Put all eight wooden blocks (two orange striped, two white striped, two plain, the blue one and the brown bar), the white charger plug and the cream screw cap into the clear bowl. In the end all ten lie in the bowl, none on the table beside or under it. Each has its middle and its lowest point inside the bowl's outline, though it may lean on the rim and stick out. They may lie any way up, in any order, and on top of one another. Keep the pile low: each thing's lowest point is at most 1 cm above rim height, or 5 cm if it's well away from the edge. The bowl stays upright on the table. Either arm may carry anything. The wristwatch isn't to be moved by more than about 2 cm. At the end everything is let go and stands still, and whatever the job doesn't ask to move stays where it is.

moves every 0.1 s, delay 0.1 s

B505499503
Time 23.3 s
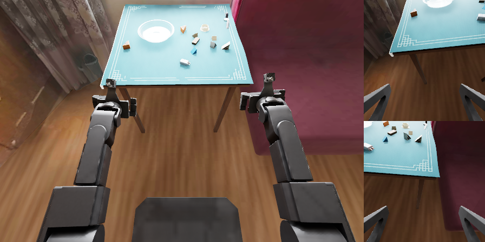C560 R571625353507549587599488499099e577607234 L437630352492552585599515500099e431607234

B510499506
B515498509
B519497509
B520497510
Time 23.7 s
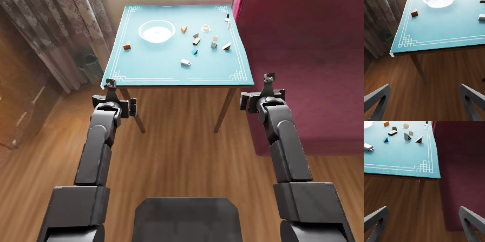C560 R571625354507549587599488499099e577607235 L437630352492552585599515500099e431607234

B521496511
B521496511
B521496511
B521496510
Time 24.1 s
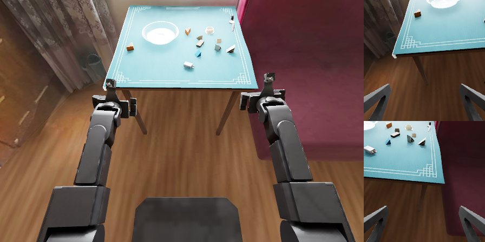C560 R569623356505549587599488501099e577604237 L435627352491552585599515501099e431604234

B520496510
B520496510
B520496511
B520496511
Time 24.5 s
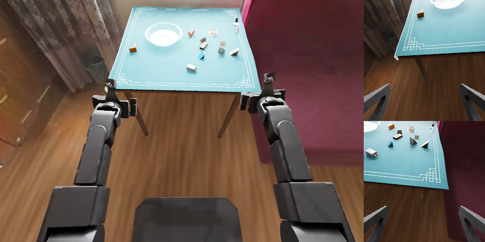C561 R569627354505549587599488501099e578609235 L436632349490552585599515502099e432609231

B521496511
B521496511
B521496511
B521496510
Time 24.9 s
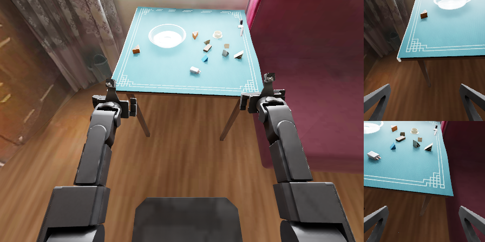C560 R571625353505549587599488501099e579607234 L437630350491552585599515501099e433607232

B520496510
B520496510
B520496511
B520496511
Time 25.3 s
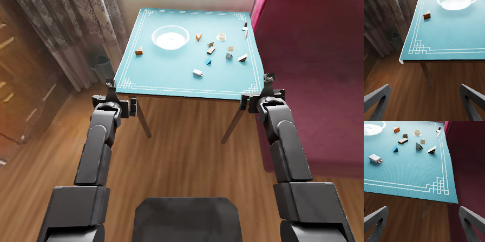C560 R571626355506549587599488500099e578607236 L437631352491552585599515501099e432608234

B521496511
B521496511
B521496511
B521496510
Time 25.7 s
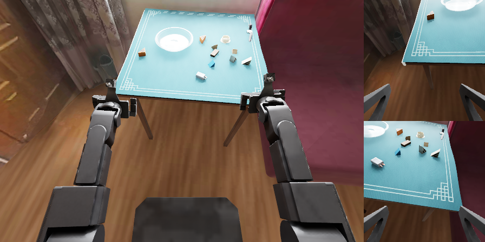C560 R573628348506549587599488500099e580609230 L439632345491552585599515501099e434609227

B520496510
B520496510
B520496511
B520496511
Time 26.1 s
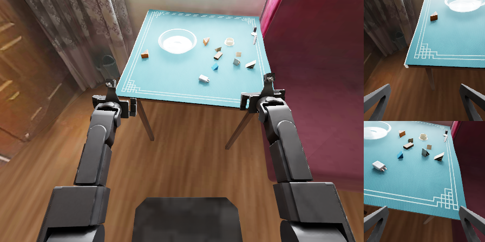C561 R572625356505549587599488501099e580606237 L438629352490552585599515502099e434606234

B520496511
B521496511
B521496511
B521496510
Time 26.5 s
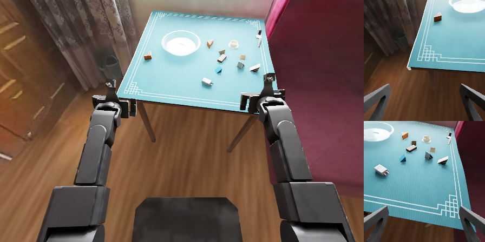C560 R572624354506549587599488500099e579606235 L439629351491552585599515501099e434606233

B521496510
B520496510
B520496511
B520496511
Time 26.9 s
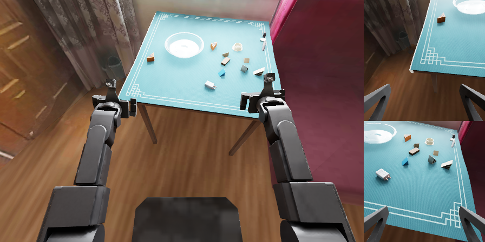C561 R569626351506549587599488500099e576607232 L436631348491552585599515501099e430608230

B520496511
B520496511
B521496511
B521496510
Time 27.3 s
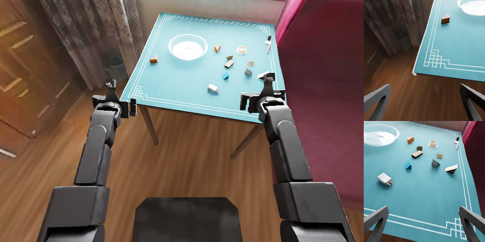C560 R572623355504549587599488502099e582605236 L439628349489552585599515503099e437605231

B521496510
B521497511
B520497511
B520497511
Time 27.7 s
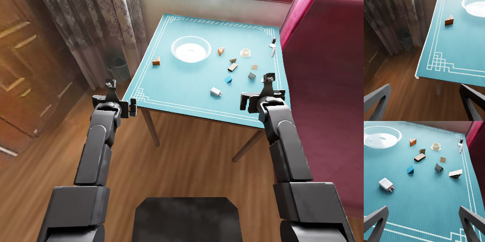C560 R570625354505549587599488501099e578607235 L437630350491552585599515502099e432607232

B520497510
B521497510
B521497511
B521497511
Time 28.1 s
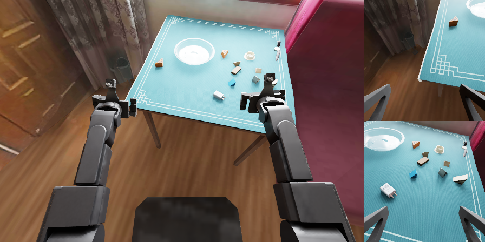C560 R569626353505549587599488501099e577608234 L436631349491552585599515501099e431608231

B521498511
B521498511
B521498510
B521497510
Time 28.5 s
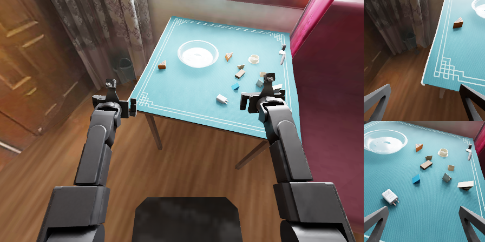C560 R571627354505549587599488501099e579609235 L437632350491552585599515501099e433609232

B521497511
B520497511
B520497511
B520498511
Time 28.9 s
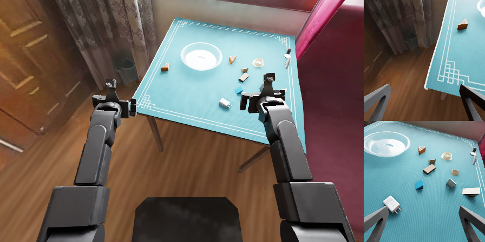C561 R573626351507549587599488499099e579607232 L439630349492552585599515500099e433607231

B521498510
B521498510
B521497510
B521497511
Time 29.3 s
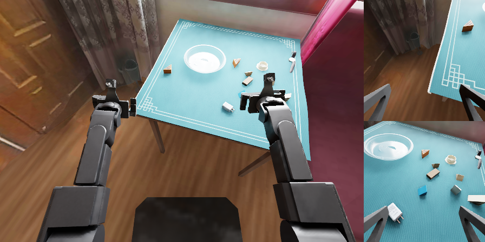C560 R571624355503549587599488503099e581605236 L437629348489552584599515504099e436606230

B521497511
B521497511
B521497511
B521497511
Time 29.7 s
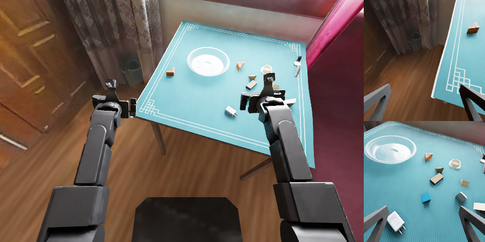C560 R574626355505549587599488501099e582608236 L440631351490552585599515502099e436608233

B521498510
B521498510
B520498510
B520497511
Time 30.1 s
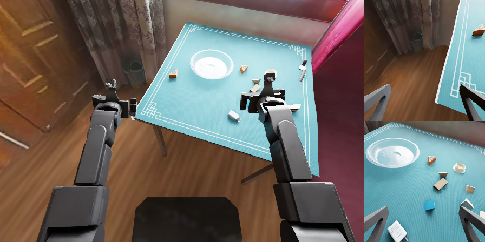C561 R571625351506549587599488500099e578607232 L437630347491552585599515501099e432607229

B520497511
B521497511
B521497511
B521497511
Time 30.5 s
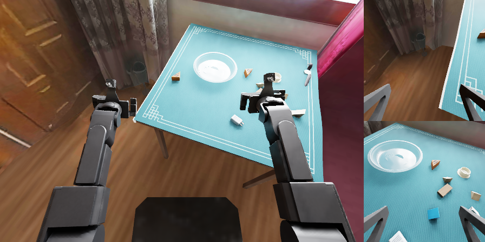C561 R571624352505549587599488501099e579605233 L438629348491552585599515501099e434606230

B521497511
B521497510
B521497510
B521498510
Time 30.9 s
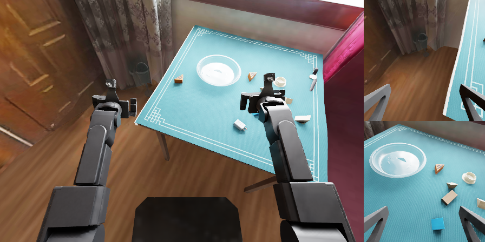C560 R574623355505549587599488501099e583604236 L441628351490552585599515502099e437605233

B521498511
B521498511
B521497511
B521497511
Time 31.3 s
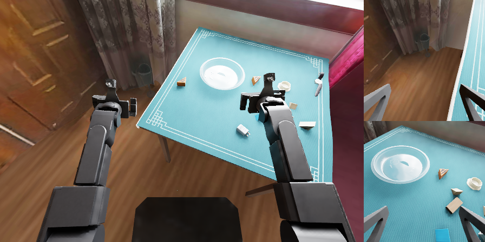C560 R570627349505549587599488501099e578608231 L436631345490552585599515502099e432608227

B521497511
B521497511
B520497510
B520497510
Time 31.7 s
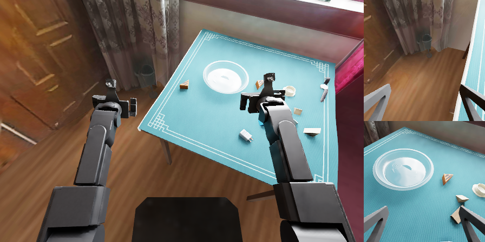C560 R571625350506549587599488500099e579606231 L438629347491552585599515501099e433606229

B520497510
B521497510
B521497511
B521497511
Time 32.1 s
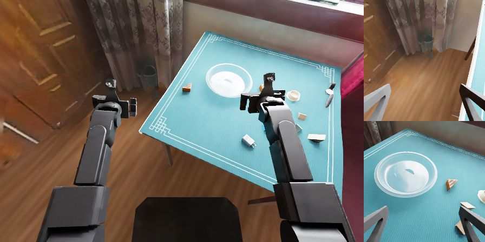C560 R572625352506549587599488500099e579606233 L439630349491552585599515501099e434607231

B521497511
B521497511
B521497511
B521497510
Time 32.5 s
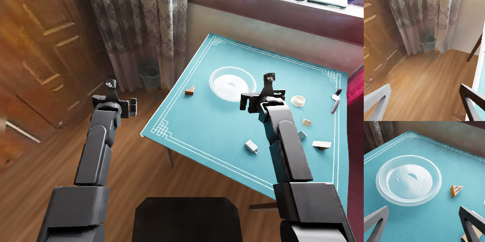C561 R571625352505549587599488501099e579607233 L437630348491552585599515501099e433607230

B521497510
B521497510
B521497511
B521497511
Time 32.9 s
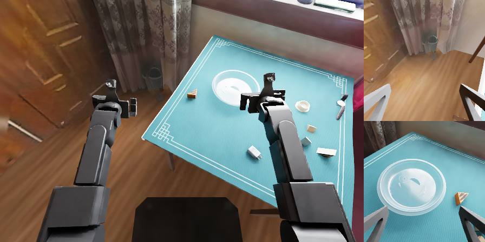C561 R568621354506549587599488500099e576602235 L434626351491552585599515501099e430603233

B521497511
B520497511
B520497511
B520497510
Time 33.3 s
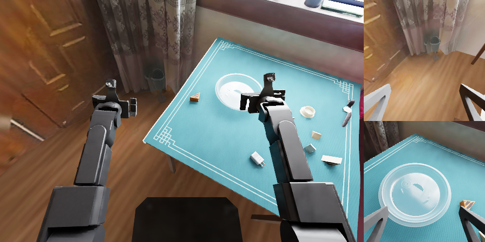C560 R573625348506549587599488500099e580606229 L439629345491552585599515501099e435606227

B521497511
B521497510
B521497511
B521497511
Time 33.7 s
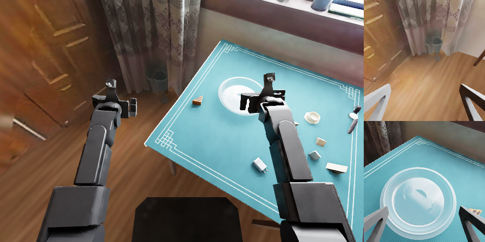C560 R570624352506549587599488500099e577605233 L436628349491552585599515501099e432605231

B521497511
B521497511
B521497511
B521497510
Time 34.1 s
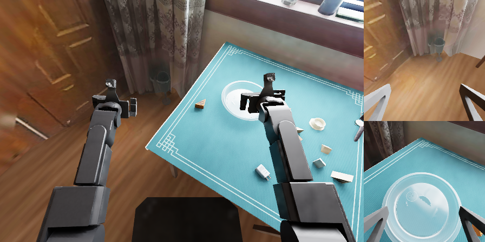C561 R568626349506549587599488501099e576607231 L435630346491552585599515501099e430607228

B521497510
B521497510
B521497511
B521497511
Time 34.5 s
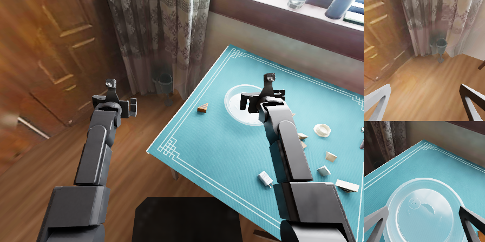C560 R569622348506549587599488500099e577604229 L436627345491552585599515501099e431604227

B521497511
B521497511
B521497511
B520497511
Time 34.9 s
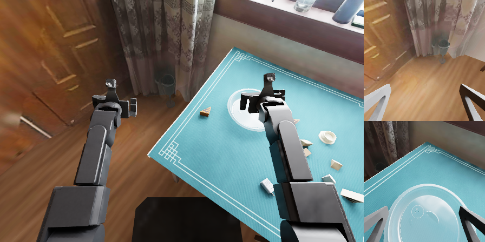C560 R573624355506549587599488500099e580606236 L439629352491552585599515501099e434606234

B520497511
B520497510
B521497510
B521497510
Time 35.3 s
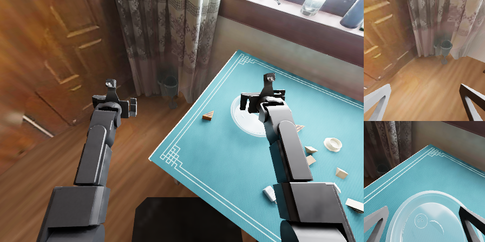C560 R570623354505549587599488502099e579604235 L437627349490552585599515502099e433605231

B516498508
B511498505
B506499502
hold
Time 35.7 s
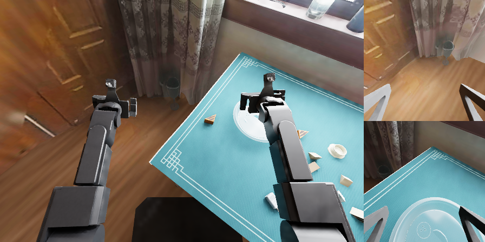C561 R571625352505549587599488501099e579606233 L437629349491552585599515501099e433606231

hold
hold
R499499499498497500500
R498498499497494500500
R495498498493487499460
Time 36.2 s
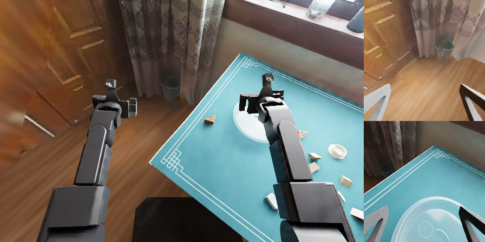C561 R569625352502551586599489504099e580605234 L437629349491552585599515501099e433606231

R492498496489481498460
R486494497487473496467
R480492498485468496488
R481495498485466492500
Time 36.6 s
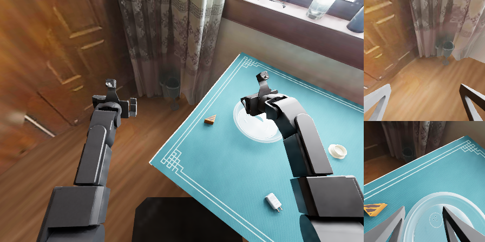C561 R562626348475567570592493539052e591601239 L437629349491552585599515501099e433606231

R482500498485466490500
R480504495485466489500
R481505496486466488500
R478505496489465487500
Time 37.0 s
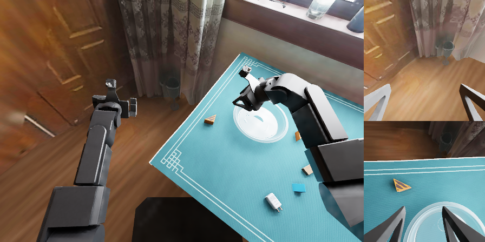C561 R550624344455582535558496581051e600590257 L437629349491552585599515501099e433606231

R476505496491465485500
R475510495493465485500
R473516495495464485500
R471528495497467486500
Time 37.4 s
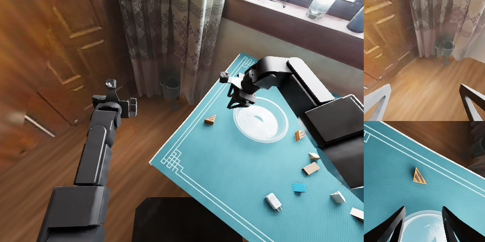C561 R542626341465593504507498600051e597579277 L437629349491552585599515501099e433606231

R473536495499470488500
R478536493499478492500e476479531
R482532495500483494500e483473529
R500523500502488492500
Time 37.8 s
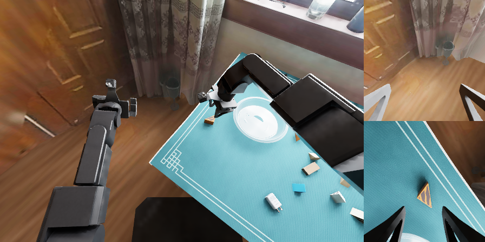C561 R530640339478597494468499595051e586573290 L437629349491552585599515501099e433606231

R503515499499496496500
R501508499
R501503501
R496499503
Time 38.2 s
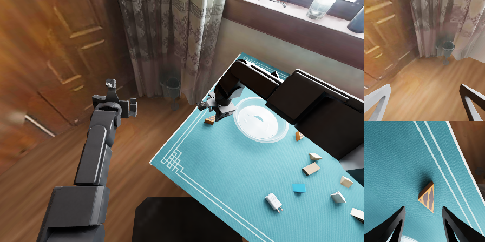C561 R532645338484598492461501592051e583568294 L437629349491552585599515501099e433606231

R496499503
R497499502
hold
hold
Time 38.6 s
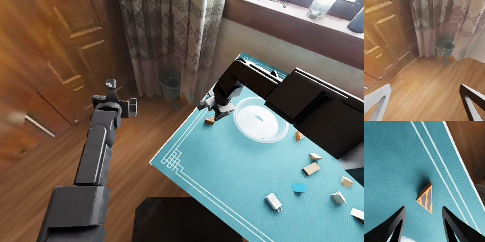C561 R531645338483598492461500592051e583568295 L437629349491552585599515501099e433606231

hold
R501504501501499499500
R501508501501498499500
R501515500
R501520501500498500500
R501522499e487495508
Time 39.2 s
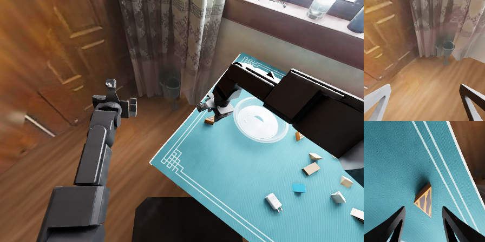C561 R531649339483598493459499591051e581567296 L437629349491552585599515501099e433606231

R503522499
R503517499
R502513500
R501508500499501499460
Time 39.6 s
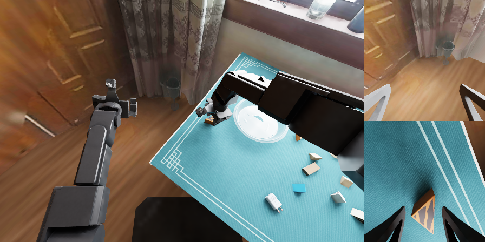C561 R531656339483598493458499591051e577566298 L437629349491552585599515501099e433606231

R501505499499501499460
R500501500500500500463
R500501500500500500473
R500501500500500500473
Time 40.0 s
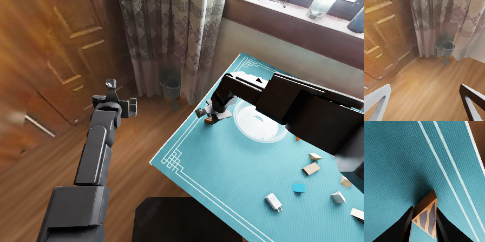C561 R531658339484598492459500591029e576566298 L437629349491552585599515501099e433606231

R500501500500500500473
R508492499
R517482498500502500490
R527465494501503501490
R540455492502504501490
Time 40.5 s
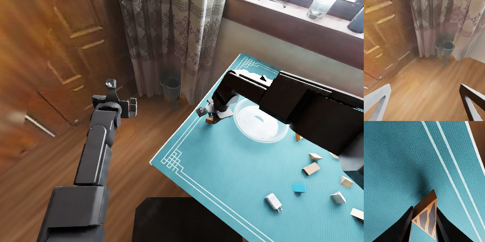C561 R534653338485599492460502591029e581566296 L437629349491552585599515501099e433606231

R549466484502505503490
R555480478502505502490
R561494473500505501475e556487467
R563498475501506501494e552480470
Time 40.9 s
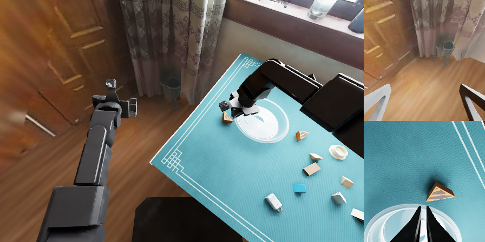C561 R554641333483598495467499595004e603564286 L437629349491552585599515501099e433606231

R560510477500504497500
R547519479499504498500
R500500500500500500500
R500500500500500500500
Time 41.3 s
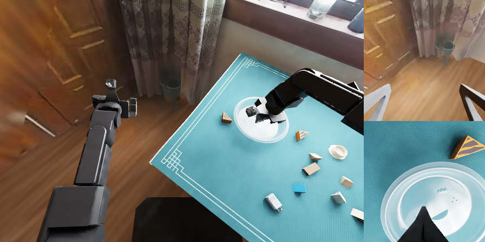C561 R574643327484599497474499597000e616559278 L438629349491552585599515501099e433606231

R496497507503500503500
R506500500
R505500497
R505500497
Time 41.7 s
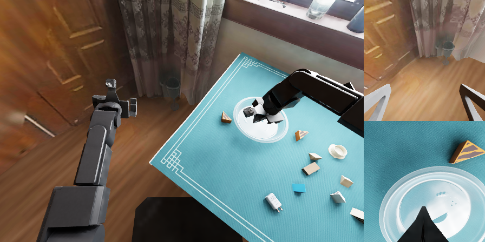C561 R572643329483599498473497596000e615560278 L437629349491552585599515501099e433606231

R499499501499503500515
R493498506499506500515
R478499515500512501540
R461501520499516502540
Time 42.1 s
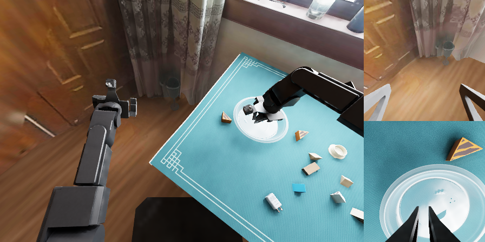C561 R571641331484599499480498598019e614561279 L437629349491552585599515501099e433606231

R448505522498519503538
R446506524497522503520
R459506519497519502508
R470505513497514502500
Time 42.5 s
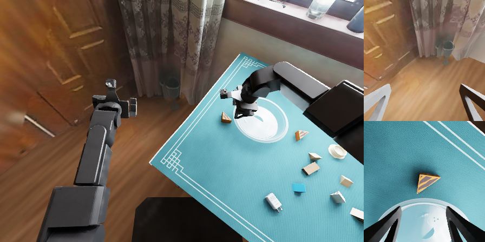C561 R551641342483598503507498600063e602569284 L437629349491552585599515501099e433606231

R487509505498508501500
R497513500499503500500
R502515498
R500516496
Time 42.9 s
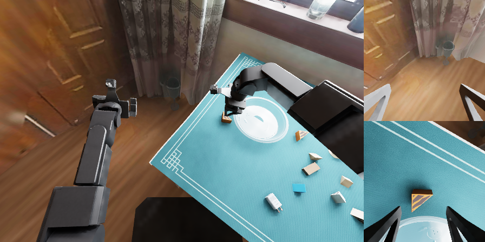C561 R546643345482598504516499599063e595571286 L437629349491552585599515501099e433606231

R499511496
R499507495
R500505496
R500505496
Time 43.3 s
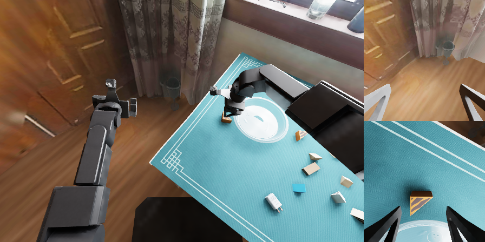C561 R546645345482598504517499599063e594572286 L437629349491552585599515501099e433606231

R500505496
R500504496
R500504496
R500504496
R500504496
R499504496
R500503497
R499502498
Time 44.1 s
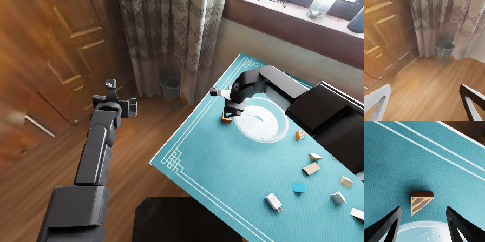C561 R546646345482598503517500599063e594572286 L437629349491552585599515501099e433606231

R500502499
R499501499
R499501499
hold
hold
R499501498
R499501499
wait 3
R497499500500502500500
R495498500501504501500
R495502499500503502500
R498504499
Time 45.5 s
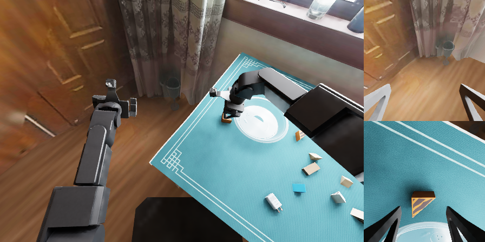C561 R546647344483599503520500598063e594573285 L437629349491552585599515501099e433606231

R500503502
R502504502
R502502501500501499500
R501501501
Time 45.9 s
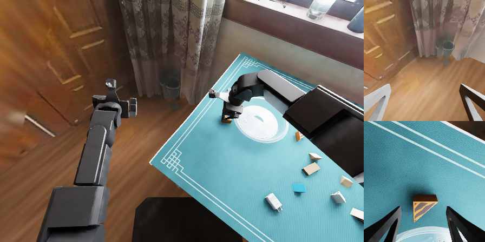C561 R545648344482598503520501598063e593573285 L437629349491552585599515501099e433606231

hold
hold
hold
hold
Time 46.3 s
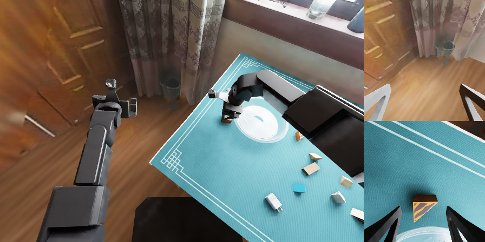C561 R545649344482598503521501598063e593573285 L437629349491552585599515501099e433606231

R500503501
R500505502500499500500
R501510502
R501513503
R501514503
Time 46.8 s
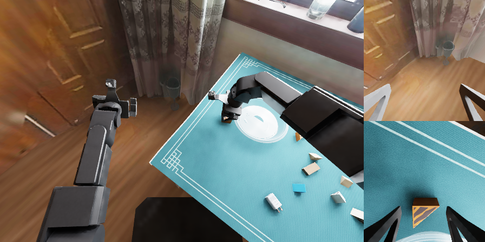C561 R544652344482598503520501598063e592574286 L437629349491552585599515501099e433606231

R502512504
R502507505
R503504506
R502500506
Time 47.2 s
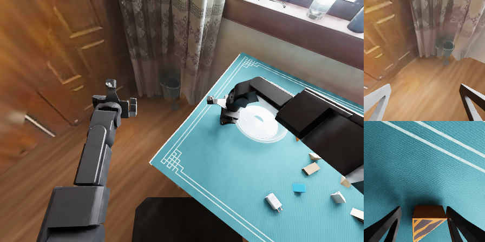C561 R544658343482598502520502598063e589574287 L437629349491552585599515501099e433606231

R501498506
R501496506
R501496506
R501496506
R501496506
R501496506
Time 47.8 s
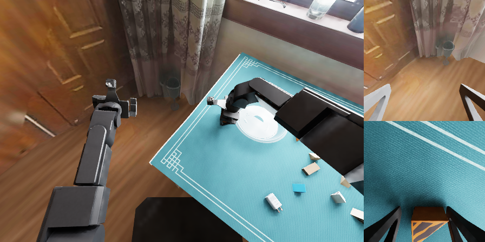C561 R545659343482598502520502598063e588574287 L437629349491552585599515501099e433606231

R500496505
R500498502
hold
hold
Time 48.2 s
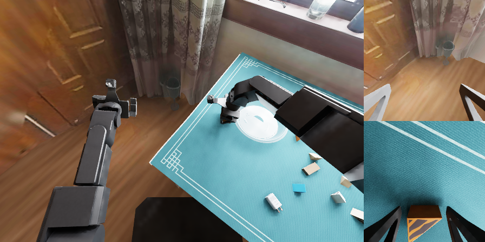C561 R545658344482598503520501598063e588573288 L437629349491552585599515501099e433606231

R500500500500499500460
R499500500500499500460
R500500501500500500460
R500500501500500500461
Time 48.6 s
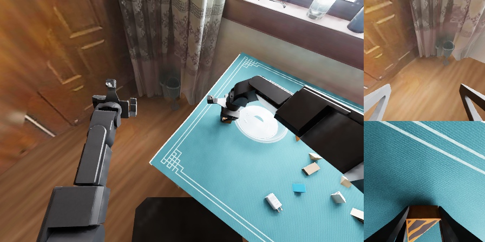C561 R545658344483598503520501598040e588573288 L437629349491552585599515501099e433606231

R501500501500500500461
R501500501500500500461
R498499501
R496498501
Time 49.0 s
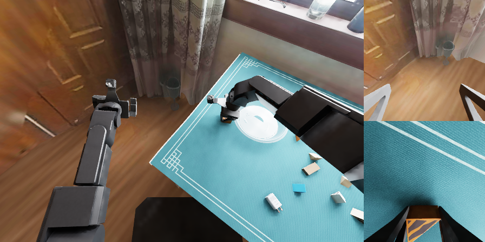C561 R545658344482598503520501598040e588573288 L437629349491552585599515501099e433606231

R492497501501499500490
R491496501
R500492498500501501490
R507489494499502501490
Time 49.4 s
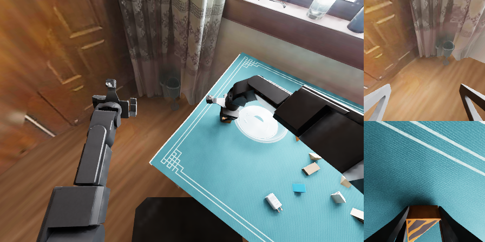C561 R544657344484599502520501598040e588574288 L437629349491552585599515501099e433606231

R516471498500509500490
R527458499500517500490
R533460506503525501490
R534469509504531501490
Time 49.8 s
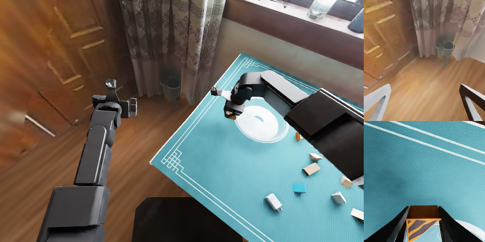C561 R549645345486599503538502593040e595576282 L437629349491552585599515501099e433606231

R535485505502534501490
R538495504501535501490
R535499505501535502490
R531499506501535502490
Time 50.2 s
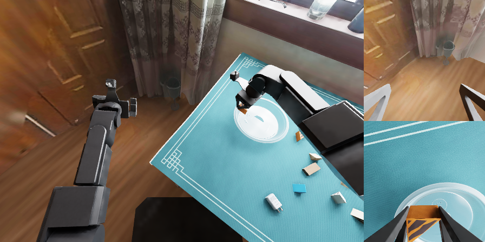C561 R563640349490599512579500562040e601580273 L437629349491552585599515501099e433606231

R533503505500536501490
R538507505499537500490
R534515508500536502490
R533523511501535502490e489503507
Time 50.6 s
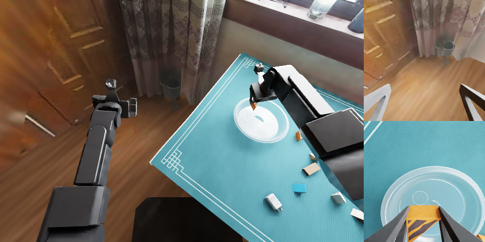C561 R578640354499598518599499512040e600583270 L437629349491552585599515501099e433606231

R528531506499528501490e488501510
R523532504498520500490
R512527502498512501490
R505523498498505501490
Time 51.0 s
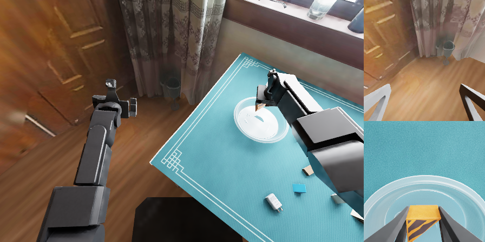C561 R588651357505598518597500477040e595584273 L437629349491552585599515501099e433606231

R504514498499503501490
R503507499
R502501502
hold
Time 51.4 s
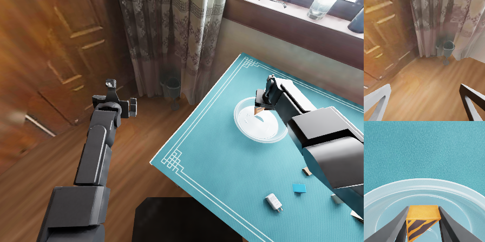C561 R589656356505599516597499474040e593584274 L437629349491552585599515501099e433606231

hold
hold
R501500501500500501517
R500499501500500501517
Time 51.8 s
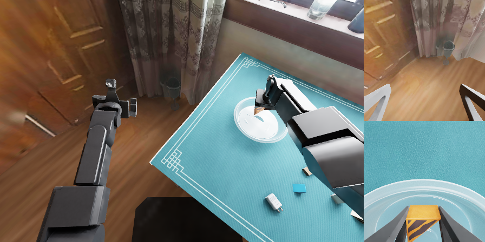C561 R589656356505599516597499474040e593584275 L437629349491552585599515501099e433606231

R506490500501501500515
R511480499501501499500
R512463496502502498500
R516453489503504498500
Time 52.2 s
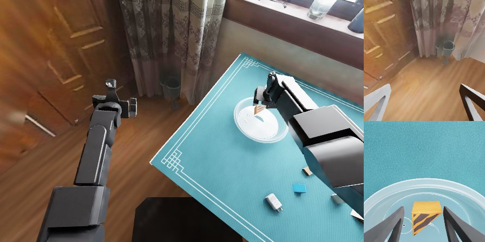C561 R589651356504599515596500473055e594584273 L437629349491552585599515501099e433606231

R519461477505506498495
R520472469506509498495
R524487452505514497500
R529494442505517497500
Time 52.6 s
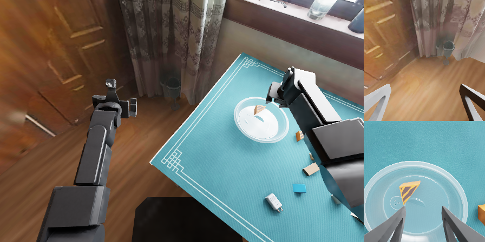C561 R595639347508598518591500459050e602587261 L437629349491552585599515501099e433606231

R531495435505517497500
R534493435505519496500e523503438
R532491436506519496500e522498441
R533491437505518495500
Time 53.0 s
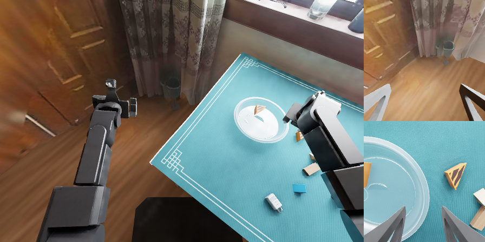C561 R608639321518597518575499434050e607591239 L437629349491552585599515501099e433606231

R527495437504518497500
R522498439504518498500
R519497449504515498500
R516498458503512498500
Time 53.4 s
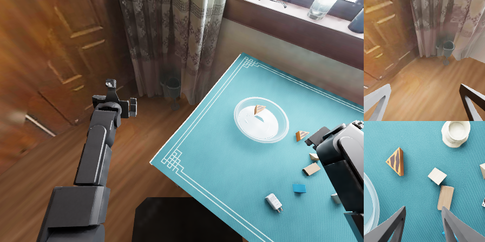C561 R620639296527595517554499416050e610591218 L437629349491552585599515501099e433606231

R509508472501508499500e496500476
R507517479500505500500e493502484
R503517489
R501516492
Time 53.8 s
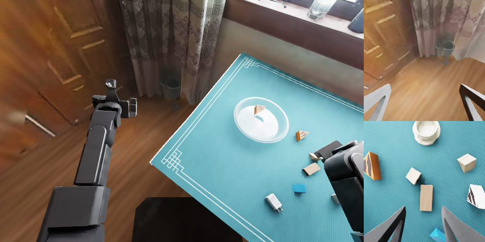C561 R624641288531594517545501411050e608592209 L437629349491552585599515501099e433606231

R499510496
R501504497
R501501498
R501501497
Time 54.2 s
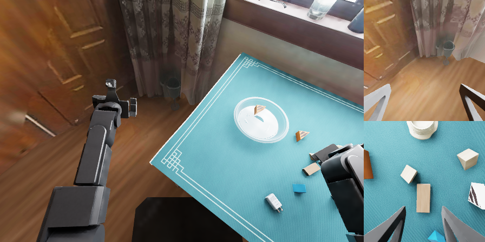C561 R624645286530594515544500410050e606593208 L437629349491552585599515501099e433606231

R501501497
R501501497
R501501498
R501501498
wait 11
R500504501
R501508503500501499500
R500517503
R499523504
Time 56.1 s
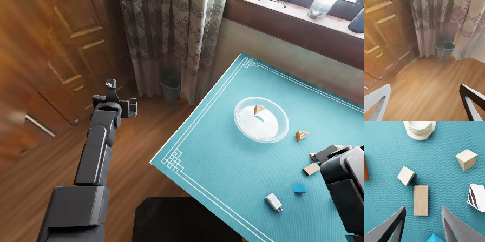C561 R625647286532594515544499410050e605594208 L437629349491552585599515501099e433606231

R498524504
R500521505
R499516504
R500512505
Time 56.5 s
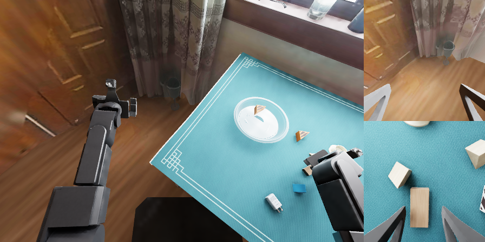C561 R624656285531594514544499410050e601596208 L437629349491552585599515501099e433606231

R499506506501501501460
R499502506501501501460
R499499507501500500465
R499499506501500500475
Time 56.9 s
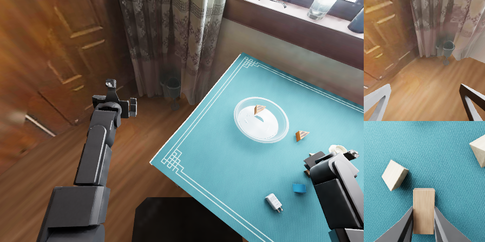C561 R624659285531594514543499410026e599597209 L437629349491552585599515501099e433606231

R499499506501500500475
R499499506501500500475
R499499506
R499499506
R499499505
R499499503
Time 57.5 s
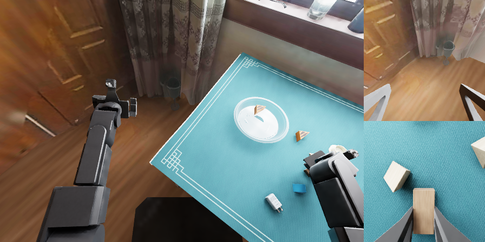C561 R624659286531594514543499410026e599597209 L437629349491552585599515501099e433606231

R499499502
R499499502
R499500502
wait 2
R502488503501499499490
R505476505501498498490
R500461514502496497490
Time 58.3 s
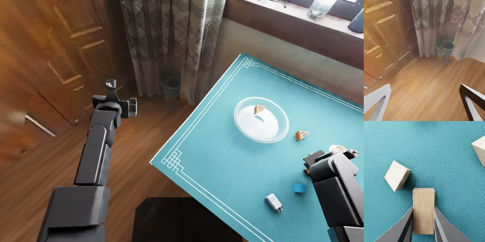C561 R624658286530594513542499409026e600597210 L437629349491552585599515501099e433606231

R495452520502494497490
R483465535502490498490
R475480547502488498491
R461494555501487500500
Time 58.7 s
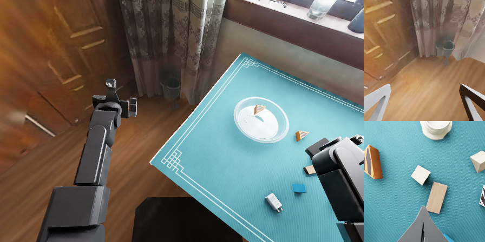C561 R619645295531594516549499413000e605595216 L437629349491552585599515501099e433606231

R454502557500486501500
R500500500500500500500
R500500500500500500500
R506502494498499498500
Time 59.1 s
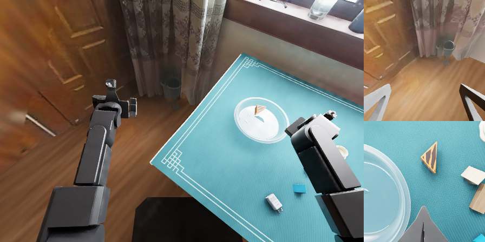C561 R609644309527594521558502418000e603596230 L437629349491552585599515501099e433606231

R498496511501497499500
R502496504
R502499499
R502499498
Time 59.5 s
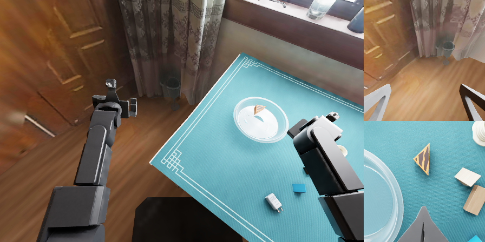C561 R609643310528594521559501419000e604596229 L437629349491552585599515501099e433606231

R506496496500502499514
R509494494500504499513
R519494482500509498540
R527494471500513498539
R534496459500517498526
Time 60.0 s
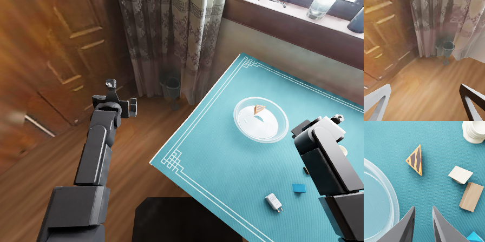C561 R612643307530594519551501414033e604596227 L437629349491552585599515501099e433606231

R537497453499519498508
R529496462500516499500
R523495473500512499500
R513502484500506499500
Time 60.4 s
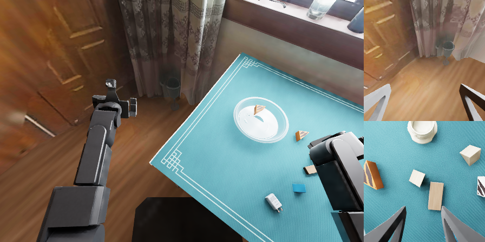C561 R623643291533594510528500404049e604596218 L437629349491552585599515501099e433606231

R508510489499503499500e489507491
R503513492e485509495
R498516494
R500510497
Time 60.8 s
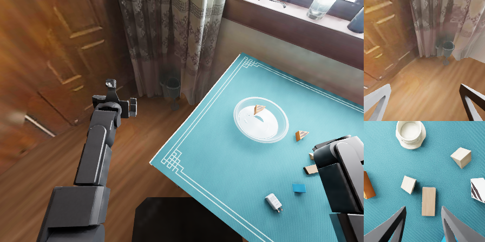C561 R625645289535593508524500403049e601597216 L437629349491552585599515501099e433606231

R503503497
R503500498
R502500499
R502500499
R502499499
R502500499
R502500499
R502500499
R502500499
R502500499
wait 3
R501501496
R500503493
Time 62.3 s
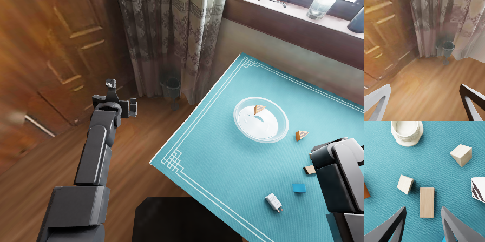C561 R626647288535594507523499403049e600598216 L437629349491552585599515501099e433606231

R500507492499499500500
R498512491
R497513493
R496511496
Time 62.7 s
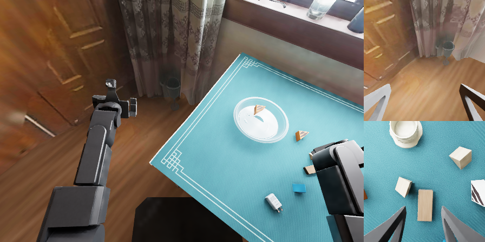C561 R627648288535593508525499403049e599598215 L437629349491552585599515501099e433606231

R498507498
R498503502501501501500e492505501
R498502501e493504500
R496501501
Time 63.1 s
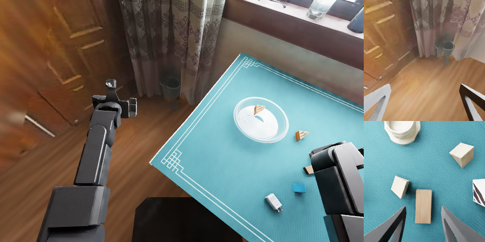C561 R627650287534594507524499403049e597599215 L437629349491552585599515501099e433606231

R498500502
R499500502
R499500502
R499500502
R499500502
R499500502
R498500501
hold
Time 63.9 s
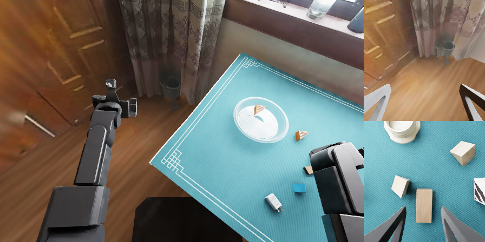C561 R626650287534594508524499403049e596600215 L437629349491552585599515501099e433606231

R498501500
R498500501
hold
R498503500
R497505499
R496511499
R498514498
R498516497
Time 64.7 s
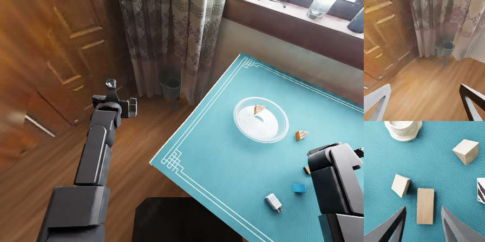C561 R626653287535593508524500403049e595600215 L437629349491552585599515501099e433606231

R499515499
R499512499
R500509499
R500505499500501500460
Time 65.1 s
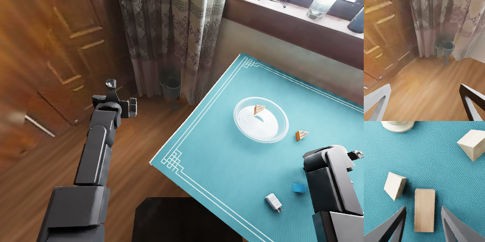C561 R625658287535593508524499403049e592602215 L437629349491552585599515501099e433606231

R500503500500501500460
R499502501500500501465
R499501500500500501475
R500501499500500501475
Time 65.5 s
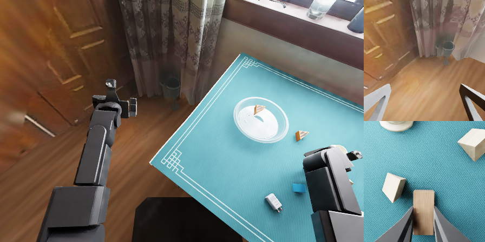C561 R625658287535593508524499403026e591602215 L437629349491552585599515501099e433606231

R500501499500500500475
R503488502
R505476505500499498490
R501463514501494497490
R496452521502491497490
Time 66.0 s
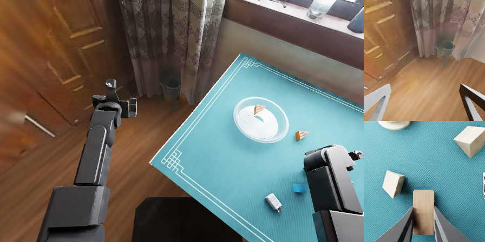C561 R624655287533594506523498403026e593601216 L437629349491552585599515501099e433606231

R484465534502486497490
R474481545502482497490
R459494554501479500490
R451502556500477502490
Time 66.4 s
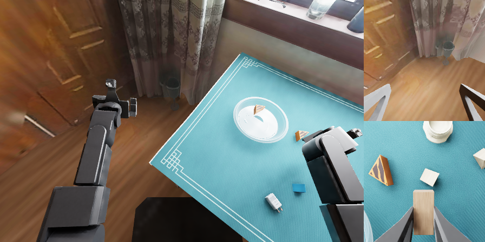C561 R617644301534593514541499409026e600598224 L437629349491552585599515501099e433606231

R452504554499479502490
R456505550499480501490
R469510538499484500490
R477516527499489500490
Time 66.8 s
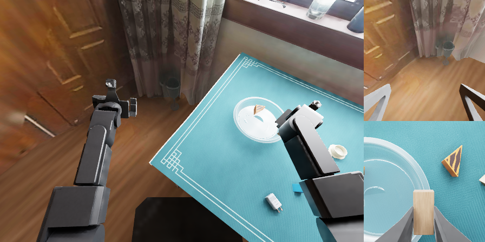C561 R600644323527593524566500425026e596598239 L437629349491552585599515501099e433606231

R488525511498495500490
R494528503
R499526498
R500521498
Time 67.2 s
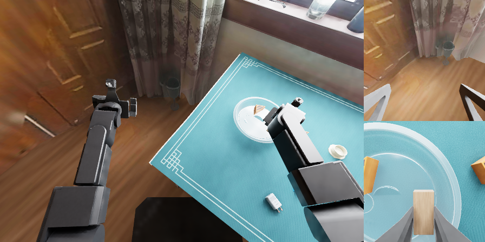C561 R595652328525593526572500431026e592599244 L437629349491552585599515501099e433606231

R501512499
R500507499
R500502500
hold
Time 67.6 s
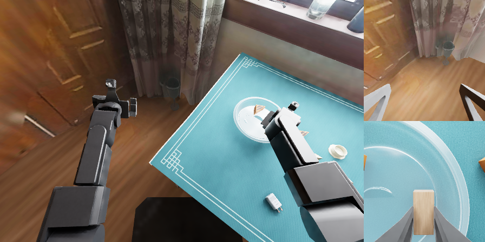C561 R595656328525594525572499431026e591600244 L437629349491552585599515501099e433606231

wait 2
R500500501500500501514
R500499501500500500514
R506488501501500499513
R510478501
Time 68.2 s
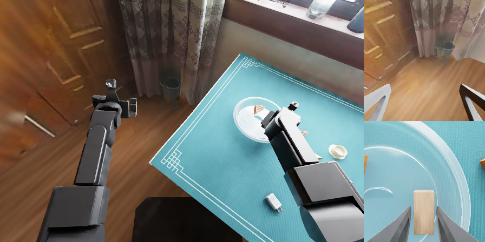C561 R595656328524594524572499430037e591600244 L437629349491552585599515501099e433606231

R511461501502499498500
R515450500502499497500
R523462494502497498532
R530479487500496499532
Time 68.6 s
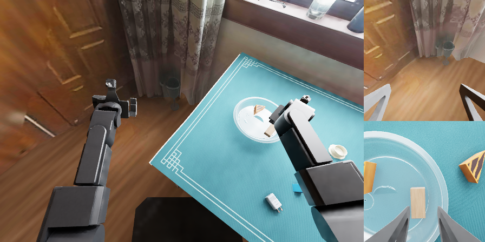C561 R598644327524594523571500430045e597597243 L437629349491552585599515501099e433606231

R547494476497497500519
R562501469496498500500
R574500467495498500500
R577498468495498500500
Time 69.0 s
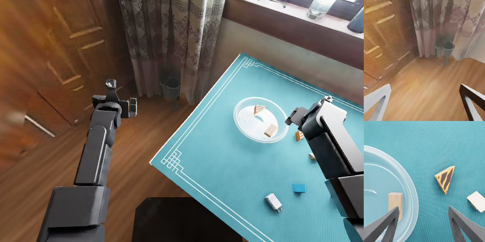C561 R614641320518596522576501435069e609591235 L437629349491552585599515501099e433606231

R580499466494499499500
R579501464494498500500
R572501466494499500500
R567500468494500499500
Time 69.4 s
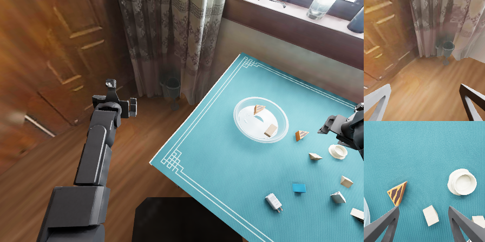C561 R640640311513597519580502440069e622581227 L437629349491552585599515501099e433606231

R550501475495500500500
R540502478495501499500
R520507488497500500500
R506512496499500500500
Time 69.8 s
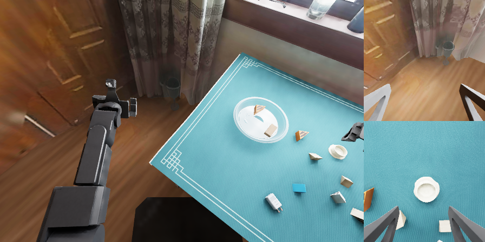C561 R656640304511598515581500441069e628574225 L437629349491552585599515501099e433606231

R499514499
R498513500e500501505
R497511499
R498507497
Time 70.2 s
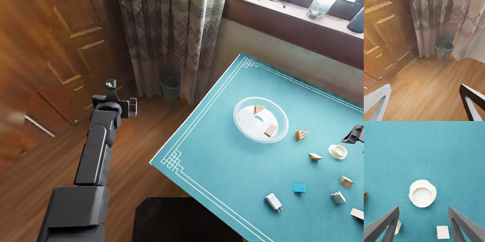C561 R658644304511598516581500441069e628574226 L437629349491552585599515501099e433606231

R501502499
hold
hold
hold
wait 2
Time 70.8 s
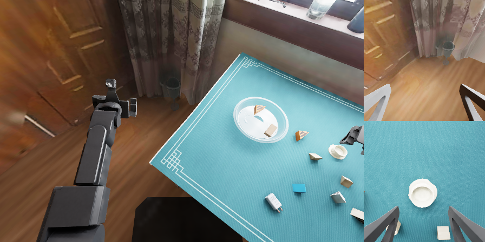C561 R658645304511598515581500441069e628574226 L437629349491552585599515501099e433606231

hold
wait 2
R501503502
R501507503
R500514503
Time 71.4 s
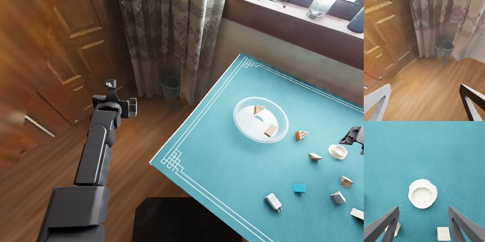C561 R658645304511598515581500441069e628574227 L437629349491552585599515501099e433606231

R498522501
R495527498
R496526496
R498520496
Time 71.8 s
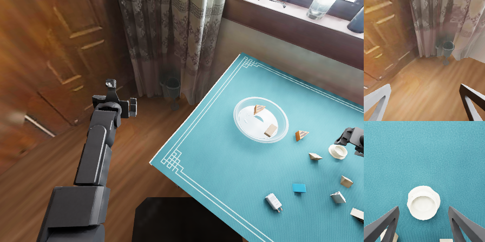C561 R658652305512598516581500441069e626575230 L437629349491552585599515501099e433606231

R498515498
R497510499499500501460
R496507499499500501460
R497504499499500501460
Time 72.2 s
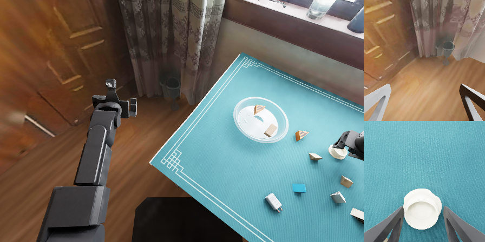C561 R658656305511598515581500441051e625577232 L437629349491552585599515501099e433606231

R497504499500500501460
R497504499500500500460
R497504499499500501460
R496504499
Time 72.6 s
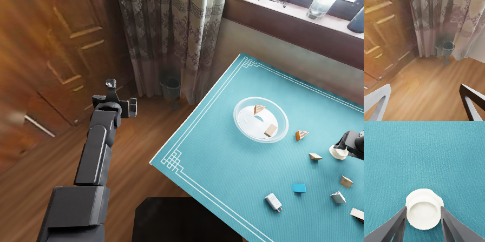C561 R659656305511598515581500441046e625577232 L437629349491552585599515501099e433606231

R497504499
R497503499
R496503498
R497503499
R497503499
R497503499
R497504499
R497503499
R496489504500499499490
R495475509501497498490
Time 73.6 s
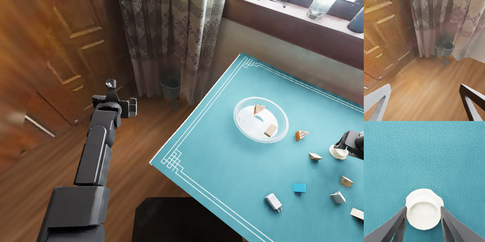C561 R659656305511598514580499440046e625576232 L437629349491552585599515501099e433606231

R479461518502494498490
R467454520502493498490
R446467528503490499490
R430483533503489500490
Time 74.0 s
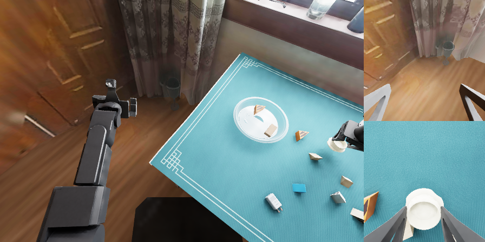C561 R649644311511598514583498444046e625577232 L437629349491552585599515501099e433606231

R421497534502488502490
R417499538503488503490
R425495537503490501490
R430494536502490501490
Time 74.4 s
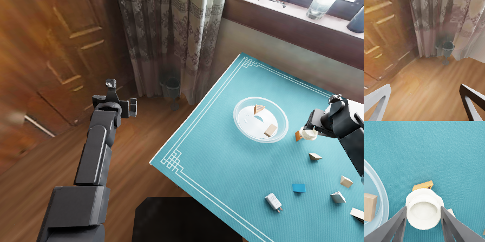C561 R622643322510598515589498455046e618583239 L437629349491552585599515501099e433606231

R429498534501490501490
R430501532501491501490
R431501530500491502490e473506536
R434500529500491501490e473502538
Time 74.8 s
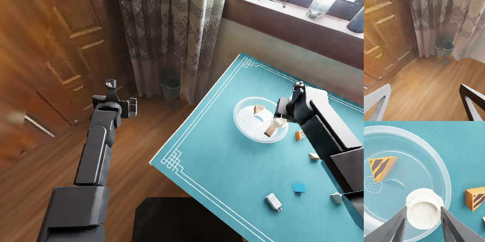C561 R595642335507598518594499466046e607588251 L437629349491552585599515501099e433606231

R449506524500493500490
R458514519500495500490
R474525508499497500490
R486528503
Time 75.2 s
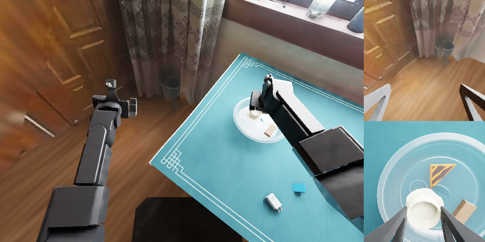C561 R576645344505598519597500475046e598589263 L437629349491552585599515501099e433606231

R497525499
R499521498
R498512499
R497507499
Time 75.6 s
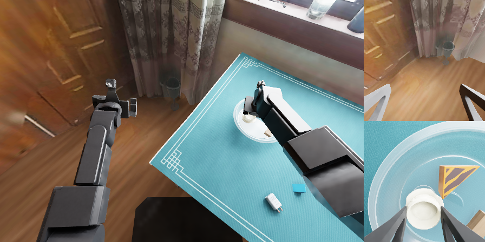C561 R574653345506598518597498475046e594590264 L437629349491552585599515501099e433606231

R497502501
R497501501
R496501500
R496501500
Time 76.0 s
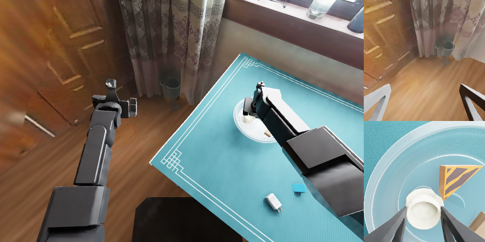C561 R575654345506598518597498475046e593591264 L437629349491552585599515501099e433606231

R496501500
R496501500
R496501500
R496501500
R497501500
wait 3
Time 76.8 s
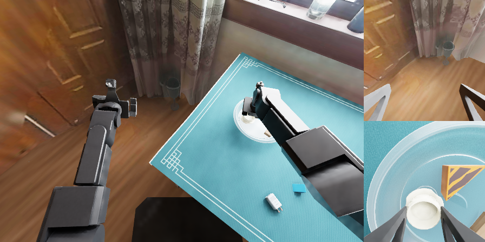C561 R574654345506598518597499475046e593591264 L437629349491552585599515501099e433606231

R500500500499500501517
R499500500499499501517
R505493495500499499515
R511485491
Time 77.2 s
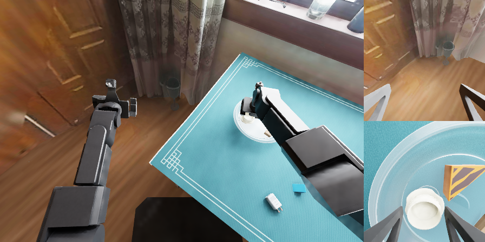C561 R573655344504598517597500476059e594591264 L437629349491552585599515501099e433606231

R510470480501495499490
R514462467501492497490
R513469450503488497494
R506480439503484499500
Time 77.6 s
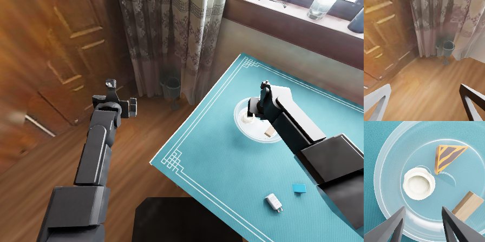C561 R575644336503599516598500482051e601589256 L437629349491552585599515501099e433606231

R505491426501481500500e547483443
R507493426501481499500e548475445
R510490428502480497500
R503492426501481499500
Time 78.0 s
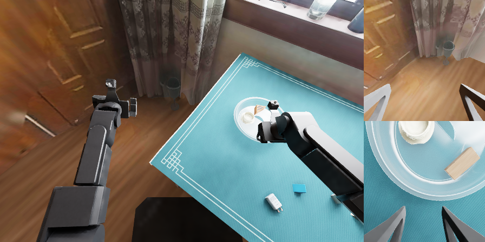C561 R578642309499598517600500505051e618584235 L437629349491552585599515501099e433606231

R502494423500481500500
R504493424500481499500
R507492427500482499500
R505492431500481499500
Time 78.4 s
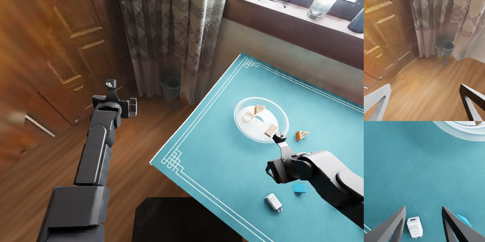C561 R578642279494598517595501530051e630571217 L437629349491552585599515501099e433606231

R506493443499485498500
R503494454498488499500
R499502473499493500500
R498509482498497500500
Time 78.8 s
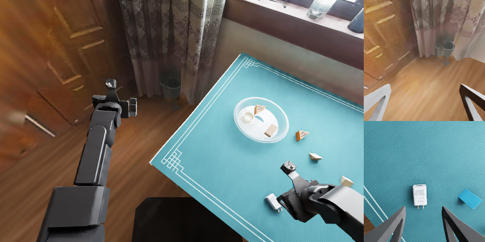C561 R580641260492598516589500546051e637558209 L437629349491552585599515501099e433606231

R499511496
R500512501500499500500
R501507503
R502502503
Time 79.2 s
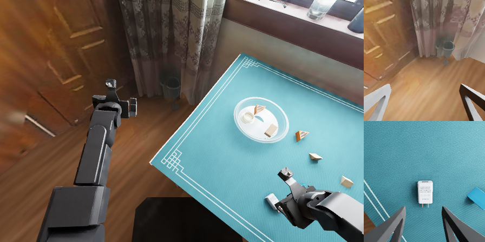C561 R579645258491598515588501548051e636559208 L437629349491552585599515501099e433606231

hold
hold
hold
R500504502501498499500
R499508504501497499500
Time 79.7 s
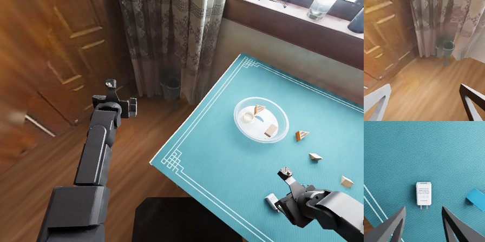C561 R579645258491598516588500548051e636560208 L437629349491552585599515501099e433606231

R499516504
R499521503
R500524500
R501523499
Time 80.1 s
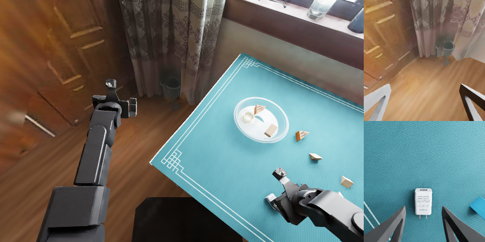C561 R579651260491598516587500550051e634563209 L437629349491552585599515501099e433606231

R502518499
R502514499
R501508501500499500460
R500505501500499500460
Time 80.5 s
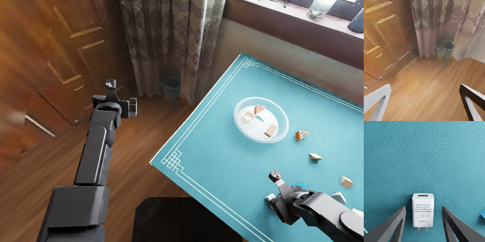C561 R579657259491598516587500550044e632567209 L437629349491552585599515501099e433606231

R501502501500500500464
R501501500500500500474
R501501500500500499474
R501501500500500499474
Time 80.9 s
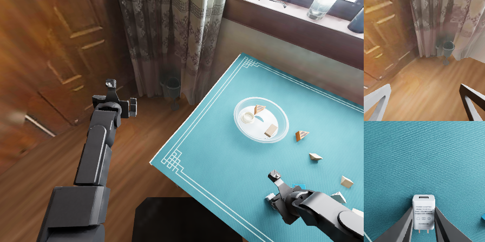C561 R579658259491598516586500551028e632567210 L437629349491552585599515501099e433606231

R502490506500499500490
R504479512501498499490
R503460527502494499490
R501444542502490500490
R499451564504487501490
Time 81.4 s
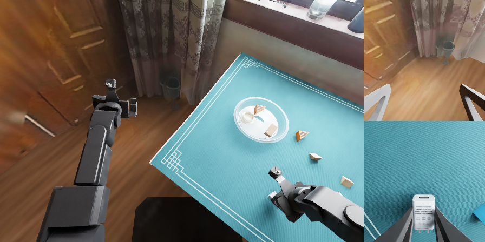C561 R579651263491599512584502555028e634565213 L437629349491552585599515501099e433606231

R496466572504485501490
R498485576503486500490
R501498574502487499490
R500506572500488499490
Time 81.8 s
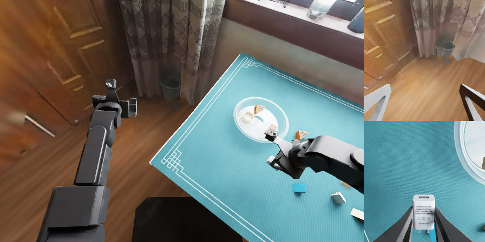C561 R577638291486598513569500573028e634564231 L437629349491552585599515501099e433606231

R503507572500488499490
R505517565500490499490
R507528556499492498490
R507538535498495498490
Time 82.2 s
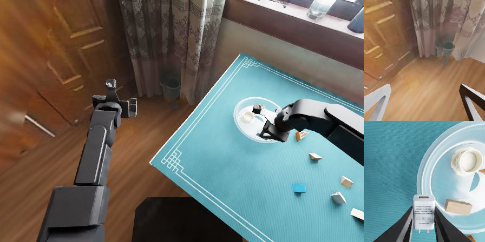C561 R575641318483598511552499585028e626569251 L437629349491552585599515501099e433606231

R506538522498498499490
R507531506497500498490
R506525501498502498490e489510504
R503514500e494508500
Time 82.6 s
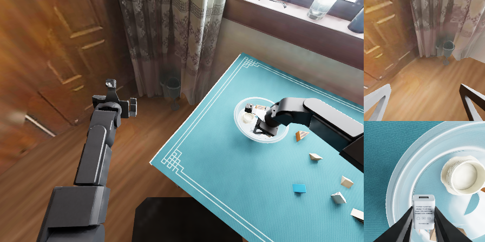C561 R576653325484598509548500588028e618573261 L437629349491552585599515501099e433606231

R499507498
R501503497
R502503497
R502503497
R502503497
R502503497
R501502497
R501502497
R501502498
R501502498
R501502498
R500502498
R501502498
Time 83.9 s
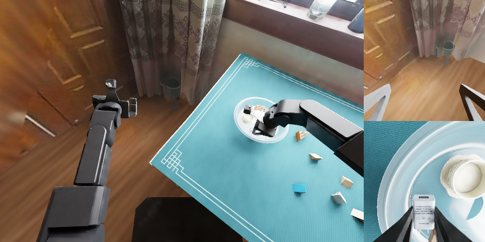C561 R576656326484598509549500587028e617574262 L437629349491552585599515501099e433606231

R500502498
R500502498
R500502498
R500501498500500500514
R500501498500500500514
R504490499500500500513
R508479501501501499500
R511463502502507500500
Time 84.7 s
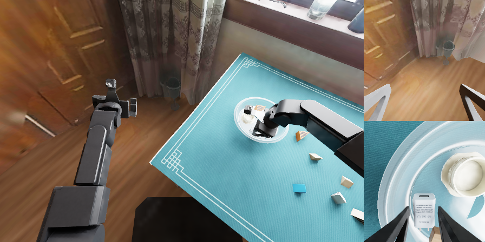C561 R576655326484598508549500587040e618574261 L437629349491552585599515501099e433606231

R517451500502513499500
R523459499502521499512
R523470498503526500512
R523487494501530501507
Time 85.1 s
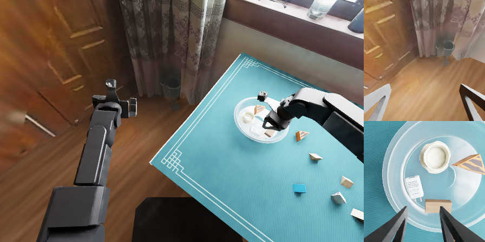C561 R584640327488598513571499570047e623571254 L437629349491552585599515501099e433606231

R523494494501533502500
R525497496501535501500
R522497497501534502500
R521497498502534502500
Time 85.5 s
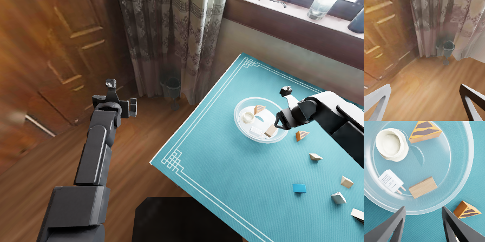C561 R597639325498598518597498525051e624574245 L437629349491552585599515501099e433606231

R521498498501535502500
R526500496500536501500
R529501497500537501500
R529502496500536501500
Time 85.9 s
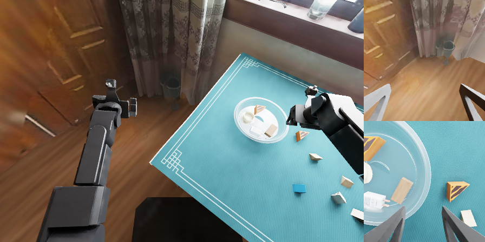C561 R609638324507598518596499471051e621579241 L437629349491552585599515501099e433606231

R530503496500536501500e494505507
R526501498500532501500e496501511
R525498503501527500500
R517505506502520500500
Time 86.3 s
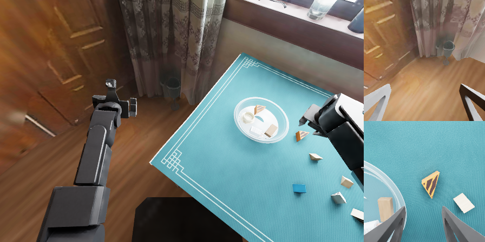C561 R621640321514598511570498428051e618582242 L437629349491552585599515501099e433606231

R509515504501514501500
R503517501499508501500
R501512503
R501503505
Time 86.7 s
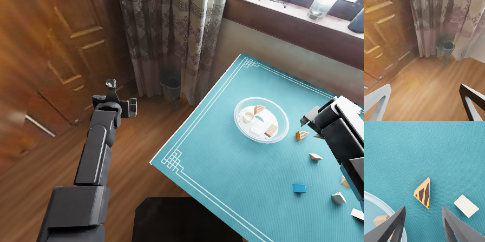C561 R624645321516598509557498418051e614585245 L437629349491552585599515501099e433606231

R501499504
R500497505e504496502
R500497505e504496503
R502495505
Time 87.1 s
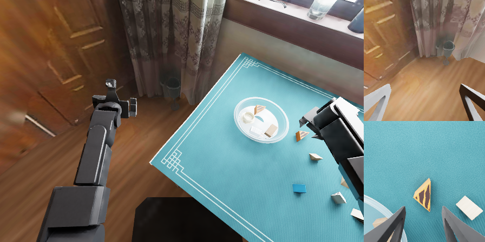C561 R624647321514599509556499417051e613585245 L437629349491552585599515501099e433606231

R503495504
R503495504
R503495504
R503495504
R503495504
R503496503
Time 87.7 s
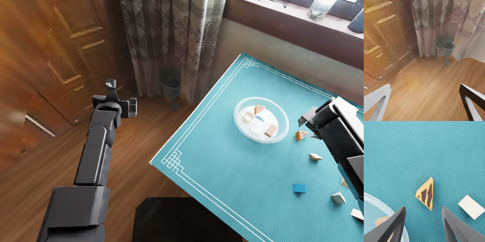C561 R623646322514599509556500417051e613585246 L437629349491552585599515501099e433606231

R503497501
hold
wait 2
R503503501
R505507501501502500500
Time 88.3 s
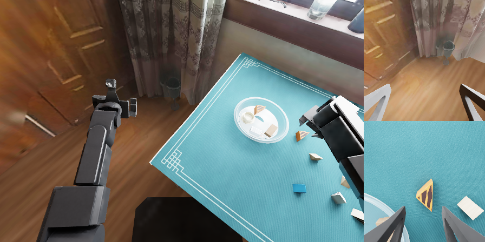C561 R624646322515598510556499417051e614585246 L437629349491552585599515501099e433606231

R505515500500503501500
R501522499
R497525499
R492527499499502503500
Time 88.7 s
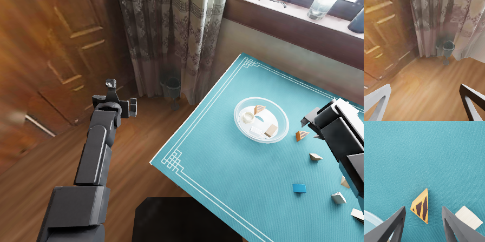C561 R628650322518598510555498417051e613585247 L437629349491552585599515501099e433606231

R492522499499502502500
R495516500
R495510500500501502460
R494507500500501503460
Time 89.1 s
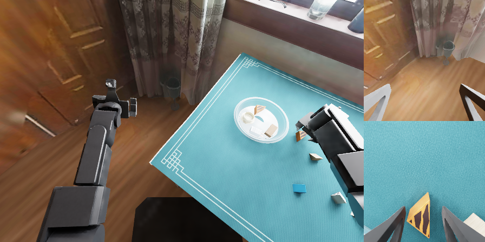C561 R628656322518598509555498416044e610587248 L437629349491552585599515501099e433606231

R493505501500501502463
R493505501500501502473
R493505501500500502473
R493505500500500502473
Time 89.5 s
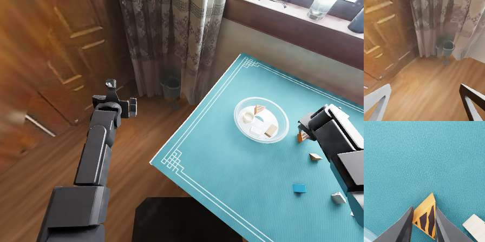C561 R628656322517598509554498416029e610587248 L437629349491552585599515501099e433606231

R493505500
R493505500
R493505500
R493505500
R494505500
R494505500
R494505499
R494505499
R494505499
R495495498500497500490
R497485498500493500490
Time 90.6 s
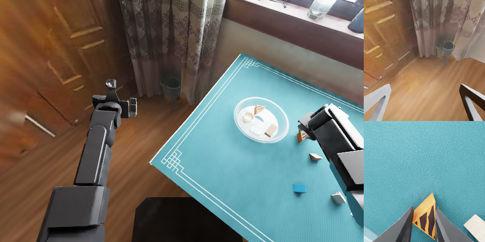C561 R627656323517598509554499416029e610587248 L437629349491552585599515501099e433606231

R491469505500484499490
R490458509500477497490
R485462520503469496490
R477474526504464497490
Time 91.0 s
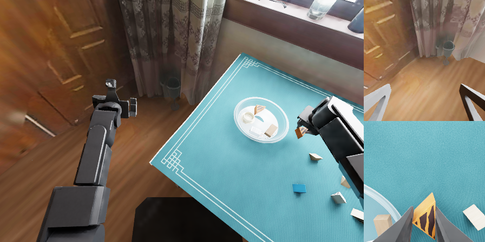C561 R621647326511599512573500431029e615584247 L437629349491552585599515501099e433606231

R473490522500463498490
R476494522500464498490
R482496520500465497490
R485499517499466497490
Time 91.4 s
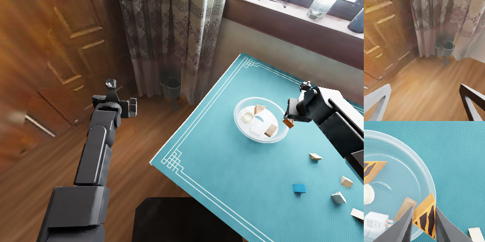C561 R606643336502598519598501481029e618578252 L437629349491552585599515501099e433606231

R482507515499471498490
R481514515499476499490
R490523508498485499490
R497527504498492498490
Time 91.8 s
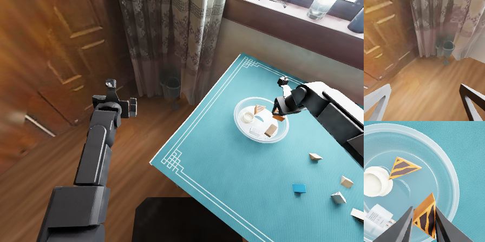C561 R597646343495598519598501522029e617574260 L437629349491552585599515501099e433606231

R502525499498496498490
R506521497
R505512499
R502506499
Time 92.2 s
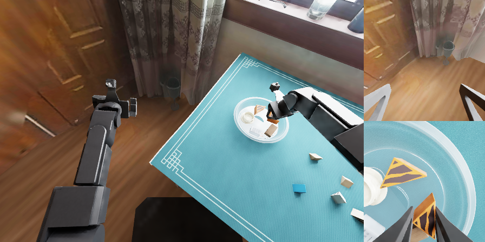C561 R597654343494598518596501527029e614575264 L437629349491552585599515501099e433606231

R503501501
R504500501
R504500500
R503500500
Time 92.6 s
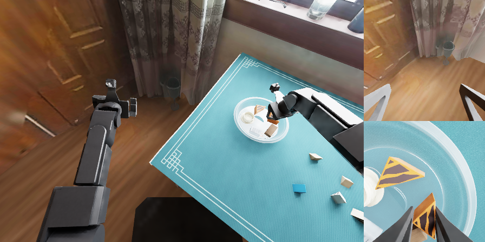C561 R597655343494598517596501527029e614575264 L437629349491552585599515501099e433606231

R503500500
R502500500
R503500500
R502500500
R502500500
R502500500
R502500500
R502500500
R502500500
R502500499
R502500499
R502499499500500500517
R501499500500500500517
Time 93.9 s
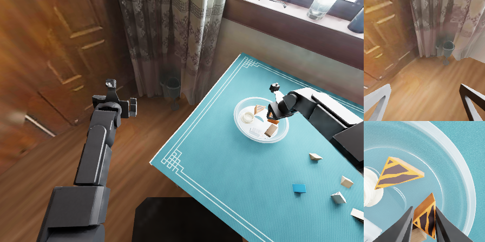C561 R597655343495598517596500528029e614575265 L437629349491552585599515501099e433606231

R505492494500500500516
R510486488500499499500
R514471478501497499507
R520463468500496499506
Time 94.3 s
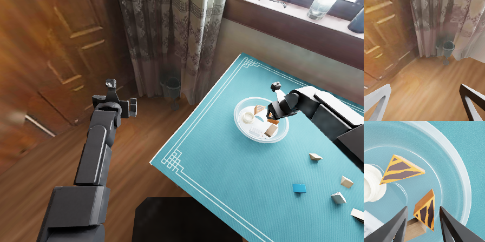C561 R598651341495598517596500529045e617573262 L437629349491552585599515501099e433606231

R524468458501493500500
R526479452502491500500
R531492438500490500500
R533497433499490500500
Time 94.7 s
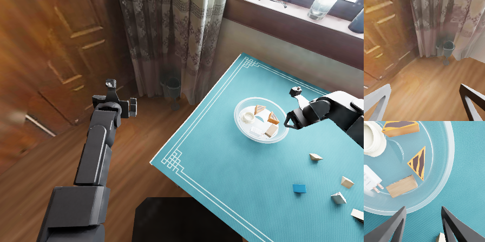C561 R608642324493598516593500537049e630565246 L437629349491552585599515501099e433606231

R536495433499491499500
R535494435499490499500
R534495435499489499500e521453465
R535496435499490498500e517451473
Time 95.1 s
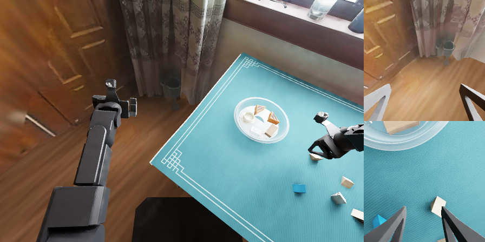C561 R622641299490598516587501550049e641549230 L437629349491552585599515501099e433606231

R535497434499490498500
R535496433497489498500
R539496433496490498500
R541498432496491498500
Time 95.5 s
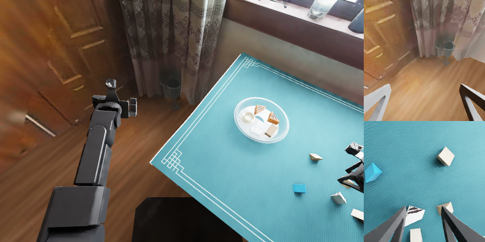C561 R635641274488598516579500561049e646530224 L437629349491552585599515501099e433606231

R539500436496492497500
R536500439495492496500
R526499454496494497500
R521499464496495498500
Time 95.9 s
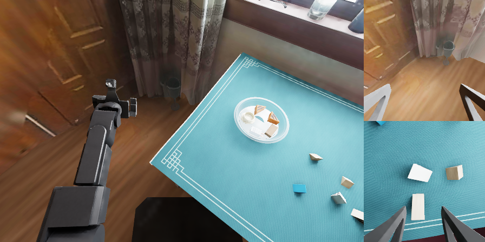C561 R647640253487598515572499570049e647518230 L437629349491552585599515501099e433606231

R510504484499498499500
R504510495500500500500
R500512501
R498515503
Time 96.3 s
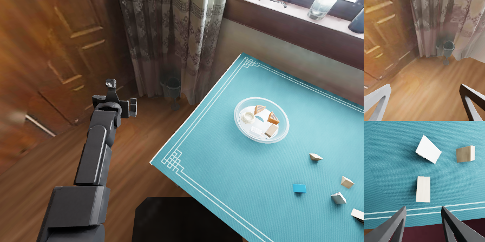C561 R651642246487598512569501573049e647518230 L437629349491552585599515501099e433606231

R501507504
R503501506
R502499505
R502499505
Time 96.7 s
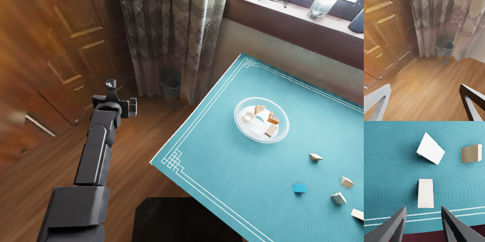C561 R650645245486598512569501572049e647522227 L437629349491552585599515501099e433606231

R501499505
R502499505
R501499505
R501499505
R501499505
R501499505
R501499505
R501499505
R501499504
R501499503
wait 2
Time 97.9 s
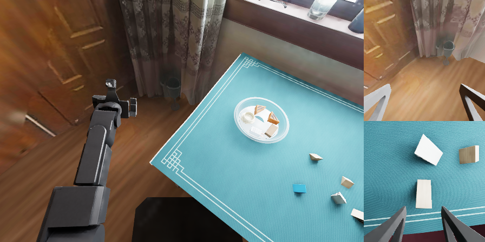C561 R651645246486598513570500572049e647523227 L437629349491552585599515501099e433606231

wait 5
R499504502
R498508504
R498515506502501500500
R497522501
R498525497
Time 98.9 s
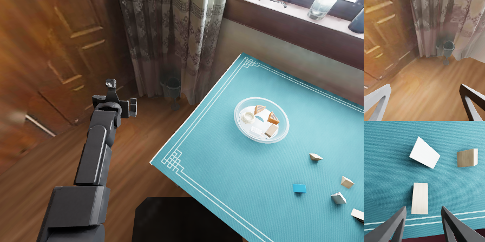C561 R650648248487598513569499572049e647526224 L437629349491552585599515501099e433606231

R499524497499502500500
R500519497
R500515499
R500510496499500500460
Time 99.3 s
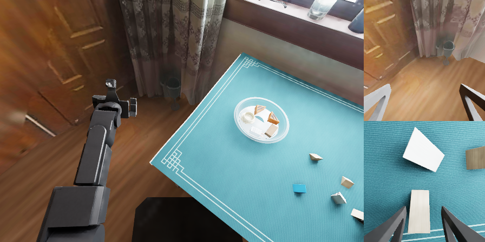C561 R650655248487598514570499571049e646535220 L437629349491552585599515501099e433606231

R499507496499500500460
R498504497500500500465
R498502494499500500475
R498501495499500500475
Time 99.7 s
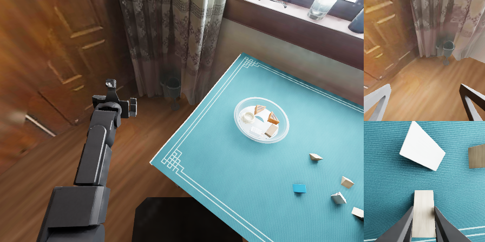C561 R651656248487598514570499571027e645536220 L437629349491552585599515501099e433606231

R498501496499500500475
R497502495
R498502495
R498502494
R498502495
R498502495
R498502495
R498501495
R498501495
R497502495
R497492498
R497480500499498500490
R488463510499496500490
R481452522
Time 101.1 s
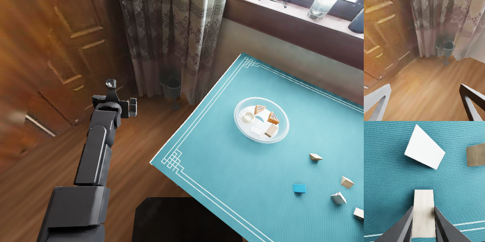C561 R650652248488598514572499570027e646532222 L437629349491552585599515501099e433606231

R462463536500496503490
R449479542499497504490
R440493554503499506490
R440498559503498505490
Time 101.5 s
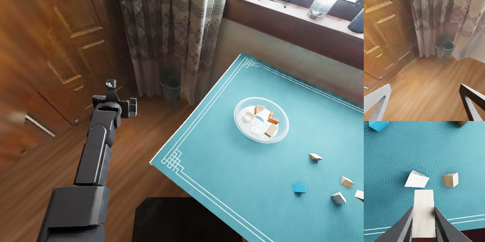C561 R641639262490599511570499571027e647522228 L437629349491552585599515501099e433606231

R444501563504500504490
R447501562503500503490
R450500561503500503490
R450500561503500504490
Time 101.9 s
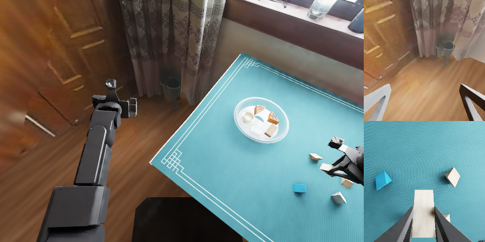C561 R623639285490599511570499571027e644541225 L437629349491552585599515501099e433606231

R451503557501499503490
R452504558
R453504558
R453504558
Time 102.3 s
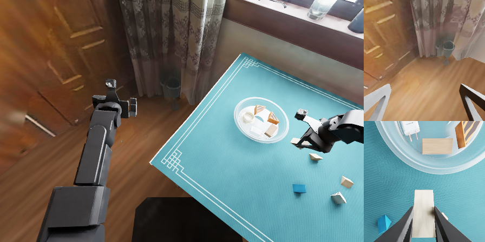C561 R605638309488598513570500571027e635560236 L437629349491552585599515501099e433606231

R458515551
R461524546
R473532532
R482533523
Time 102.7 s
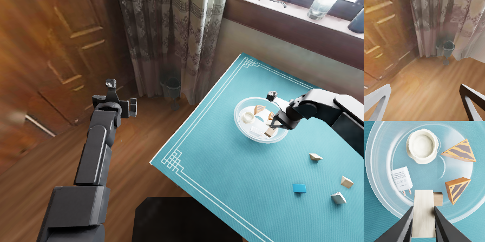C561 R589643329486598514570499572027e623571253 L437629349491552585599515501099e433606231

R495528510
R499524502
R500516498
R497509498
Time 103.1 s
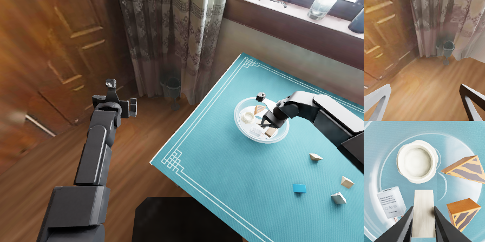C561 R587653334487598513570500571027e617575260 L437629349491552585599515501099e433606231

R496502502
R496500503
R496500503
R495501502
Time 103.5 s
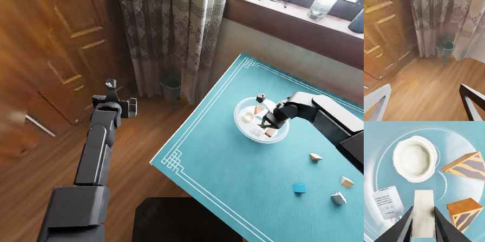C561 R587653334487598513571500571027e617575261 L437629349491552585599515501099e433606231

R495502500
R495502500
R494502500
R495502500
R495502500
R495502500
R495502500
R495502500
R495501501
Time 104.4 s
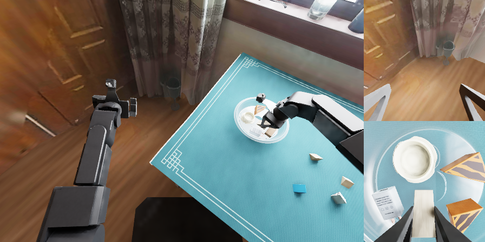C561 R587654334487598513570500571027e616575261 L437629349491552585599515501099e433606231

R497500501
hold
hold
hold
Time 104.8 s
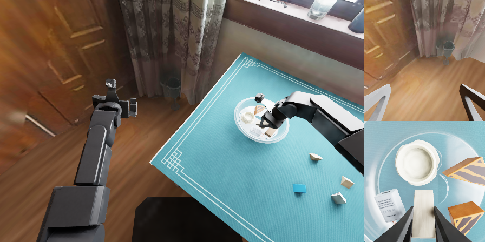C561 R586654334486598513570501571027e616575262 L437629349491552585599515501099e433606231

R500500500500500500517
R500500500501500500517
R505491495500501499515
R510483490
R513465483501508500500
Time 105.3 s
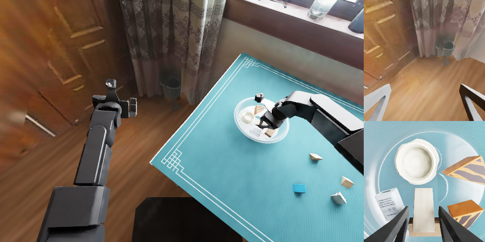C561 R586652334487598512570501571042e617575260 L437629349491552585599515501099e433606231

R523453475501516498500
R527458463502522499508
R525467457503528500508
R527484447501532500505
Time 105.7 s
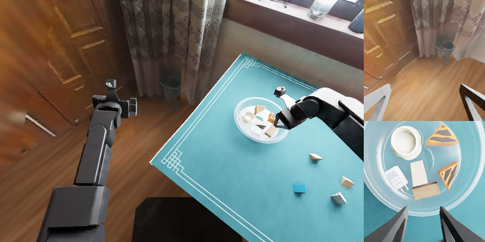C561 R596638324493599515589499546047e625572245 L437629349491552585599515501099e433606231

R528491446502533500500
R526495447502534501500
R523496448501534502500
R526496449501534501500e501495451
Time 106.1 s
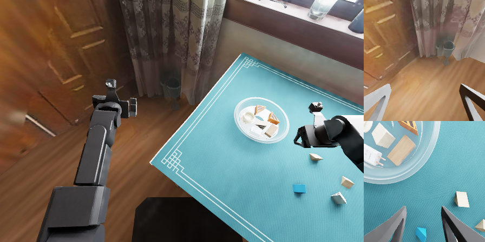C561 R609636303502599516600499494049e629572222 L437629349491552585599515501099e433606231

R528495450502535501500e498495453
R529496448500535501500
R530496449501536501500
R529497450501535501500
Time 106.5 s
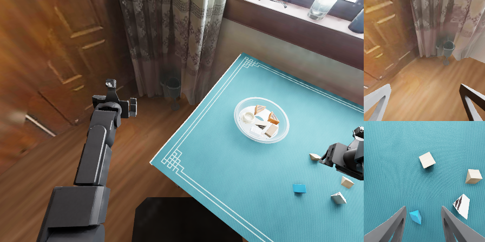C561 R623635283512598513582498443049e628571204 L437629349491552585599515501099e433606231

R529498449501535501500
R527503457500530500500
R523508463500525500500
R516517479500516500500
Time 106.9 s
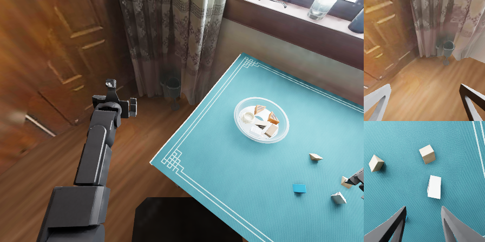C561 R634636265517598508549499413049e621574191 L437629349491552585599515501099e433606231

R511524488500510501500
R503522495500505501500
R502515499
R502507500
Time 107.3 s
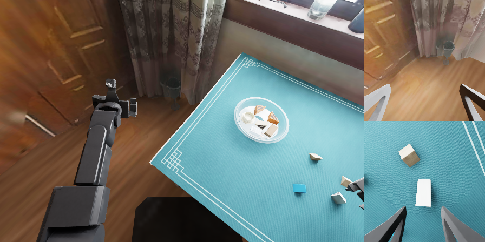C561 R637643261517598507538499408049e616578189 L437629349491552585599515501099e433606231

R502503498
hold
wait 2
R501504500500502501500
R501508500500504500500
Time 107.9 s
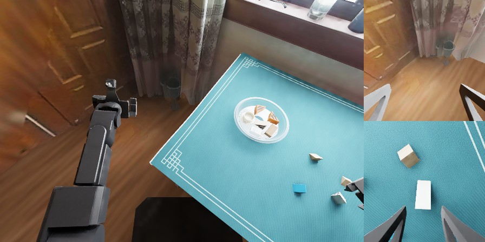C561 R637644261518598506538499407049e615580190 L437629349491552585599515501099e433606231

R501516501500504500500
R499522500
R500524498
R499524497
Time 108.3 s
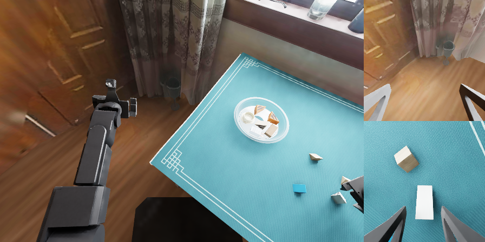C561 R638650262519598507534500406049e612583191 L437629349491552585599515501099e433606231

R498520498
R498515498
R499509499499500501460
R499505499499500501460
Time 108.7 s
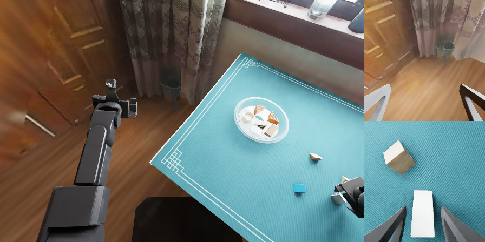C561 R638656261519598506534499406042e610585192 L437629349491552585599515501099e433606231

R498503500500500501466
R498502500500500501475
R498502500500500501475
R498502500500500501475
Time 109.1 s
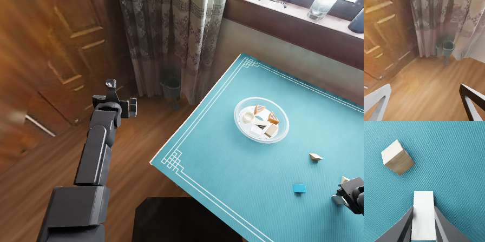C561 R638657261518598506534499406027e610585192 L437629349491552585599515501099e433606231

R498502500
R498502499
R498502500
R499502499
R499502499
R499502499
R499502499
R499502499
R499502499
R497489507500499499490
R495476516501497498490
R485458531502495498490
R480443543504494497490
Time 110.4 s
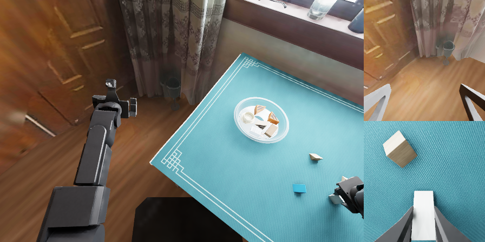C561 R634654262516599503532498405027e611585195 L437629349491552585599515501099e433606231

R470449558506492496490
R459465559505491497490
R447486557503492500490
R445497553501493500490
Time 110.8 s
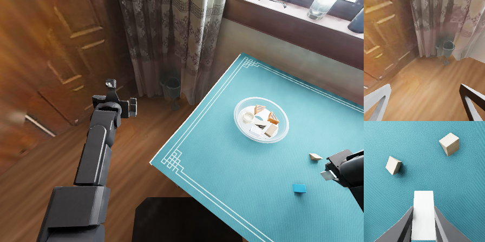C561 R621640281518598507537500407027e616585210 L437629349491552585599515501099e433606231

R448499554501494500490
R450500554500494500490
R450501552500494500490
R452500553500494499490
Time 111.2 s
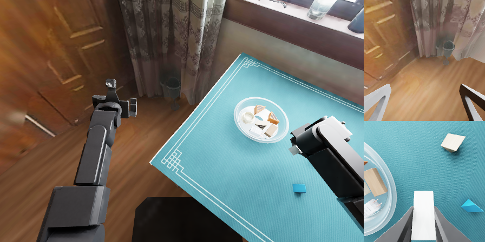C561 R600639303516598509544501410027e613588235 L437629349491552585599515501099e433606231

R454500549500495499490
R457500547500496498490
R468504537
R475509529499498500490
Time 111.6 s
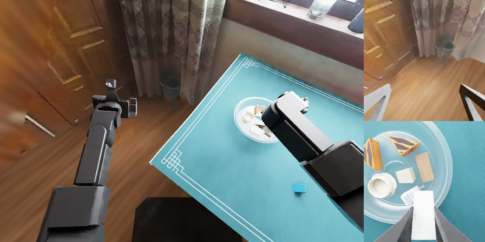C561 R581639323516598511550502414027e602589257 L437629349491552585599515501099e433606231

R487520511
R495528499498501499490
R500526493498502500490
R502525489497502501490
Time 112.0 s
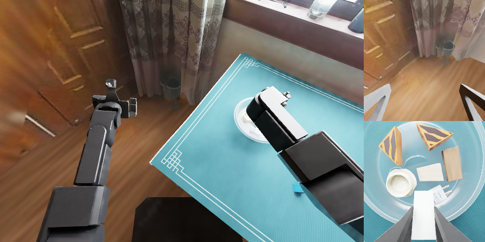C561 R575645330516598512553501415027e591593262 L437629349491552585599515501099e433606231

R504515493
R504508495
R502504495
R502504495e495505494
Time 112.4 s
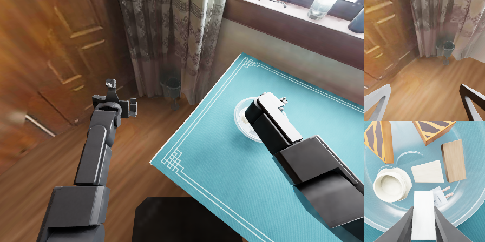C561 R575649329516598510552500415027e588595260 L437629349491552585599515501099e433606231

R502504495e495505494
R500504494
R501504494
R502503494
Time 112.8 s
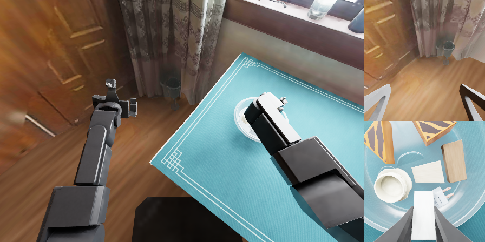C561 R575649329516598511552501415027e587596259 L437629349491552585599515501099e433606231

R503503494
R502503495
R503503495
R503503495
R502503495
R503503495
R502503495
R502503495
R503503495499501499517
R503502495499501499517
R505490499500501499515
R508479503
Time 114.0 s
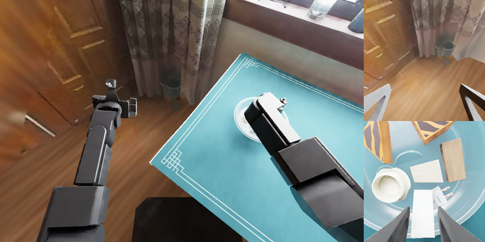C561 R575650328515599509551500414040e588595259 L437629349491552585599515501099e433606231

R511466503503495497500
R516456502505491496500e540477506
R517470489504481497508
R516487479502474499508
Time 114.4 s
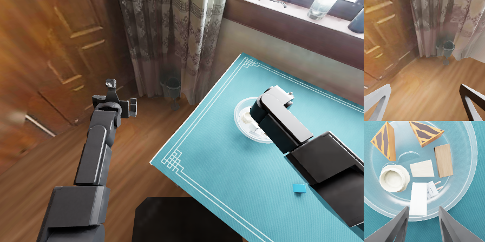C561 R577639327514598510559499419043e597590260 L437629349491552585599515501099e433606231

R517497464500468499505
R521499459500464499500
R525493463502464499500e554469455
R525490466503465498500e553460462
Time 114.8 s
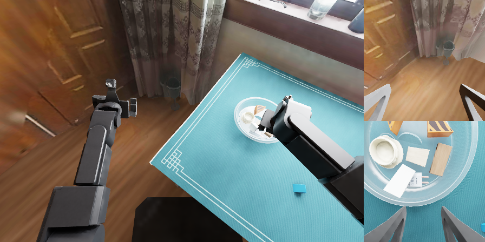C561 R581639315506599514590501457049e613585246 L437629349491552585599515501099e433606231

R526490466502463496500
R519496461500463499500
R520497460500463498500
R523497459499463497500
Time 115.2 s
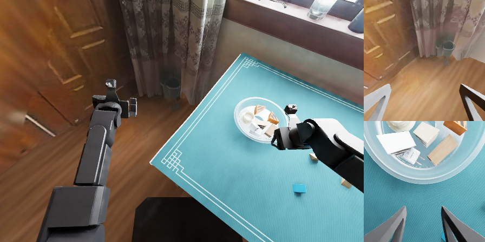C561 R588638303496598519599502510049e631569234 L437629349491552585599515501099e433606231

R525498461498463497500
R528502460498464496500
R529503460498465496500
R530503459497464495500
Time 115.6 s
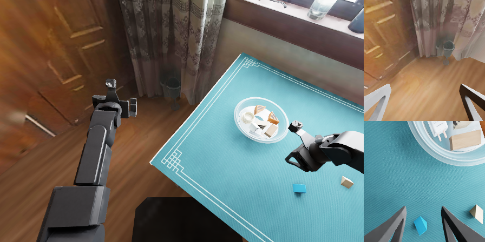C561 R594637290486598516579501562049e641549230 L437629349491552585599515501099e433606231

R528502461497464496500
R527501462498465497500
R525501467498469497500
R522501469498473497500
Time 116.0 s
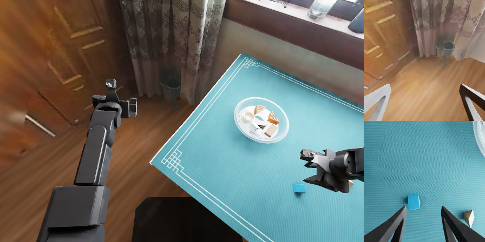C561 R602637276482598507535499594049e645537230 L437629349491552585599515501099e433606231

R511512481500481499500
R502519487499489501500
R501519493499495500500
R497516496
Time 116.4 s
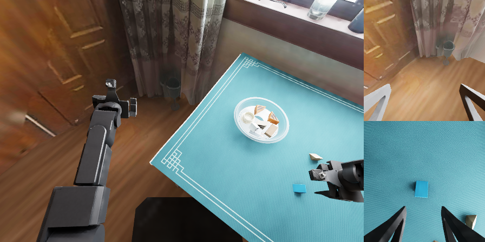C561 R606642270482598502511500599049e645535231 L437629349491552585599515501099e433606231

R500507500
R502502501
hold
hold
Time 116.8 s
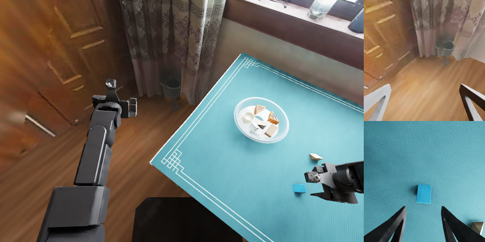C561 R606645269481598502511500599049e644538231 L437629349491552585599515501099e433606231

hold
R499505497500503500500
R498509494499507500500
R497518492498506500500
R497526491498503500500
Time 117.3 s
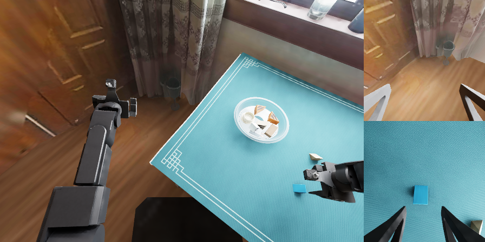C561 R605646270481598504516499599049e644540231 L437629349491552585599515501099e433606231

R498527496
R501524498499501500500
R502518500
R502513501
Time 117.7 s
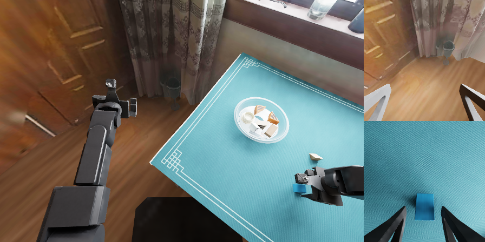C561 R605655269482598503518500598049e642547231 L437629349491552585599515501099e433606231

R501507501501500500460
R501504499500500500460
R500502498500500500466
R500502499500500500475
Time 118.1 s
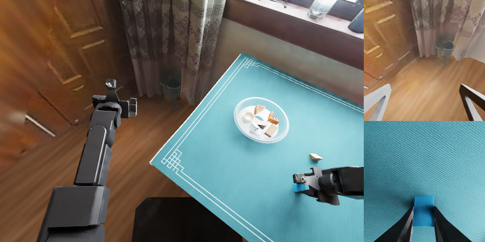C561 R605658269482598504518500598027e641549231 L437629349491552585599515501099e433606231

R500502498499500500475
R500502498499500499475
R500502499
R499502499
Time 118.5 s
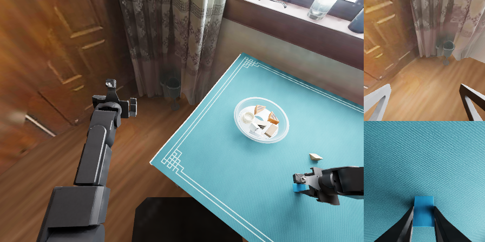C561 R605658269482598503518500598027e641549231 L437629349491552585599515501099e433606231

R499502499
R499502499
R499502499
R499502499
R499502498
R499502498
R499502498
R500490505501501500490
R502478512
R501463527502502500490
R501452541503504499490
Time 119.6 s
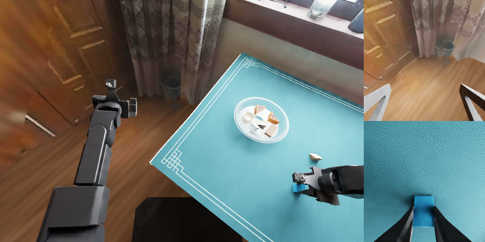C561 R604655270481598501521503598027e641549232 L437629349491552585599515501099e433606231

R496464560504507500490
R491481568503508501490
R488494576504511501490
R489499577503512501490
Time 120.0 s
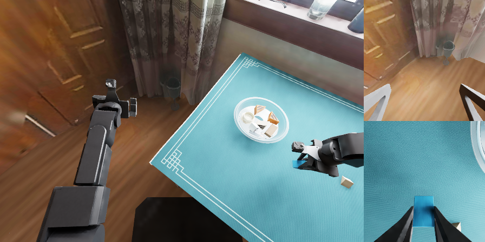C561 R602644291483598504530502595027e640549238 L437629349491552585599515501099e433606231

R495498572502511501490
R499499569501511500490
R501503554500510499490
R501506544500508499490e478516529
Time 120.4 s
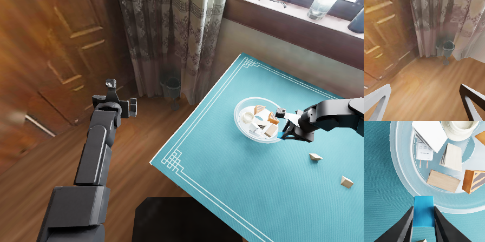C561 R597644319483598508543500590027e631560253 L437629349491552585599515501099e433606231

R502514526500505500490e482514520
R502518519501505501490
R506515509500504500490
R507512505
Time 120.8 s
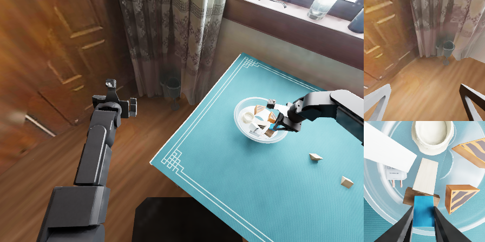C561 R596650328483598508548501588027e623566262 L437629349491552585599515501099e433606231

R505508501
R503504500
R502502500
R502501499
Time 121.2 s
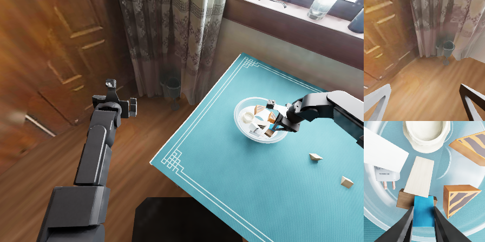C561 R597652329483598509549501587027e622566263 L437629349491552585599515501099e433606231

R502501499
R501501499
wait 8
R501500500500499500517
R501499500500499500517
R504493496500501499516
R507485492
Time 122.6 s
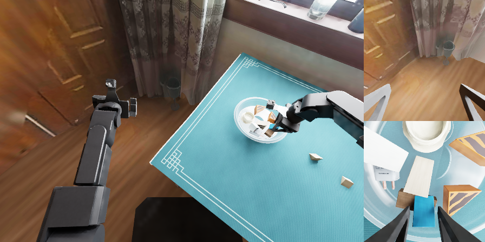C561 R597652329484598508549500587040e623566262 L437629349491552585599515501099e433606231

R510472487501506501500
R522463483501512499500
R534471473502520498508
R537483465502527500508
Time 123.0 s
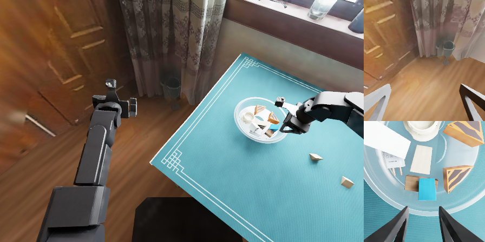C561 R602644324486598510562501578044e629563253 L437629349491552585599515501099e433606231

R541494452500531500505
R543494452500533499500
R544491453501533499500
R543490456502534499500
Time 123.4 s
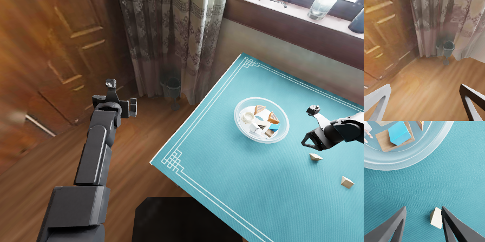C561 R620643307493599515593500538049e637557233 L437629349491552585599515501099e433606231

R543491456501534499500
R542492457500533500500e506482461
R542492459501532499500e503486463
R542493462502533500500
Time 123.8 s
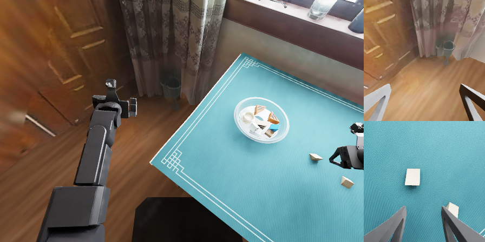C561 R639642288504599516599499485049e641550217 L437629349491552585599515501099e433606231

R531498466501526501500
R525501473501522500500
R512505487501513501500
R503509497501505501500
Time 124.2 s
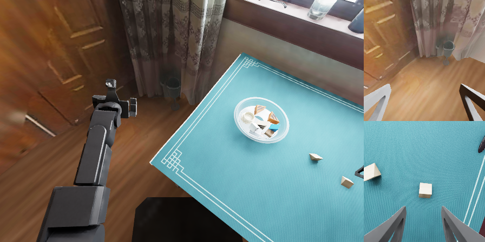C561 R651641275510598515587498451049e641547207 L437629349491552585599515501099e433606231

R502509503
R502509505
R500507503
R500503501
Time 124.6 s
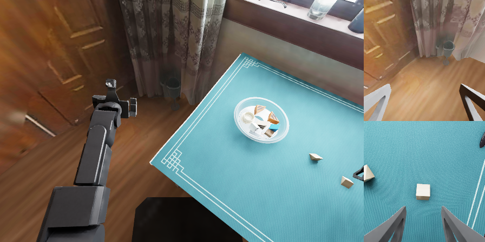C561 R652645275510598515586499448049e640550207 L437629349491552585599515501099e433606231

R500500503
R501499504
R501499504
R501499504
R501499503
R500499503
R500499502
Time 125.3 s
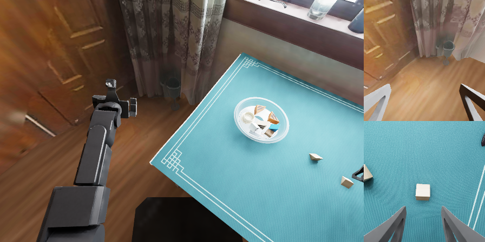C561 R652645275510598515586499448049e639551207 L437629349491552585599515501099e433606231

R500499502
R500499502
R500499502
R500499502
R500499502
R500499502
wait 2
R500504502500502500500
R500508503500504500500
R499518501500504500500
R498527496499503501500
R499529494
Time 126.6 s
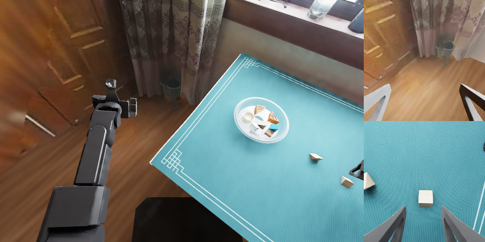C561 R652648277511598516584500445049e638555208 L437629349491552585599515501099e433606231

R502527495
R503520495
R502517495
R501511495499500500460
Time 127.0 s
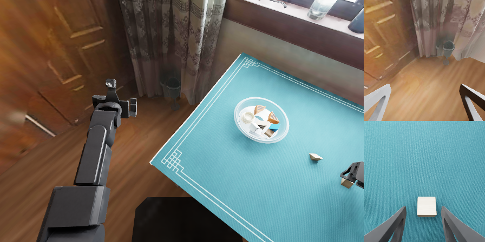C561 R652656277510598516583501444049e636560210 L437629349491552585599515501099e433606231

R500507496499501500460
R500505496499501500465
R500504496499500500475
R499504496499500500475
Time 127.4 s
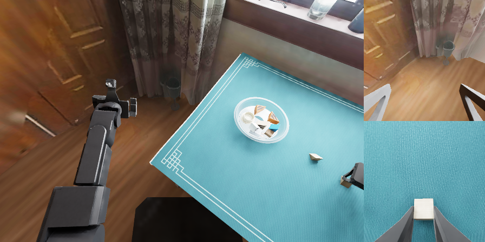C561 R652657277510598516583501444026e635561210 L437629349491552585599515501099e433606231

R499504496499500500475
R499504496
R499504496
R499504496
R499504496
R500504496
R499504496
R500504496
R499504496
R500504496
R497491505
R495477514499500499490
R484457530501499499490
R474441545504498499490
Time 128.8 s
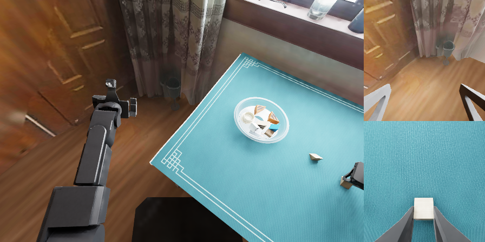C561 R650655277511599512581498441026e636561212 L437629349491552585599515501099e433606231

R460448558505498500490
R447464562505499501490
R444484562503501502490
R444499558502502503490
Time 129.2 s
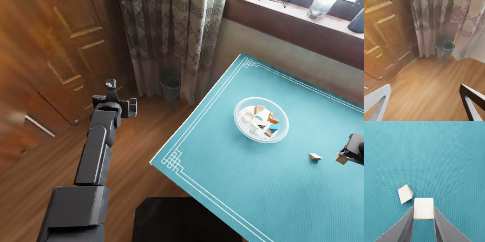C561 R638638296514598513579497438026e636562222 L437629349491552585599515501099e433606231

R447502558501503502490e473535553
R453500556500504501490
R453501556501504502490
R456501556500503501490
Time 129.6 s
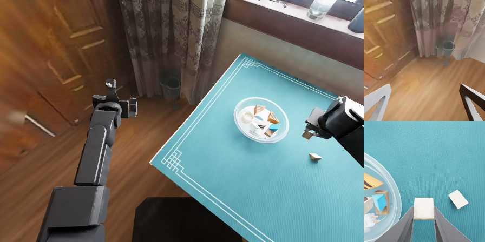C561 R617638320513598514576499435026e625574243 L437629349491552585599515501099e433606231

R462506549500504501490
R467509543500504500490
R478518527499503500490
R487523519499503500490
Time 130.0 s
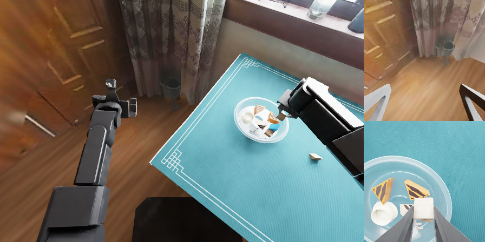C561 R600640339513598515574501432026e612579262 L437629349491552585599515501099e433606231

R497523506498503501490
R501521499498502501490
R505512497
R504508496499502501490
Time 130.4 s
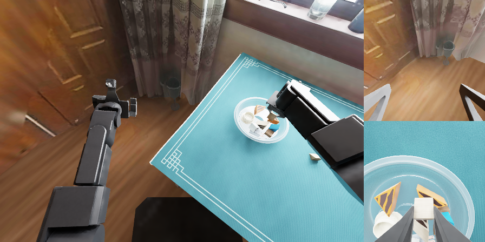C561 R598648342514598514573499432026e605581267 L437629349491552585599515501099e433606231

R502504498
R500502498
R500501498
R500501498
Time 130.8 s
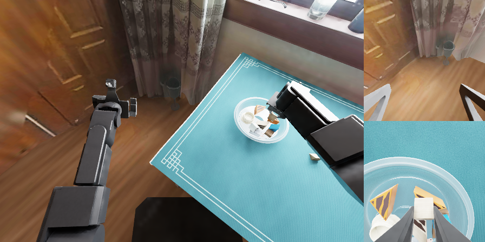C561 R598649342514598514573499431026e605582267 L437629349491552585599515501099e433606231

hold
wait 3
R500502498
R501502498
R500502498
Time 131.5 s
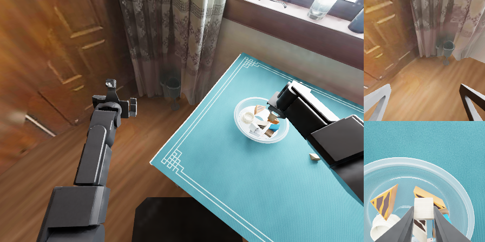C561 R598649342513598514572500431026e605582267 L437629349491552585599515501099e433606231

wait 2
R501501499499501500517
R501501499500500500517
R504489501501500499515
R507479500
R512477490501495499500
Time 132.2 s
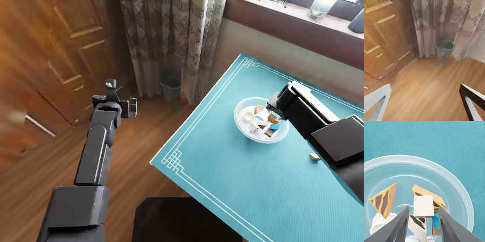C561 R597648341512599512571500430041e606581265 L437629349491552585599515501099e433606231

R523479478500491498500
R535489460500485497509
R540495452500480498509
R545495444500478498505
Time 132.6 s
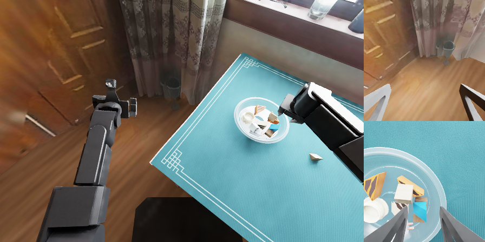C561 R605642331509599514582500443047e618576255 L437629349491552585599515501099e433606231

R550490446502478497500
R548490446501478497500
R546493446500478498500
R540495456499483498500
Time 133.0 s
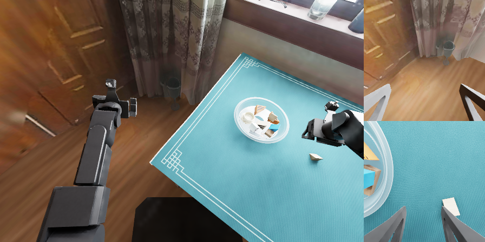C561 R622642309503598517596501473049e634564233 L437629349491552585599515501099e433606231

R539496464498488496500e516468476
R518504481499493499500e505489487
R507513488
R502513499500500499500
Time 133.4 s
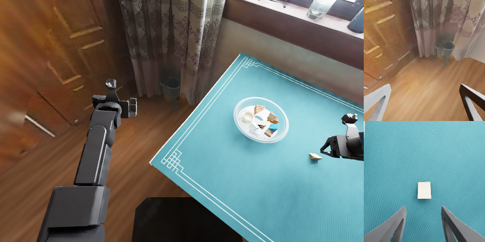C561 R632641298502598517599500488049e640554224 L437629349491552585599515501099e433606231

R499513503501499500500
R500509503
R502502504
R503499504
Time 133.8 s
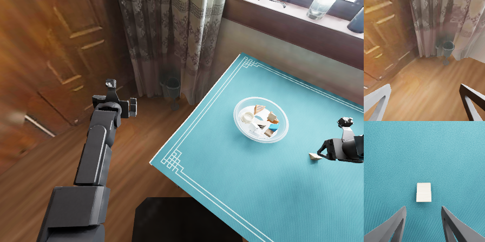C561 R631645297501598518599501489049e639556224 L437629349491552585599515501099e433606231

R502499503
R503499503
R502499503
R502499503
R502499503
R502499503
R502499503
R502500502
R502500500
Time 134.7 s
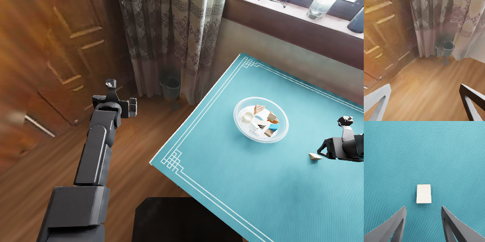C561 R631645298502598518599500489049e639556224 L437629349491552585599515501099e433606231

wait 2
R501505501
R501509502
R500517502500500500500
R497523501
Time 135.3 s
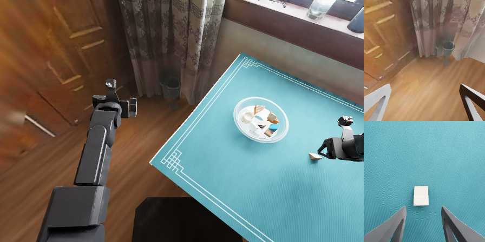C561 R632647299503598519599499490049e638557225 L437629349491552585599515501099e433606231

R497526498
R499525498
R500519499
R500515500
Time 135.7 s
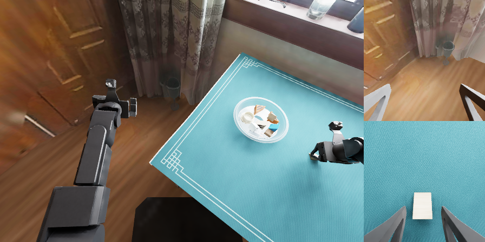C561 R632655299502598519599499490049e636562227 L437629349491552585599515501099e433606231

R499509501499500501460
R499506501499500501460
R499503501500500500466
R498502500500500500475
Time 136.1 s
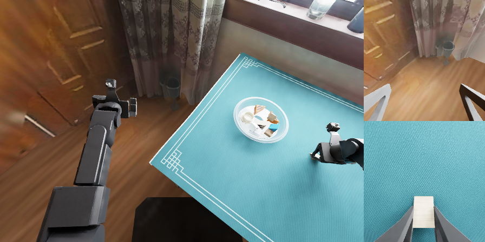C561 R632658299502598518599500490026e635564228 L437629349491552585599515501099e433606231

R496502499500500501475
R496502499500500501475
R496502499
R497502499
R496502499
R497502499
R497502499
R497502499
R497502499
R497502499
R497502500
R497502500
R498489504500499500490
R500477508501498499490
R490457522502497499490
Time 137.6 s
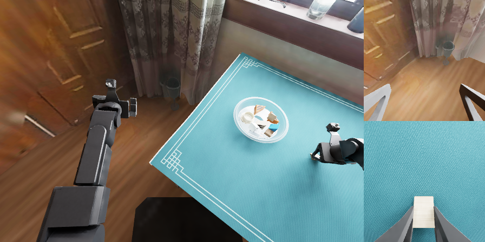C561 R631657299502598517599500490026e635564228 L437629349491552585599515501099e433606231

R482443532502498499490
R463446553505496500490
R447458562505494502490
R444480563503495502490
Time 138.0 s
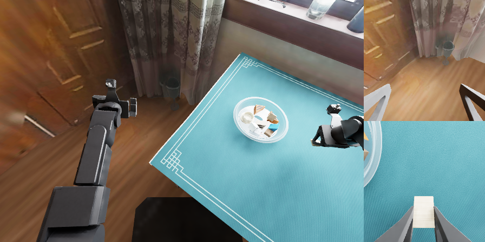C561 R624640311504599516600498491026e635562233 L437629349491552585599515501099e433606231

R444499556501495502490
R452503555500497502490
R461501555500498500490
R464505553
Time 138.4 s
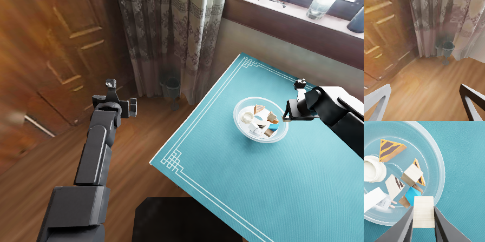C561 R601637334500598519600501499027e623571252 L437629349491552585599515501099e433606231

R463512548500498500490
R475523533
R487527522
R501526508498502498490
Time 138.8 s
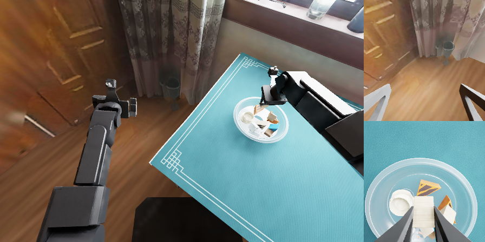C561 R585642352498598520600502503027e610575269 L437629349491552585599515501099e433606231

R506521502
R507512500
R506505501
R504501502
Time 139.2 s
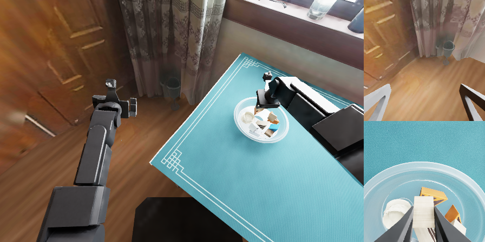C561 R585649352499598518600501501027e606576272 L437629349491552585599515501099e433606231

R503501501
R503501501
R503501501
R503501501
R503501501
R503501500
R502501500
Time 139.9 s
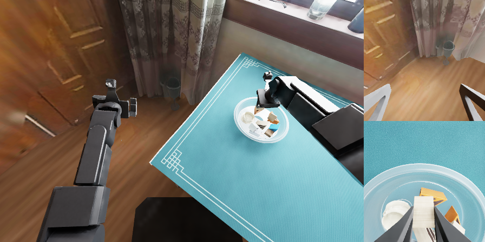C561 R586649353499598518600501501027e606576273 L437629349491552585599515501099e433606231

R502501500
R502501500
R502501499
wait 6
R501500500500500500517
R501500500500500500517
R505490500500500499515
R509479501
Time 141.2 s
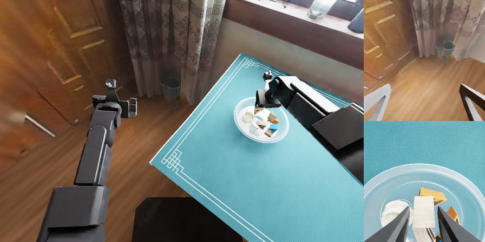C561 R586649353500598518600500501040e606576272 L437629349491552585599515501099e433606231

R512457500503500500500
R519440498504501500500
R533438491507499501529
R543445484508498501529
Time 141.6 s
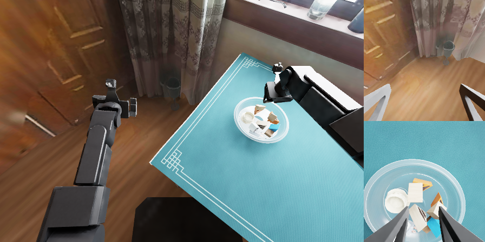C561 R591634351501598519600499501047e614571268 L437629349491552585599515501099e433606231

R558467473506499499517
R565482469507500499500
R563501470505502500500
R561512471503502499500
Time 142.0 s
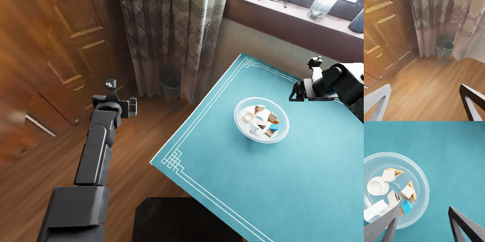C561 R613624342500596528600500502070e628563254 L437629349491552585599515501099e433606231

R538517481502502500500
R521520485499502501500
R507511493
R505503497
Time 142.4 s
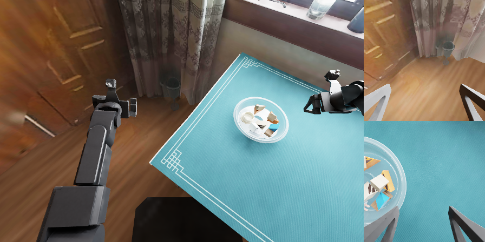C561 R625630336500595530600499502070e633561247 L437629349491552585599515501099e433606231

R503500499
R502499499
R502499499
R502499499
R502499499
R502499499
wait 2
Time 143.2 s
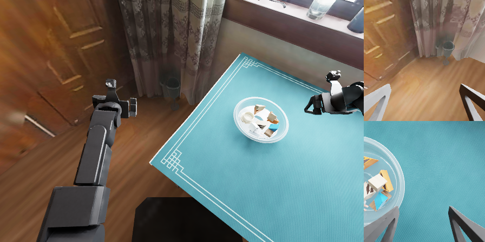C561 R626630335499595530600500502070e633561246 L437629349491552585599515501099e433606231

hold
hold
hold
hold
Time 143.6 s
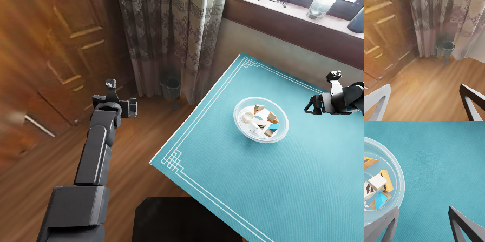C561 R626630335499595530600500501070e633561246 L437629349491552585599515501099e433606231

hold
hold
hold
hold
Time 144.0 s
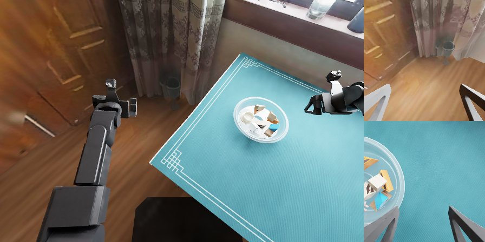C561 R626630335499595530600500501070e633561246 L437629349491552585599515501099e433606231

hold
hold
hold
hold
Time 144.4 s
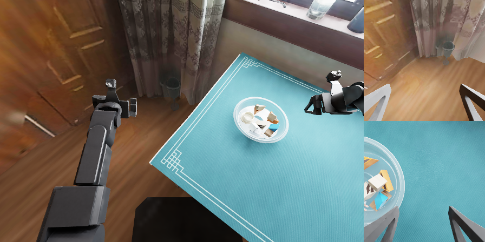C561 R626630335499595530600500501070e633561246 L437629349491552585599515501099e433606231

done
